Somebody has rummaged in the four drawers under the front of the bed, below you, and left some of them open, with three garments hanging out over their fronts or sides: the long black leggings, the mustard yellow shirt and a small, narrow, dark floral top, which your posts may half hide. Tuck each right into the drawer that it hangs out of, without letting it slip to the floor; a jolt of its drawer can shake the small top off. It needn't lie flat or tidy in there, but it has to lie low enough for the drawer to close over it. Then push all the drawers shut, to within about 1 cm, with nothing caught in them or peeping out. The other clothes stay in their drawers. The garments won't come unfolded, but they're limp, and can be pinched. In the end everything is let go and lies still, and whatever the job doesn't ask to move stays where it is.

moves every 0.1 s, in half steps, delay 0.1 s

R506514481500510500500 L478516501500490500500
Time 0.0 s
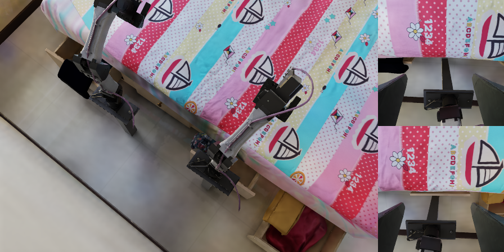C575 R574820350527587541582501442087 L442820443526589538583499444087

R514530461500520500500 L457530501503480500500
R518538443500530500494 L434540498503470500500
R519530433503536498494 L425536492507466500500
R517524434505536494500 L427532493507466500500
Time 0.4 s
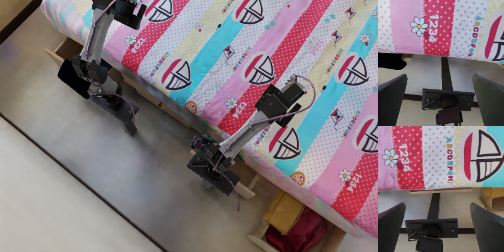C575 R577828344529589535575502434081 L434828444521589540589499455087

R517528434504536495500 L428534495507464500500
R519532433502538496500 L426540496506464501500
R520534434502538496500 L428540495506464501500
R520534434502538496492 L428540495506464501500
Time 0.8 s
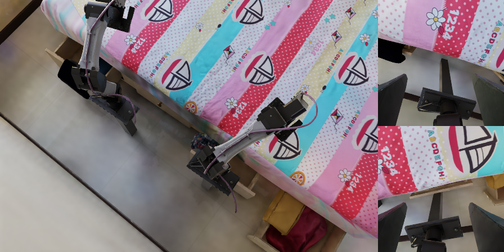C575 R580835333535589529561502421081 L422835444513588545596500473087

R519534433502538496492 L428540495506464501500
R518532436502536496495 L429540494506466501500
R518534436502536496500 L430540495506466501500
R520536434502538496500 L428540495507466503500
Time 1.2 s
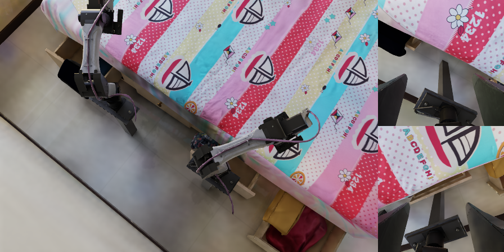C575 R584843323540589522545502411073 L410843444503587549600500492087

R518534436502536496500 L430540495506466501500
R518534436499536496493 L429540494504466502500
R518534436499538496493 L429542494504464502500
R519534437499536496500 L431540493504466502500
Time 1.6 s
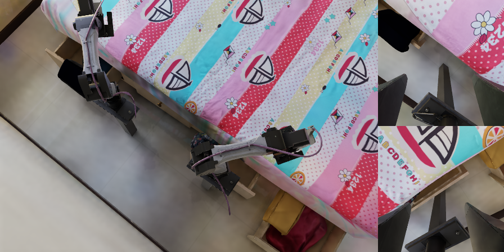C575 R588851313543589514527502404067 L398851444494587550599501512087

R518536436499538496495 L431540493504466502500
R519536433499538496500 L429542494507464503500
R517536434500538497500 L431542493504466502500
R520540434499538498500 L431546490503464500500
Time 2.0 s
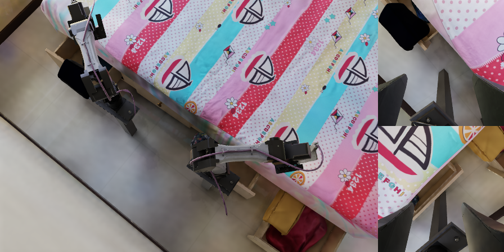C575 R591858302546589505508502400062 L386859444483585550595501530087

R520546434500538500500 L429548494503464500500
R518550436500538503500 L431550493500464500500
R516554437500536503492 L434554493500466500500
R520556439498536501492 L435556495500466500500
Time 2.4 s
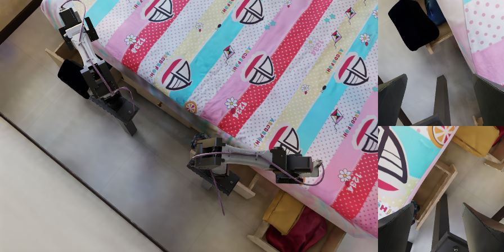C575 R595866292546589497490501401059 L374867444474584548588500547087

R519560437500536503495 L434558493499464498500
R512544455500528503500 L454542491499472498500
R511546457500526503495 L457546494499476498500
R516552457500526500500 L453552499501476502500
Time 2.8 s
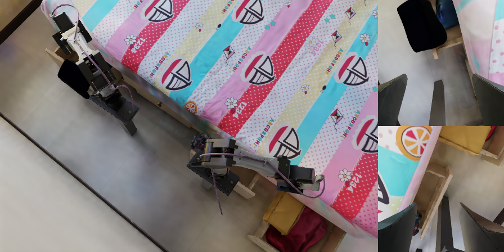C575 R599874284544589490476501403052 L366874445467583545580500559087

R518566450501530502500 L444568498500472500500
R508556460501524504500 L461558491496476498500
R510556466500522503500 L465560496496480498500
R518558463500522500500 L461562503500480500500
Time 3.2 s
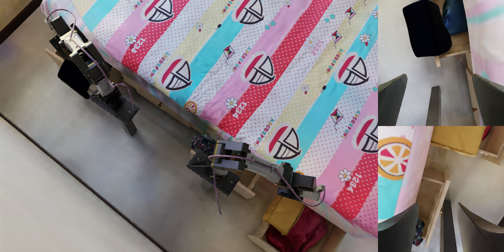C575 R602884278543589485466501406050 L358884446463583541573499568087

R518572460500524503500 L458576503497480500500
R507560468501520504500 L473564493496482498500
R507560473501518504500 L475564496496486498500
R516562471498518501500 L472566502497486500500
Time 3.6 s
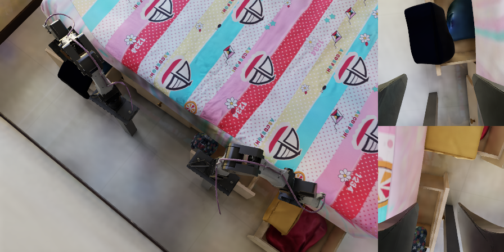C575 R605895274540590483459501409050 L353895448460583539568499573087

R520574469500518503500 L470580506497486500500
R510560476501516504500 L478564501496488498500
R511558477500514503500 L477560502497488500500
R521560475499514498500 L471562508498488501500
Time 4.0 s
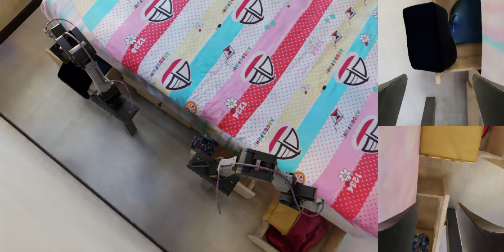C575 R608906271538591481454500411050 L350907450459584536565499576087

R524572475500514500500 L468574513498488501500
R517556478501512502500 L471556511498490501500
R527552476499512498500 L466542517502490503500
R545550470498512494500 L460538523503490505500
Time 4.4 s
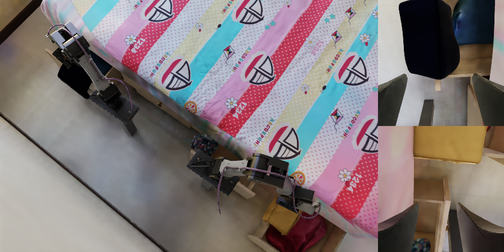C575 R608919270534592481451500413050 L348920450460586532563500578087

R548564468497512495500 L460546523503488505500
R536548475498510497500 L469536515502490503500
R536548475498510497500 L476516507502492503500
R545550470497510492500 L477498509503494505500
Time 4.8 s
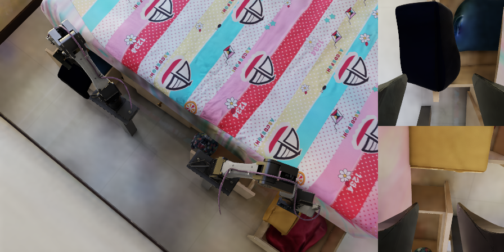C575 R611930268532593481449500414050 L346927452459586531560500580087

R547556469495512493500 L476492512503496505500
R535552473498510497500 L478492511502496506500
R531540475498510497500 L481494508502496506500
R536530475498510494500 L482496506501496504500
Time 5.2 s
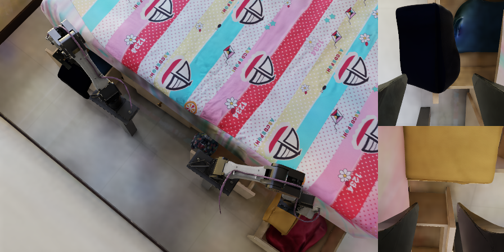C575 R615941267531593481447500415050 L345926453458585532560500580087

R534522476497510492500 L486496505
R530518476495508493500 L490498503
R527514479497508495500
R527514479497508495500
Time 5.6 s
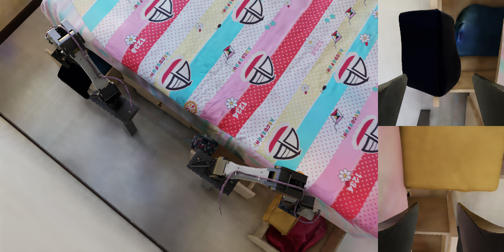C575 R616945266530593480446500416050 L343926453456584531559500581087

R528512478497508495500
R527512479497508495500
R525512480497508495500
R522506479497506495500
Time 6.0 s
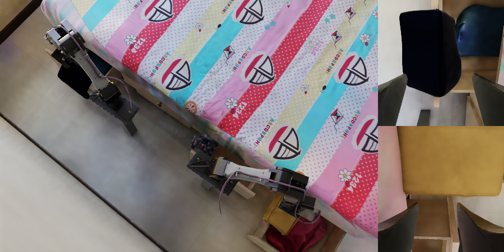C575 R618947265530593480445500416050 L343926453456584531559500581087

R521502481495506493500
R521498481495506493500
R521496481495506493500
R517498483497506495500
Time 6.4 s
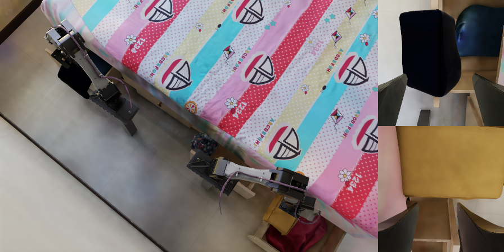C575 R618948265530593480445500416050 L343926453456584531559500581087

R517498483497506495500
R514498485497506495500
R510498490
R504500495
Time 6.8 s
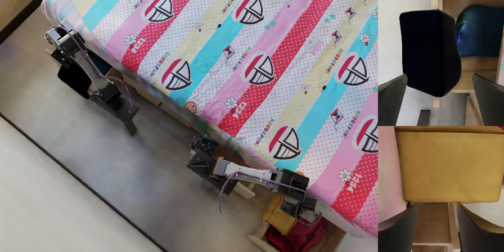C575 R620948263532592478443500418050 L343926453456584531559500581087

hold
hold
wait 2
R505524497 L500526497
R510548493 L498552494
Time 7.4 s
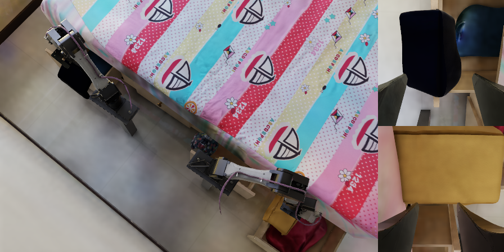C575 R621949263533592477443500418050 L342927454456584532559500581087

R505562494 L499578488
R499562496 L501586484
R504552495 L501582487
R510544493 L500578490
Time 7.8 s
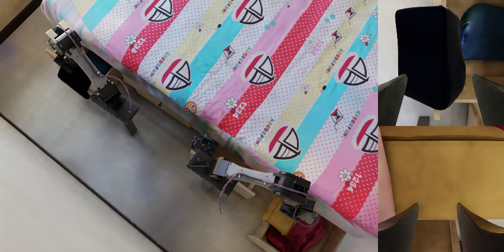C575 R622959261531592477442500419050 L341941451455584531557500582087

R509540496 L501576492
R508536497 L502570496
R508540497 L505562497499506498500
R503546498502496503500 L506556501500506500500
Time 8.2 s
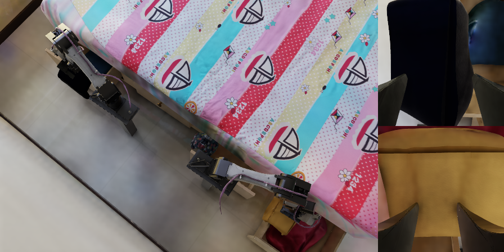C575 R625963259533591475441499419050 L341953450455584530556501583087

R500552497505496504500 L506554501
R501552492506496505500 L506536498499506498500
R500550490507496507500 L509520499499506498500
R499550488506496508500 L506504501500506497460
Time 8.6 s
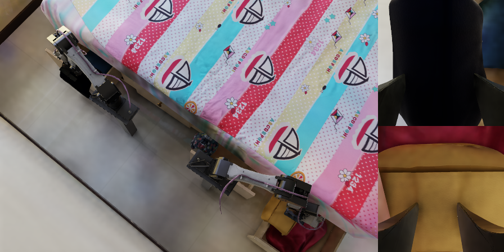C575 R630964256533591475441499419050 L341960450455584530556501583087

R501550484505496507500 L506504501499506498460
R492558489506496508500 L506502501499506498460
R477558499508494511500 L506502501499506498460
R485558496507494510500 L506502501499504498460
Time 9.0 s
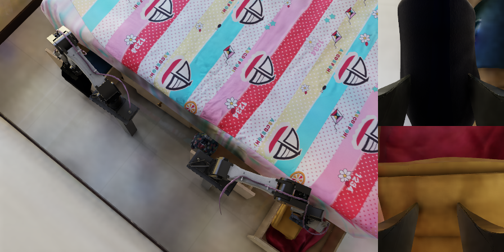C575 R634970251533591474440499420050 L341960450455584531557500582070

R516540484503494500500 L504502499499504498460
R537530479500494493500 L504502499499504498460
R533534481500492493500 L504502499
R519546489499492496500 L504502499
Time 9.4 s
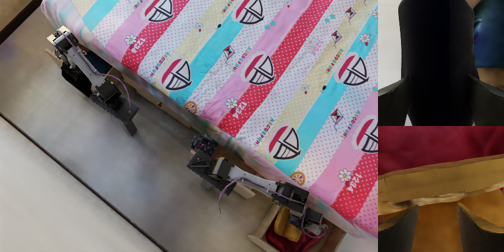C575 R638977246535589472440499420050 L341960450455584531557500582068

R508556494499492496500 L504502499
R503560498498494494500 L491500480
R491572504499494498500 L478496462
R486564505500494503500 L464494442
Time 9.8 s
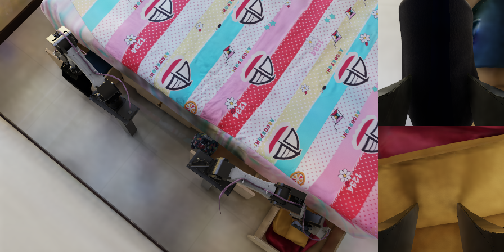C575 R646982242544584468440501420050 L341960450458584533558497582067

R485554503501492504500 L453492423495502503490
R467524509503492508500 L443490410490500510490
R456496514503494508500 L438488402486500512490
R443470513503494510500 L440484405484500512490
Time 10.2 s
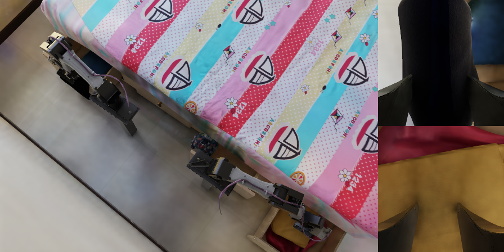C575 R648983240548581467441502419050 L335960442461584538558490581066

R436444514504494512500 L445480412484498512490
R449446512503494510500 L456478431484498512490
R462434505501494504487 L470470450487498509490
R476412490497494495487 L480464465489498508490
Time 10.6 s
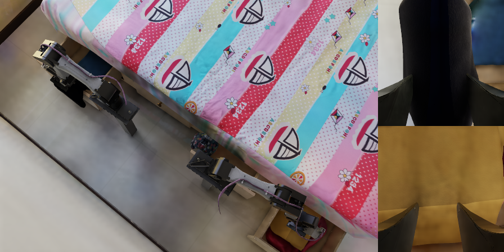C575 R635980243541586469441499419044 L329959433459584535559494581065

R484390477495494489493 L486458473492498506490
R485384469495494486486 L487456478495496506460
R479388473495492489486 L487454478495494506460
R469398480497490492492 L487454478495492506460
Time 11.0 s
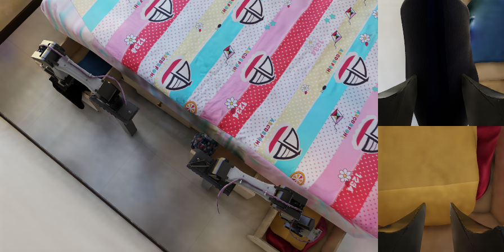C575 R629967238544583464439498421023 L329956432460584536561495579052

R481422491498490494500 L485458479495492506460
R481422491499490491486 L483452480495492506460
R476414490497490490486 L482442481495492506460
R466404487499490491493 L482432481496492508460
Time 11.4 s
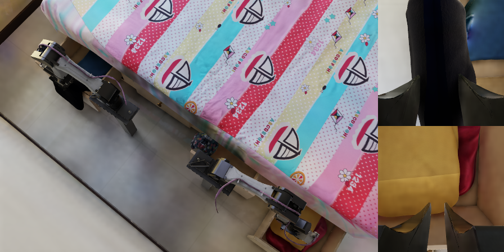C575 R622959235545582464439498420009 L329953431461585535561495579043

R484418487499490491500 L480440485497492510460
R485412486495490489490 L477428489497492510460
R473408490495488489490 L475414493498492511461
R477424495497490492500 L474392494499492513462
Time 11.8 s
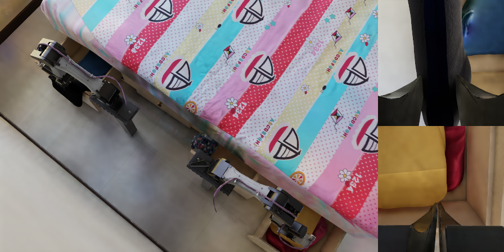C575 R615949232547580462439498421000 L331948430464587533561495579038

R497444495499490491500 L467380499500492514462
R509462506500488493500 L462370505503492518464
R509472516502488496500 L456368511505492521467
R508472514500490497500 L456374514507492520469
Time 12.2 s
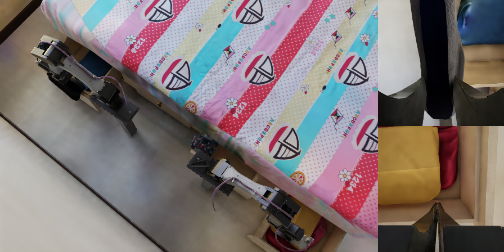C575 R614945230548579462440499420000 L332936428465589530561496579029

R508472511499492496500 L459390515507492520471
R509476509500492497500 L462400515507492520473
R507484507500494497500 L471418511506494515473
R505494507 L480432507505494511474
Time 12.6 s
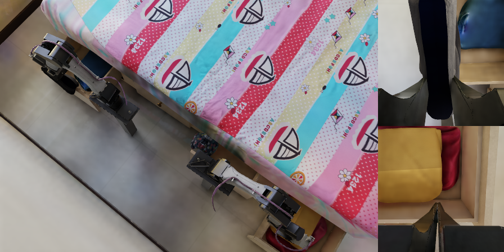C575 R615941230551578463442499418000 L329924429462587531560498580026

R499500506 L480438509505494511490
R498502504 L478438511505494514490
L474440511505494514490
L474440511505494514490
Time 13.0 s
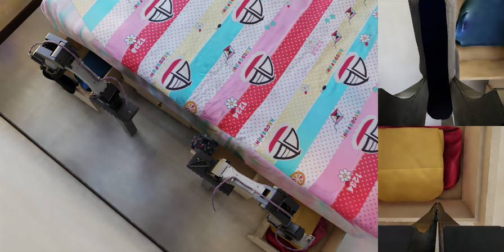C575 R615941231551578464443500418000 L330921429462588530560498580026

L474440511506494513490
L470438514506494515490
L469442515507494517490
L467446516507494517490
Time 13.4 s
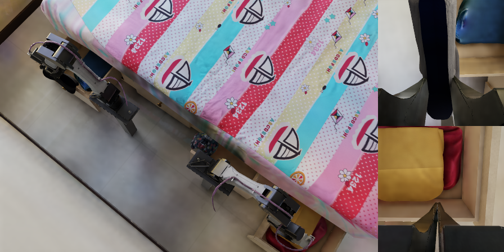C575 R615941231551578464443500418000 L330919428463588530560498580026

L470452514506494515490
L470454514506494515490
L470454514506494515490
L470454514508492514490
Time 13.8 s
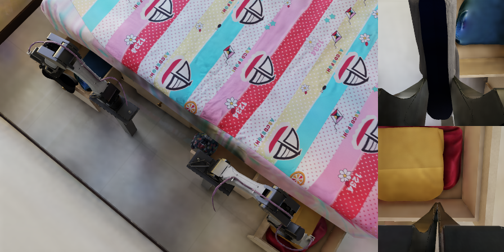C575 R615942231551578464443500418000 L330918429462587531560498580026

L474460511506494513490
L481476508505494507490
L489490505502496503490
L495496503
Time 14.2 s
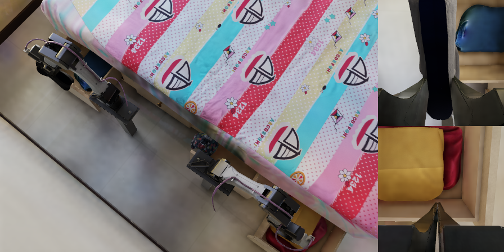C575 R615942231551578464443500418000 L327913430457585532559500581026

hold
hold
hold
hold
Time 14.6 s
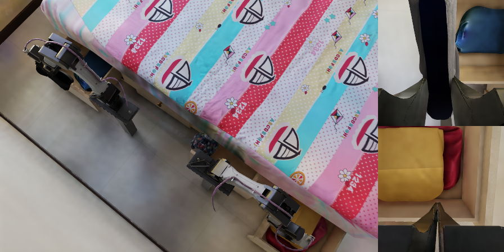C575 R615941231551578464443500418000 L327913430457585531558499582026

R484506487510500497500 L503498510499500496490
R468512476518500494500 L506498518499500491490
R450518464530496491500 L512498528497502485490
R443524457537494486500 L518504536495502479490
R466518470530490484500 L520510528494502482490
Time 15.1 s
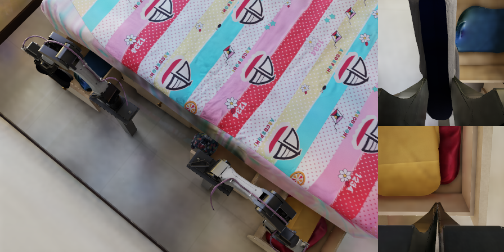C575 R605943226551581472439511421000 L326910433461587530558497582026

R475522471530486481500 L521518529495502479490
R462536478539484482500 L531528530492502471490
R467540489534484486500 L532534524490502473490
R459540480533488481500 L530540528493502473490
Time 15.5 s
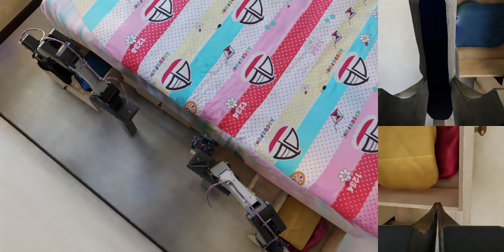C575 R598944218557581485441528424000 L327908439469591528558495581026

R458540479538486481500 L529544531492502471490
R470536485530486481500 L530544525493502473490
R461540476529486479500 L533566518495504472490
R459544477535486477500 L533584511494504470490
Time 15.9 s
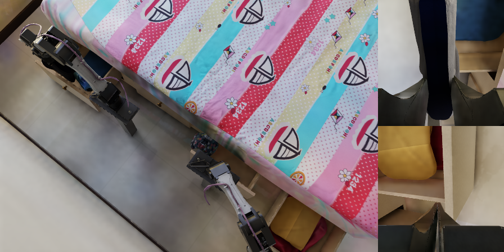C575 R590947213561579501444545430000 L328910443476594526557492582026

R470542482527486479500 L532584504493504473490
R477560489523488481500 L537586496493504473490
R488578501526486484500 L534582496493504476490
R492592503526486484500 L529582499494504477490
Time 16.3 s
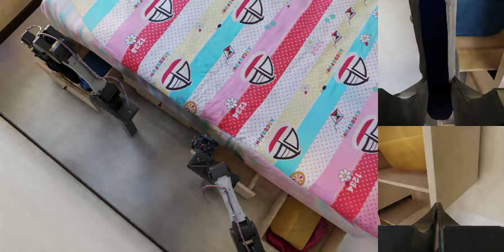C575 R585953208565574516449558437000 L328920444483596523557490582026

R498602518522486487500 L531590495494504477490
R499604523519488489500 L533594491494504475490
R505592524517490490500 L533590491494504475490
R517570542515490490500 L532596490494504475490
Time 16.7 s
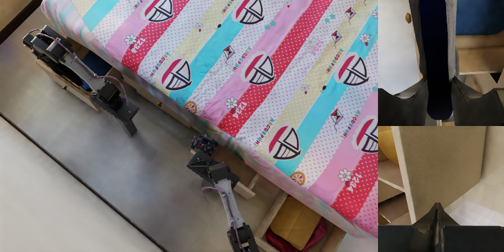C575 R584967209565571529453567442000 L328930445489597521557489582026

R529554558512490486500 L534604488493506473490
R538534571512490486500 L536614484492506471490
R550526580514488485500 L540620481491506470490
R552524598518488487500 L546608485495506472490
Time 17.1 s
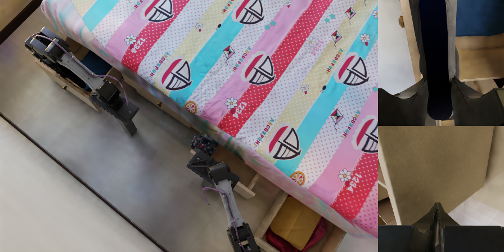C575 R588972215566568533458569441000 L328943446496598518556487582026

R550522609519490489500 L546594489498506472490
R551516616525492490500 L546576492500506476490
R563504630532490490500 L549568500502506479490
R567502636534490488500 L556564502502506479490
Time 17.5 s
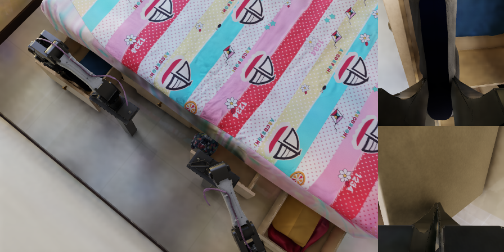C575 R594976222566567534462568437000 L329952447501598519556484581026

R566500635534490488500 L560566504504504478490
R564496631534492488500 L563566509507504478490
R563494627531492488500 L569566515508504477490
R559492620530492491500 L570564516507504475490
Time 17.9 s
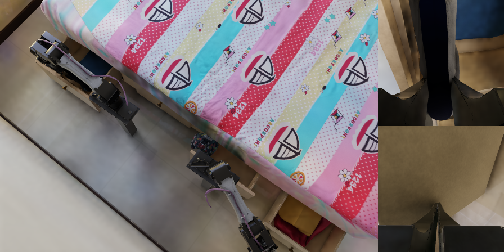C575 R603978236566563541468573439000 L330957450503597522557480580026

R558490616530492491500 L569562515507502475490
R557490614530492491500 L567560511509502474490
R556490613529492492500 L566558507510502473490
R554490614529492492500 L563562499509502474490
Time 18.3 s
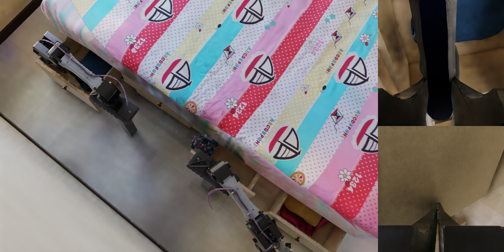C575 R611979248566559546473576441000 L333960455508596528555472578026

R553492617531490492500 L564566494507504475490
R550492619531490492500 L561568489507504478490
R547494621531488492500 L559570483505504479490
R538502630535488497500 L558568481505506479490
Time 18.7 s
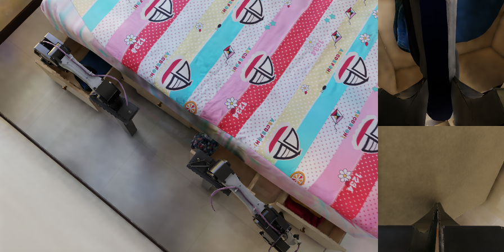C575 R622978258567555549479578441000 L335963459514592537553461576026

R529506631536488499500 L555570478502506479490
R523512633537488501500 L555576478505504479490
R519514631536486502500 L556584475505504479490
R513514618534486503500 L557590474505504479490
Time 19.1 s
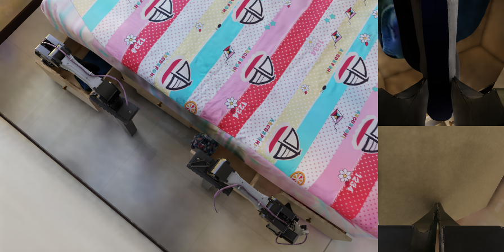C575 R632977270568550553485581444000 L338964464521587545551451571026

R506514609532486504500 L556594472505504479490
R500514600530486504500 L554596466502504482490
R499516592527486503500 L557600467502504482490
R490516576524488503500 L554594462496504488525
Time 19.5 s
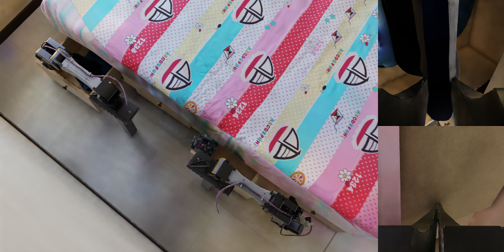C575 R637977279567546558487584448000 L339967466528579554545439565026

R482516562521490505500 L553590460490504493525
R474518550519490506500 L551586454485506496520
R475518547518490504500 L556580451484506494500
R475518547517490503500 L562576449484506492500
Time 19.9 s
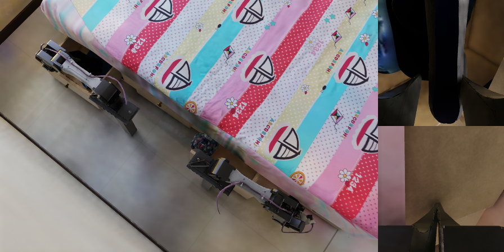C575 R638977281567545559487585450000 L338969467527578557546438564050

R475518547517488503500 L560574450484506492500
R475516545514490502500 L559572448481506491500
R479512542510490503500 L557570449483506493500
R474504526510490503500 L551554444480502499500
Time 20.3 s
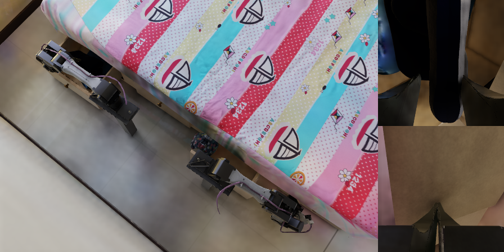C575 R637978282566543561487587453000 L339970467528577557545437563050

R469498512507490503500 L546540438477498506500
R460490489504492499500 L542524431473494514500
R457482464501494494500 L527504434473492517500
R454474435498498494500 L511478446479488522500
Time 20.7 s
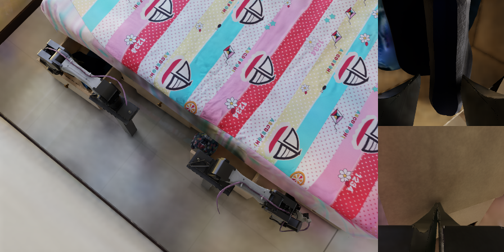C575 R630978287560541569484590459000 L342972462520582554549444567051

R462464405489504488500 L502454454487484524500
R474444381483508483515 L501434457497480527500
R489426378479506481515 L497424458504478529500
R505406386475504479540 L503420446507476527500
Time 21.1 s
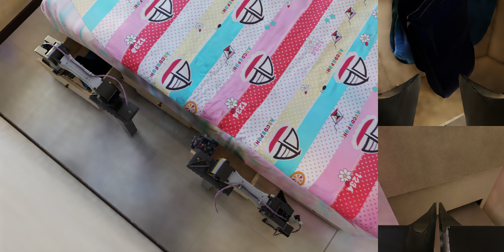C575 R620975281558539571479592466014 L339962457496583555556456570051

R508398394474502477529 L512424435507474524500
R503398407476502480540 L517426424509474523500
R499404415477504485527 L515428418511474522500
R496414422478504486533 L517434424511478519500
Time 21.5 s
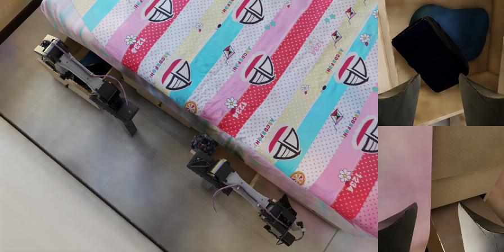C575 R620961274559538571485592463067 L337947450471574561557462573051

R495422427480506489519 L517442431510480517500
R499446432480506489510 L521470451505488504500
R499464440481506491500 L523492467501494494500
R499476447485506493500 L518502480499496491500
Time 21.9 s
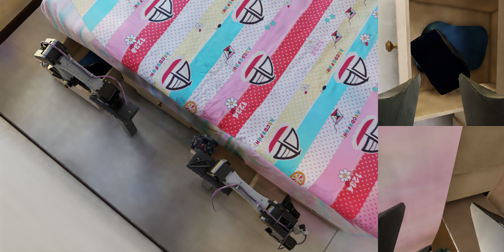C575 R619954271560538570488591460086 L337940443459567562555464575051

R498478450487506495500 L518502484500498493500
R500478448487508495500 L517502486500498493500
R501478446485508496500 L518502487500498493500
R501480453488506496500 L515500490500498493500
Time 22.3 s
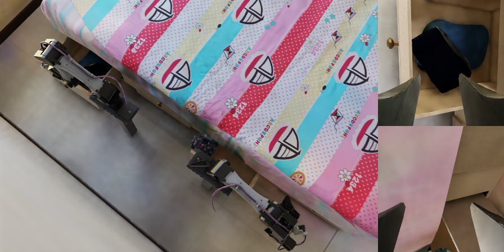C575 R618953269562538569488591460086 L338940442459568561554464576051

R504488468489502498500 L508500494
R502498486493500500500 L506500498
R500506497 L506500498
R499506498 L507502500
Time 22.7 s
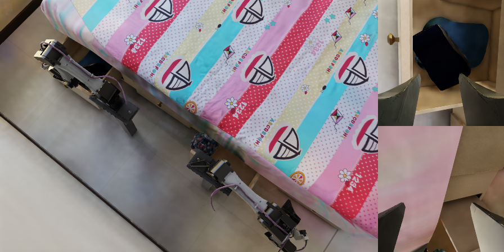C575 R619951265563540566489589456086 L339940441460568561552463577051

L506500501
hold
hold
hold
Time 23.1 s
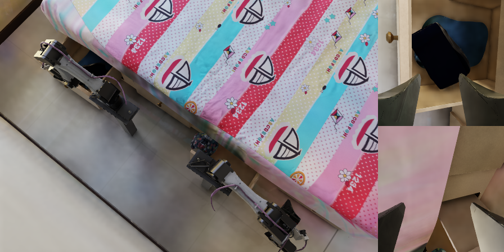C575 R619951265563541566489589456086 L339940441460569561553462576051

hold
L496512481501504492488
L494524460504508482488
L481532442508512477475
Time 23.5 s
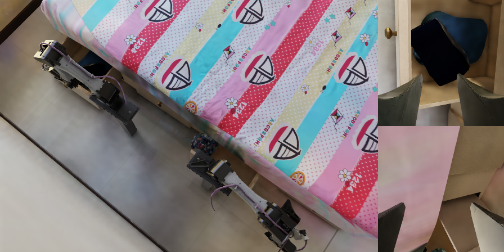C575 R619951265563541566489589456086 L340942437465572561549459577039

L478536442514518478481
L491540453513522481489
L503554456514526478478
L506564457513528476479
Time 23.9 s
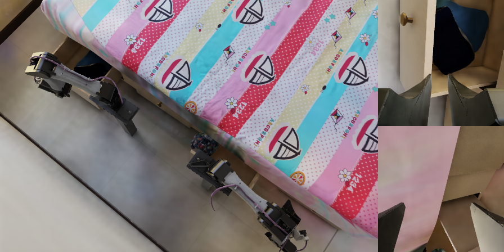C575 R619951264563541566489589455086 L336946426479573565542447573007

L501562460513526481493
L501572474514524488500
L507584490515522490500
L515598497512520486500
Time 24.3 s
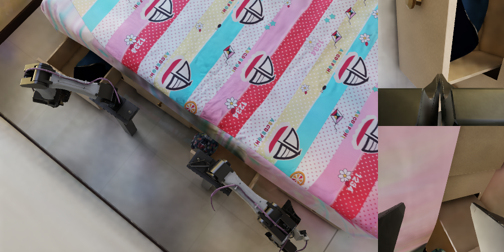C575 R619951264563541566489589455086 L334956420494572570540438567000

L519578496509516489500
L522576507509514491500
L523580515511514492500
L526574516510512490500
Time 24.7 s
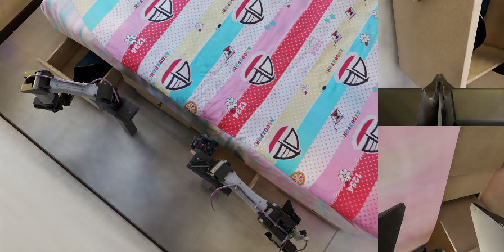C575 R619951264563541566489589455086 L334967420503569572539433563000

L549556531509514489500
L557538545511514492500
L564528565513516494500
L572524574513514491500
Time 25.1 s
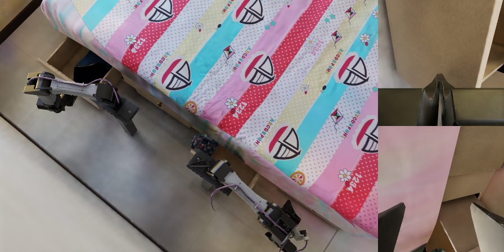C575 R619951264563541566489589455086 L339972425508566575541429558000

L583520576511512485500
L607518581514512475500
L623516587516514471500
L633514590518516467500
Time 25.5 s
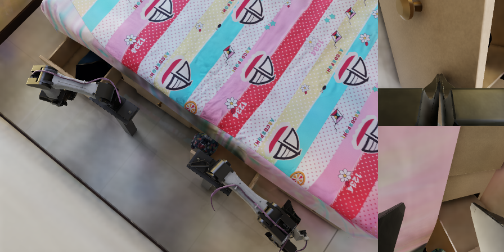C575 R619951264563541566489589455086 L341973435508565575547431555000

L636512587519516464500
L632512583516516464500
L628512576514516465500
L626512570513516466500
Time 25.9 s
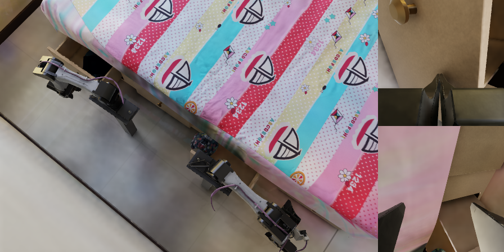C575 R619951264563541566489589455086 L351973449516559579548425546000

L625512568513514466500
L624512567510516466500
L624512567510516466500
L603512542508514470500
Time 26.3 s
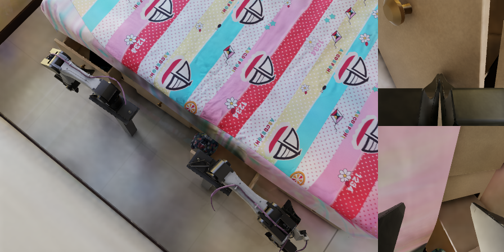C575 R619951264563541566489589455086 L360973462522554581547421539000

L594512529505514472500
L579514525503512476500
L566516531504510485500
L567516536505510487500
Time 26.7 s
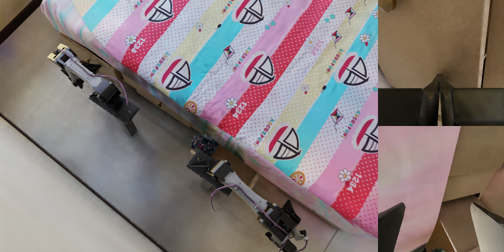C575 R619951264563541566489589455086 L368973468529549582541416536000

L560516526504510488500
L551516513501510487500
L526512481500508493500
L510508459499510498500
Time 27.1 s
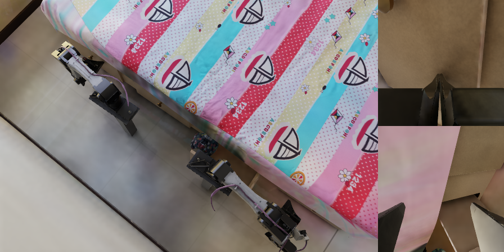C575 R619951264563541566489589456086 L371972471532548582540415534000

L493498439501512504500
L467486430503512515500
L450474447510514525500
L443452455513522535517
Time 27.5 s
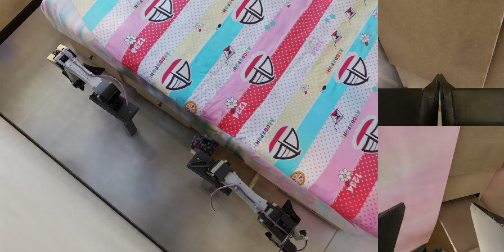C575 R619951264563541566489589456086 L370972459536551578536415539000

L447438449510528542517
L453424458510534549539
L456422470509538555527
L465424478505540555540
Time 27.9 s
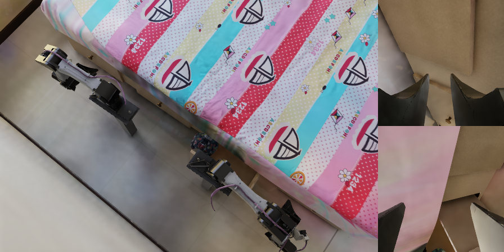C575 R619951264563541566489589456086 L364958451538555574551421533042

L471428476501538553527
L474440477498534548533
L477448477497530544519
L483476483498522531510
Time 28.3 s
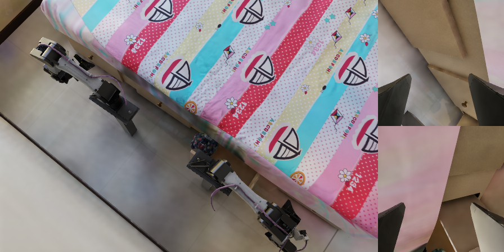C575 R619951264563541566489589456086 L360944449537564568571434524086

L489496488498516521500
L499512491498510511500
L500512493499506508500
L501510494499504506500
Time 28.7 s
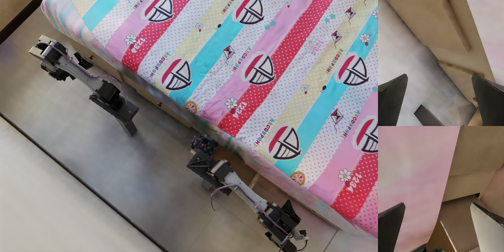C575 R619951264563541566489589456086 L359943448536566566576439520086

L502508496498504504500
L500506497
L500506500
L502504499
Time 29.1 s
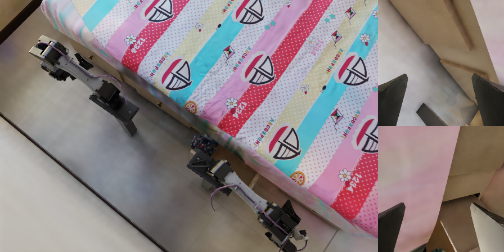C575 R619951264563541566489589456086 L359943447535567565578440520086

hold
hold
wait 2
L504472499501508504500
L507444495503514510500
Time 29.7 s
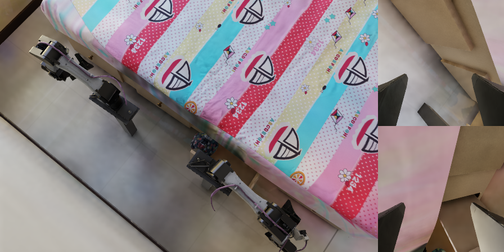C575 R619951264563541566489589456086 L359943447536568565578441519086

L504398495505526521500
L495368503509534530500
L493354507512540538500
L498358504512542541500
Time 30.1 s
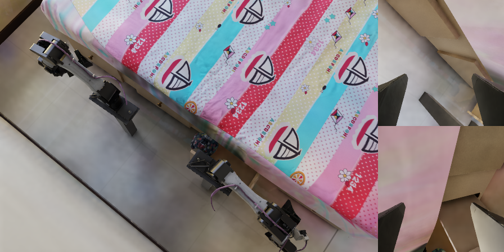C575 R619951264563541566489589456086 L361924445538570560584447508086

L504362499509544537500
L507366495508544539500
L512372499509546540500
L512372506512548541500
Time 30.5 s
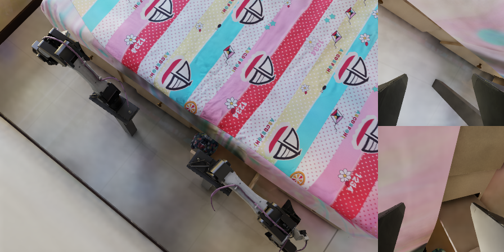C575 R619951264563541566489589456086 L365901442540575553591459488086

L531384510512550541500
L546398514513550540500
L563426512510544532500
L571450506506538523500
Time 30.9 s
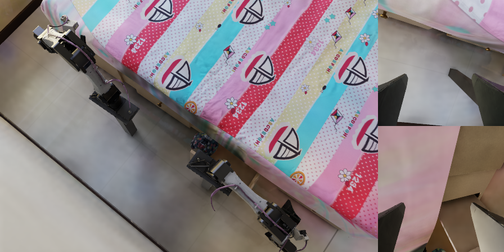C575 R619951264563541566489589456086 L373883444539579548590479462086

L581470496500534517500
L557486494497522510500
L558488495499520508500
L568492496499520508500
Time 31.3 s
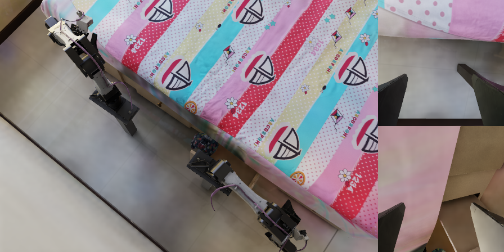C575 R619951264563541566489589456086 L383879444540582542584485449086

L588488496500524510500
L565488498500516507500
L562490498499514508500
L568494496496516508500
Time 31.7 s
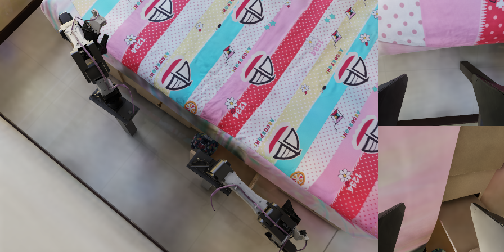C575 R619951264563541566489589456086 L395877444541583537577491436086

L584490494497520510500
L561490496497512507500
L560492492497512507500
L568494489496516508500
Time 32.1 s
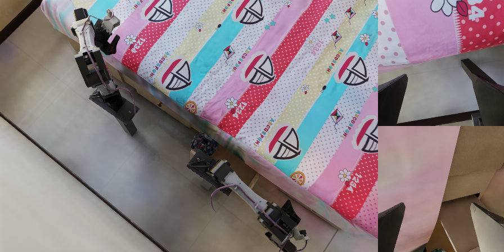C575 R619951264563541566489589456086 L407875444542585532568494426086

L583492485497522510500
L553496489497512507500
L550498484497512507500
L559498480496518508500
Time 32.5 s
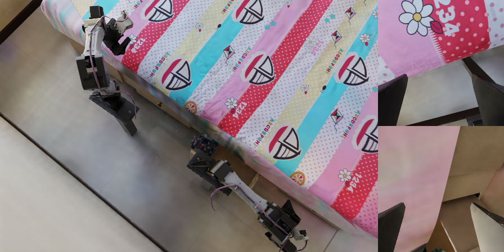C575 R619951264563541566489589456086 L419874443542587526557497418086

L571494479499522508500
L572494473499524508500
L572494466500526510500
L561494469499522508500
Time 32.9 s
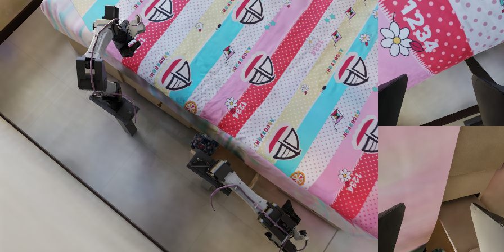C575 R619951264563541566489589456086 L432873439542589518540500408086

L557496462497524510500
L559498458497526510500
L551496464499522508500
L551494461500524507500
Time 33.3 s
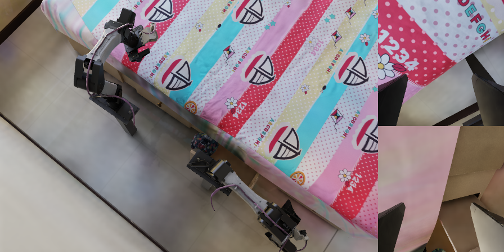C575 R619951264563541566489589456086 L442873432541591509522500402086

L555492456500528507500
L546490465502524506500
L549490465502524506500
L557488462502528506500
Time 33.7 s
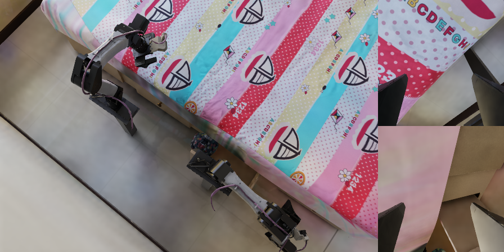C575 R619951264563541566489589456086 L450873425539592502504500400086

L551488468502524503500
L554490469501524504500
L561492464500528507500
L554492469500524507500
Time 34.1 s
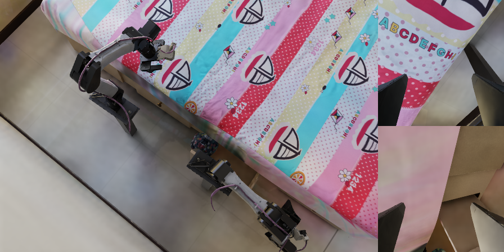C575 R619951264563541566489589456086 L460873417536593495485500401086

L554492466502524506500
L558492461502528506500
L550492467502524506500
L549494462502526506500
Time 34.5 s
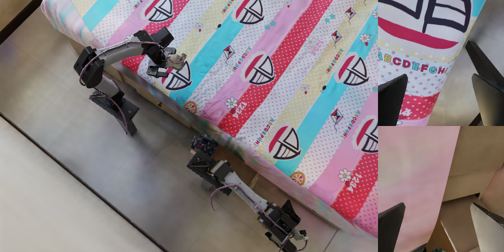C575 R619951264563541566489589456086 L468873410532594489467500406086

L552496456505532507500
L543496464503526505500
L541498461503530505500
L542498453505536504500
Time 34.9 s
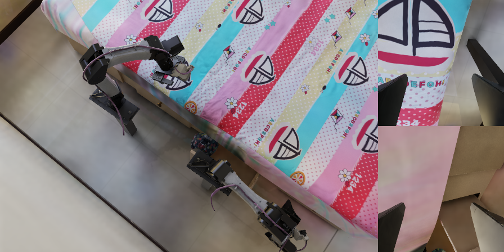C575 R619951264563541566489589456086 L474873403526595484453499412086

L549502438505546504500
L545504432506548505500
L537508432508548504500
L533508430508548501500
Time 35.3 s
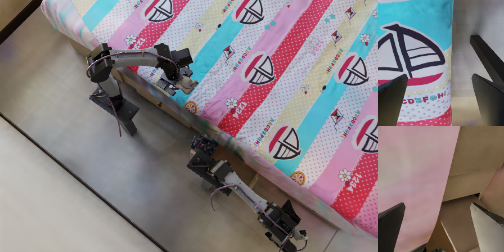C575 R619951264563541566489589456086 L480875391519596480431498428086

L532508431508548501500
L533508430508550501500
L532510428510550500500
L529512428510550500500
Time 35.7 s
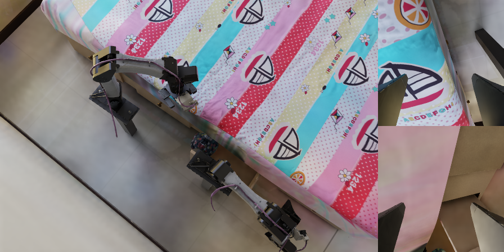C575 R619951264563541566489589456086 L483877378511597478414499450086

L529510428508550501500
L532510428508550501500
L532514428508550501500
L529518428508550501500
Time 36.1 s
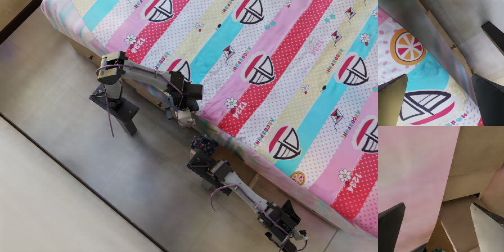C575 R619951264563541566489589456086 L487879365505598479403499476086

L530536435508550501500
L530552442507550500500
L523544464507536500500
L525552473506532498500
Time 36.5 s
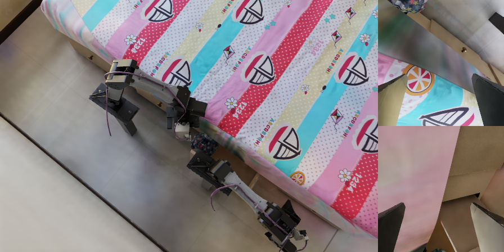C575 R619951264563541566489589456086 L490887356497598482400497500086

L528562478505530497500
L527580476506532498500
L510562486507526503500
L503566490505524504500
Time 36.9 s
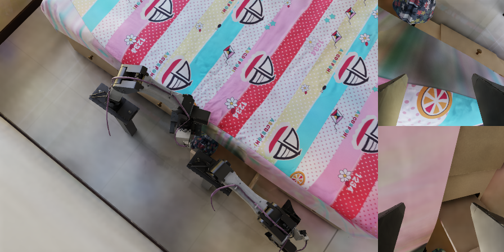C575 R619951264563541566489589456086 L495896353497599483401500514086

L506576491504524502500
L504596492506526505500
L490580497507522507500
L494578495507524507500
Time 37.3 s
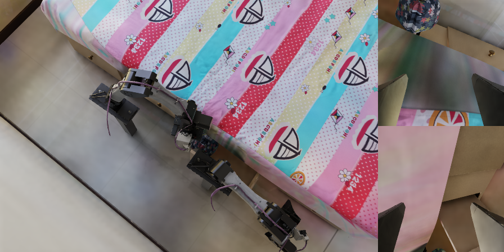C575 R619951264563541566489589456086 L497908351496599484403500525086

L501580492505524504500
L506594488505528504500
L501574492505522504500
L512568489505522504500
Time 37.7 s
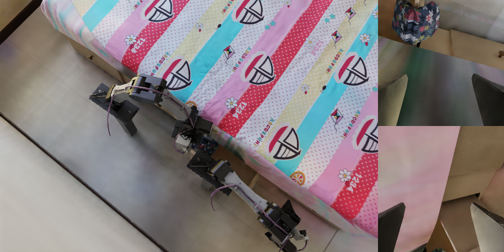C575 R619951264563541566489589456086 L498920351493599486407499536086

L527568483504522499500
L539582479503524498500
L526564484504520499500
L532560482504518499500
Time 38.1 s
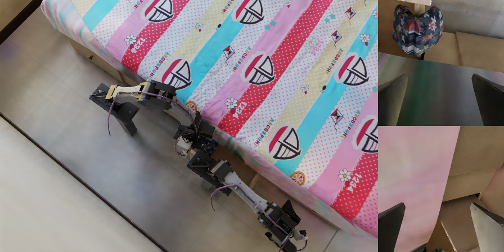C575 R619951264563541566489589456086 L501931349492599488411498545086

L545558478503516498500
L551562476503516498500
L536558482503514500500
L528550485503512500500
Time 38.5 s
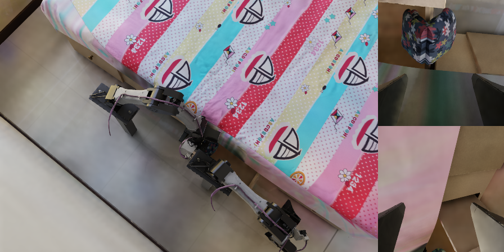C575 R619951264563541566489589456086 L510939346493599488414500551086

L521542485503510500500
L518536487504510502500
L512532489504508502500
L510530490504508502500
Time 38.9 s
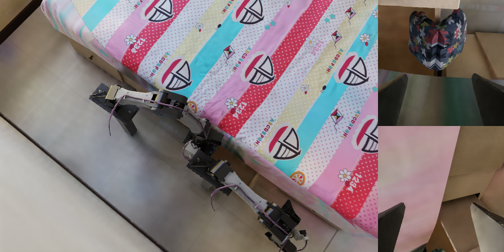C575 R619951264563541566489589456086 L514944345493599489416500554086

L506528491504506502500
L504528492504506502500
L504528492504506502500
L504528492504504502500
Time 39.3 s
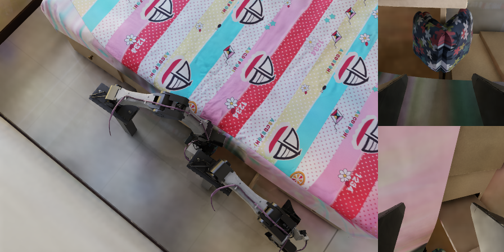C575 R619951264563541566489589456086 L516946344493599489417501556086

L500522493
L494518495
L492516496
L492516496
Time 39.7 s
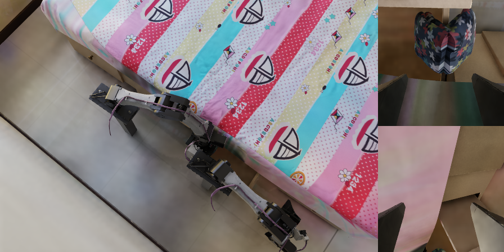C575 R619951264563541566489589456086 L517947344493599489418501557086

L492516496
L493516497
L493514497
L496508498
hold
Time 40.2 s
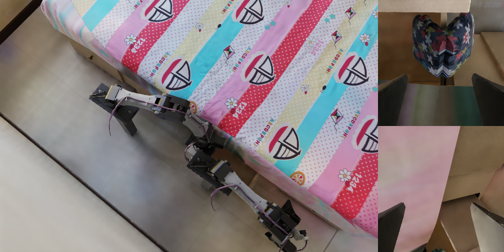C575 R619951264563541566489589456086 L516949343492599491418499557086

hold
hold
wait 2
L498518504498500501500
L497538507497500502500
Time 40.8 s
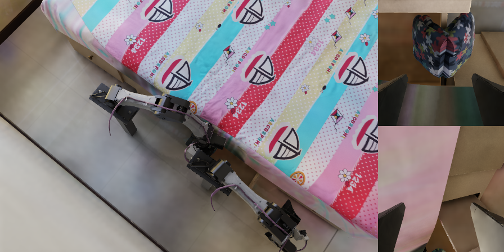C575 R619951264563541566489589456086 L516949343492599491418499557086

L495554511495500503500
L498560511493500505500
L503550508492500503500
L508540504493500500500
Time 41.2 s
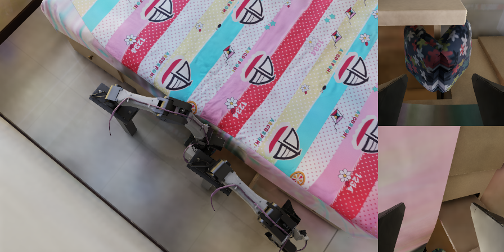C575 R619951264563541566489589456086 L513959344489599492419495558086

L511534505492500499500
L511534505492500499500
L508536504493498500500
L506538505493498500500
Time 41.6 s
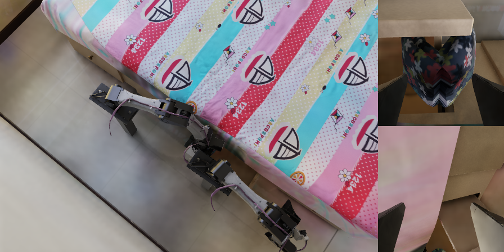C575 R619951264563541566489589456086 L514965344489599491419496559086

L508526504494498499500
L508512504494498499500
L506504505494498499460
L506502505494498499460
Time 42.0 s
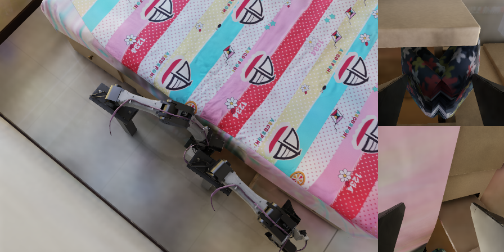C575 R619951264563541566489589456086 L514968344489599491419496559072

L506502505494498499460
L505498504494498499460
L505498504496498498460
L505498504497498500460
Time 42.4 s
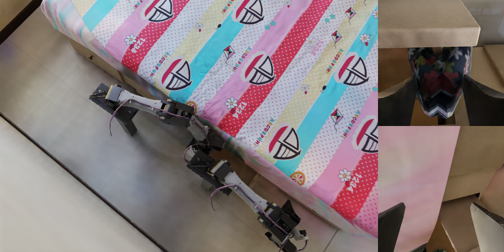C575 R619951264563541566489589456086 L514968344489599490419497559057

L503490500
L502480499499498498490
L498472494499498496490
L496464491
L491456484502498496490
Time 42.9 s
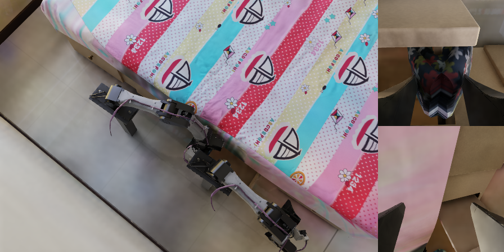C575 R619951264563541566489589456086 L514968344490599489419499559057

L491448480504498495490
L491434480503498493490
L488426476501498492460
L489414478499498491460
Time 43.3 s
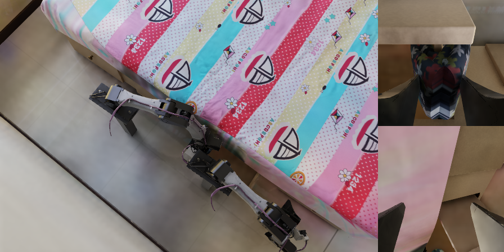C575 R619951264563541566489589456086 L513964343494599489419502559046

L493406480497496490460
L497394482495496489460
L503384483492496486461
L509378481489498481461
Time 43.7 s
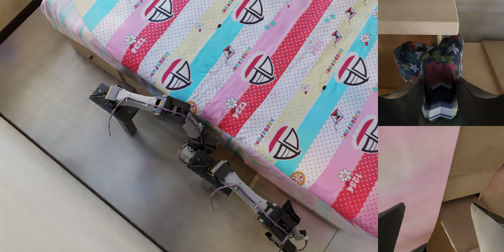C575 R619951264563541566489589456086 L510954343497599488419505558039

L512378482488498479461
L510408483491498484490
L508438484495498489490
L504464488497498495490
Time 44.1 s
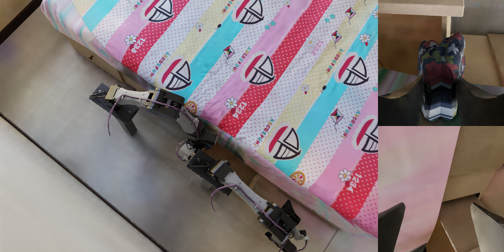C575 R619951264563541566489589456086 L512942342505599484419514558039

L497472490
L502470489
L502470489
L502472489
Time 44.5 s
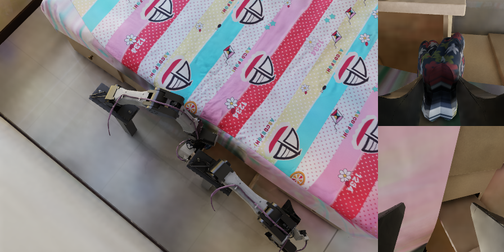C575 R619951264563541566489589456086 L512941342505599484419513557039

L504478488
L501488492
L496498498
hold
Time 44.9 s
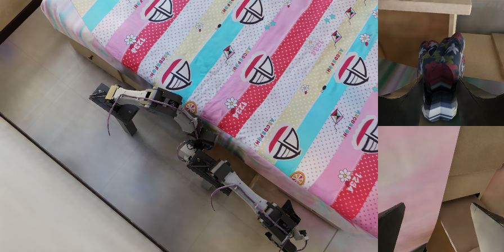C575 R619951264563541566489589456086 L512938340507598482419516557039

hold
hold
hold
hold
L516502491496500491490
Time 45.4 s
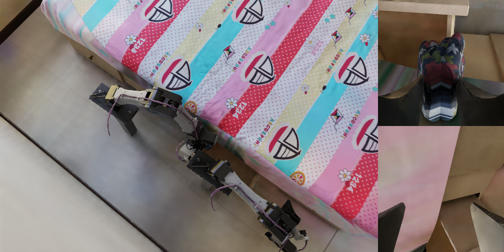C575 R619951264563541566489589456086 L512938341506598483419515557039

L530504481490500483490
L548522471486502473490
L552542466483502473490
L524548478491502487490
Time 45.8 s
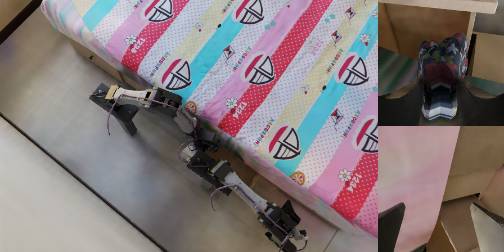C575 R619951264563541566489589456086 L523936335525593474424535555039

L492588496501504504490
L492610499503506508490
L503606498502506503490
L512602496503508505490
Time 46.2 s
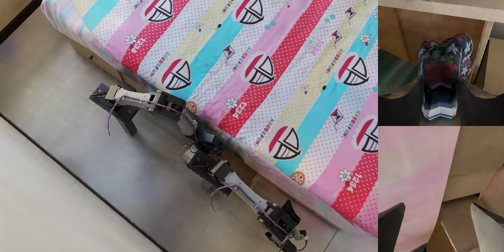C575 R619951264563541566489589456086 L522948335523594473424534555039

L523598494503512505490
L522582497503512505490
L520588501505514511490
L523596505506516515490
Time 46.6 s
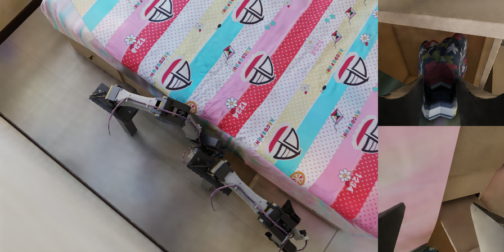C575 R619951264563541566489589456086 L526958333518595474425530559039

L522578504503514510490
L516578508501512509490
L514580512500512510490
L514588512499510508490
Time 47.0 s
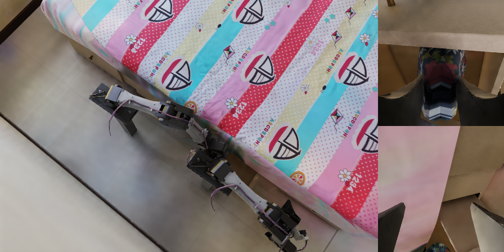C575 R619951264563541566489589456086 L530966330511596474427525564038

L503594515499508508490
L497594517497508510490
L498592514497508510490
L496572515497506507532
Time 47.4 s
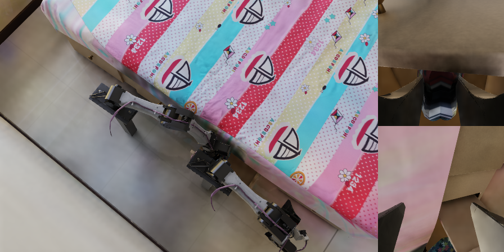C575 R619951264563541566489589456086 L532977330505596473428522566038

L494550516497504502532
L488544518500502500527
L477552526
L475552527503500505500
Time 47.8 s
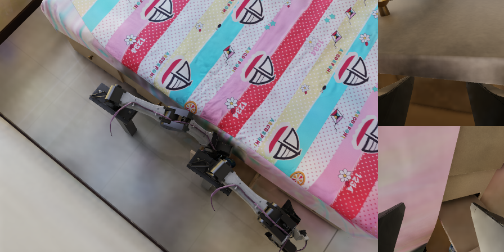C575 R619951264563541566489589456086 L534976328506595471429525566069

L474554529503500505500
L475552527503500505500
L473534531505500504500
L472516532507500503500
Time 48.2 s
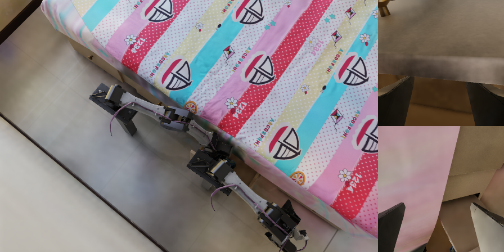C575 R619951264563541566489589456086 L534976328506595470430525567069

L468500535507498503500
L467484536510498503500
L474456529509496499500
L483430524507494493500
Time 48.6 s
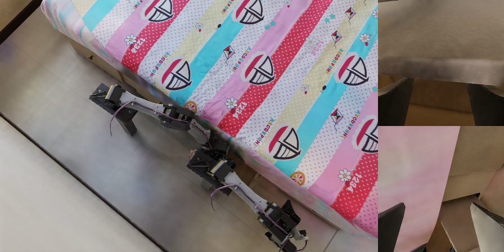C575 R619951264563541566489589456086 L527976332504596473429522567069

L488410521502490486500
L485406520500488483500
L464426528497486485500
L450452533496486488500
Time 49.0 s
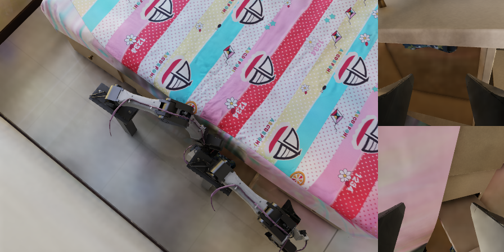C575 R619951264563541566489589456086 L524961335515594471429531564069

L444472535497488492500
L452482532498488497500
L467480526498490497500
L481476518497492492500
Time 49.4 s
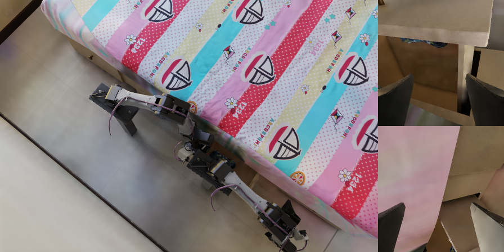C575 R619951264563541566489589456086 L514959339519593469428534560069

L489476515497492492500
L490480514497492495500
L490484514498492497500
L492484513498492497500
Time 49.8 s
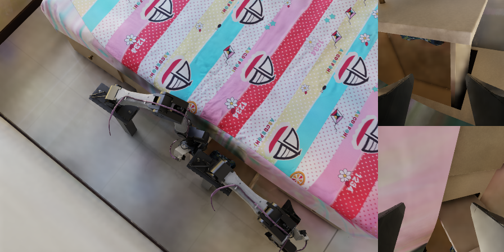C575 R619951264563541566489589456086 L511957340522592468428538559069

L495484513498494497500
L495484513497494495500
L500486510498494497500
L504490509499494498500
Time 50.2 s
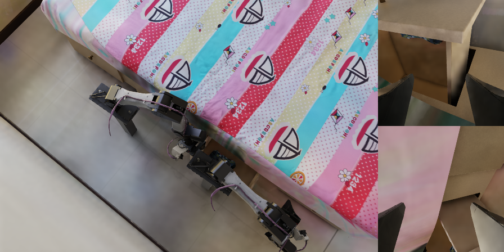C575 R619951264563541566489589456086 L508955341524591467428539558069

L507490507
L507490507
L509490506
L509490506
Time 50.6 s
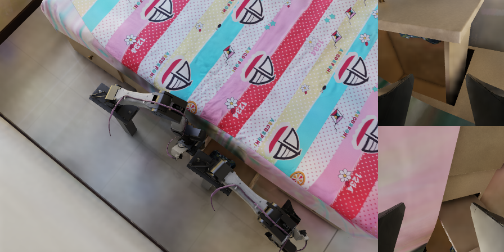C575 R619951264563541566489589456086 L508955341524591467428539557069

L509492506
L506496505
L501500504
hold
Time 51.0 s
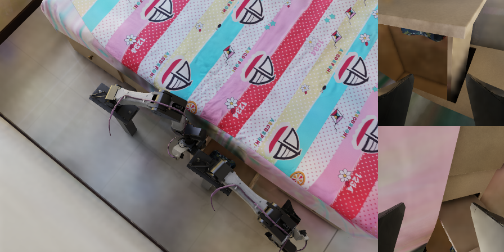C575 R619951264563541566489589456086 L510954341525591467427540556069

hold
hold
hold
L487500485505496494485
L474502470512490489485
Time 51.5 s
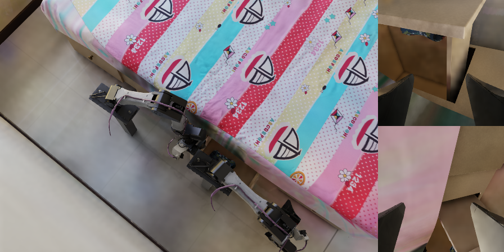C575 R619951264563541566489589456086 L510954342527590467428542555063

L453506455521484485466
L440508440527480483474
L451510459524480485486
L454518469529472482476
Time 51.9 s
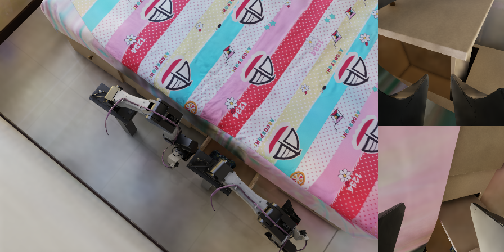C575 R619951264563541566489589456086 L503953330537590476430544556029

L450530472534468478477
L461532486528474485489
L477558495532476487496
L499578506538474488500
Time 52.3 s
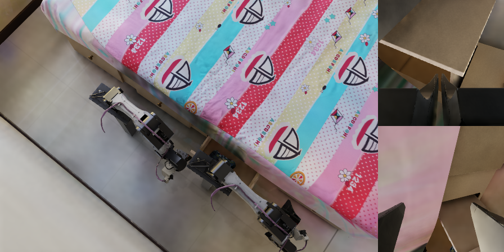C575 R619951264563541566489589456086 L498955323546588491428543555000

L506574508534476486500
L505576507532482487500
L514580510534484488500
L518580512530486491500
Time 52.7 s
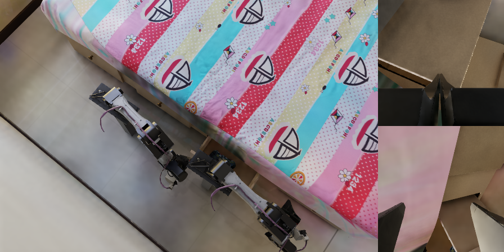C575 R619951264563541566489589456086 L502966322550586511424538553000

L521566529529490492500
L527552542526492491500
L535538556524494493500
L539532573524494493500
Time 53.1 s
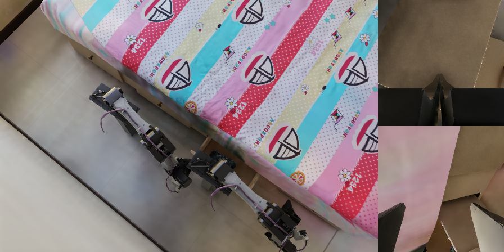C575 R619951264563541566489589456086 L508973323553583520423537552000

L542530590529494492500
L548532613535492490500
L543528616536490489500
L543526626541488488500
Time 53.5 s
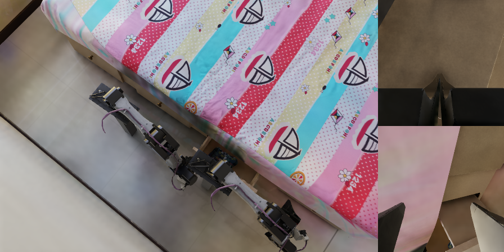C575 R619951264563541566489589456086 L515975329555580523424537553000

L542526627542488487500
L536530624542488487500
L533528622541488488500
L529526617539488489500
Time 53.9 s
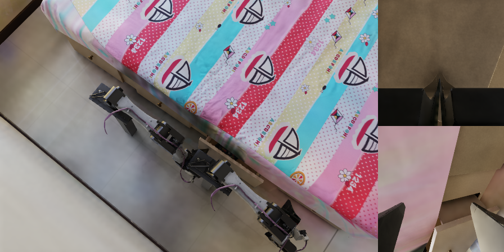C575 R619951264563541566489589456086 L525977341560572535424538552000

L521524605534490493500
L515522597531492495500
L509520589528494498500
L507520586526494499500
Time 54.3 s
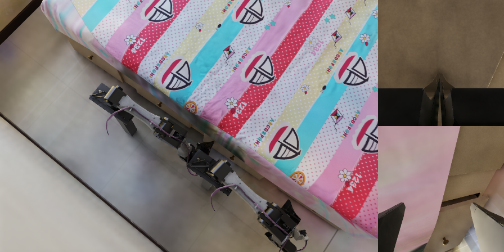C575 R619951264563541566489589456086 L532978351564565541425540553000

L495520570524494503500
L486520556522494504500
L467514533518494504500
L451508518513494505500
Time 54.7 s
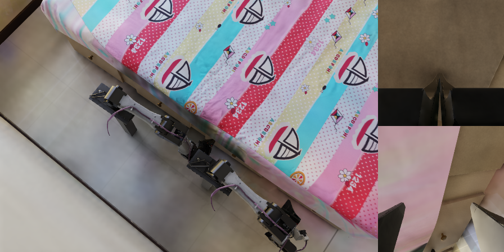C575 R619951264563541566489589456086 L533978353564564542426539555000

L433500499510496507500
L426486472503498508500
L446470445497502502500
L452442429487504499520
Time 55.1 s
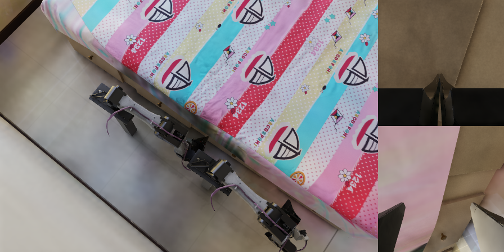C575 R619951264563541566489589456086 L521979354558567545422530555000

L441430434480506502520
L429420452474508509540
L429416462468512513540
L435424475469512515540
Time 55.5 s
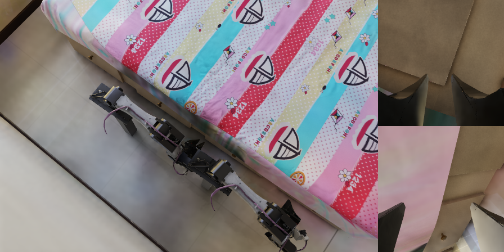C575 R619951264563541566489589456086 L510964348558573536423534554050

L444434476472512515536
L462468478482510513523
L478494479490508510509
L486508483495506506500
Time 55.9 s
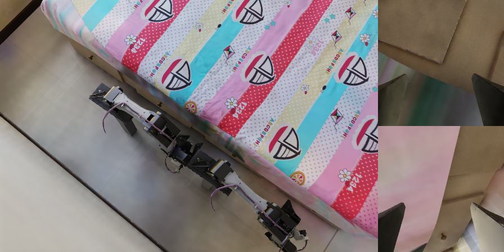C575 R619951264563541566489589456086 L505955346555580525423536553086

L486508488498506504500
L491506487
L495504486
L495502489
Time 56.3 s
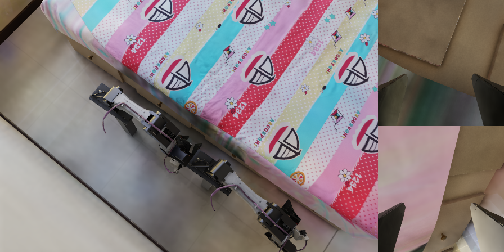C575 R619951264563541566489589456086 L504955345554581524423535553086

L497502492
hold
hold
hold
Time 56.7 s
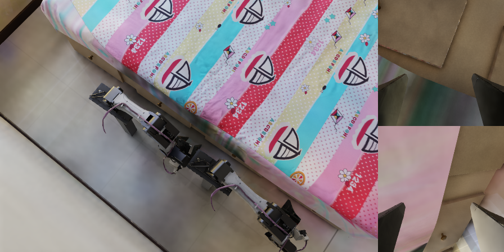C575 R619951264563541566489589456086 L503956344554581523424535554086

hold
hold
hold
hold
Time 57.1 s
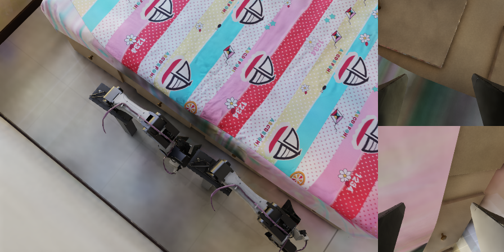C575 R619951264563541566489589456086 L503956344554581523424535554086

hold
hold
hold
hold
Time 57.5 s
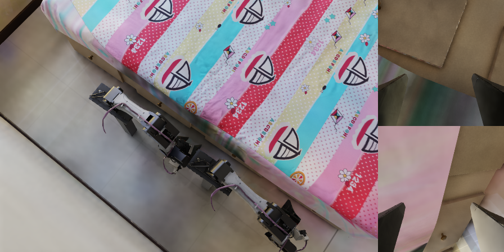C575 R619951264563541566489589456086 L503956344554581523424535554086

hold
hold
hold
hold
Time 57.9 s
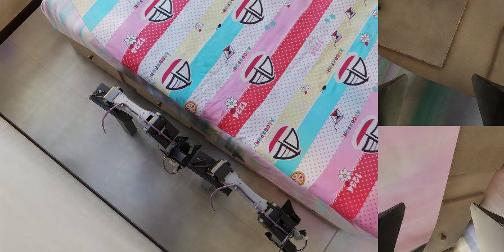C575 R619951264563541566489589456086 L503956344554581523424535554086

done
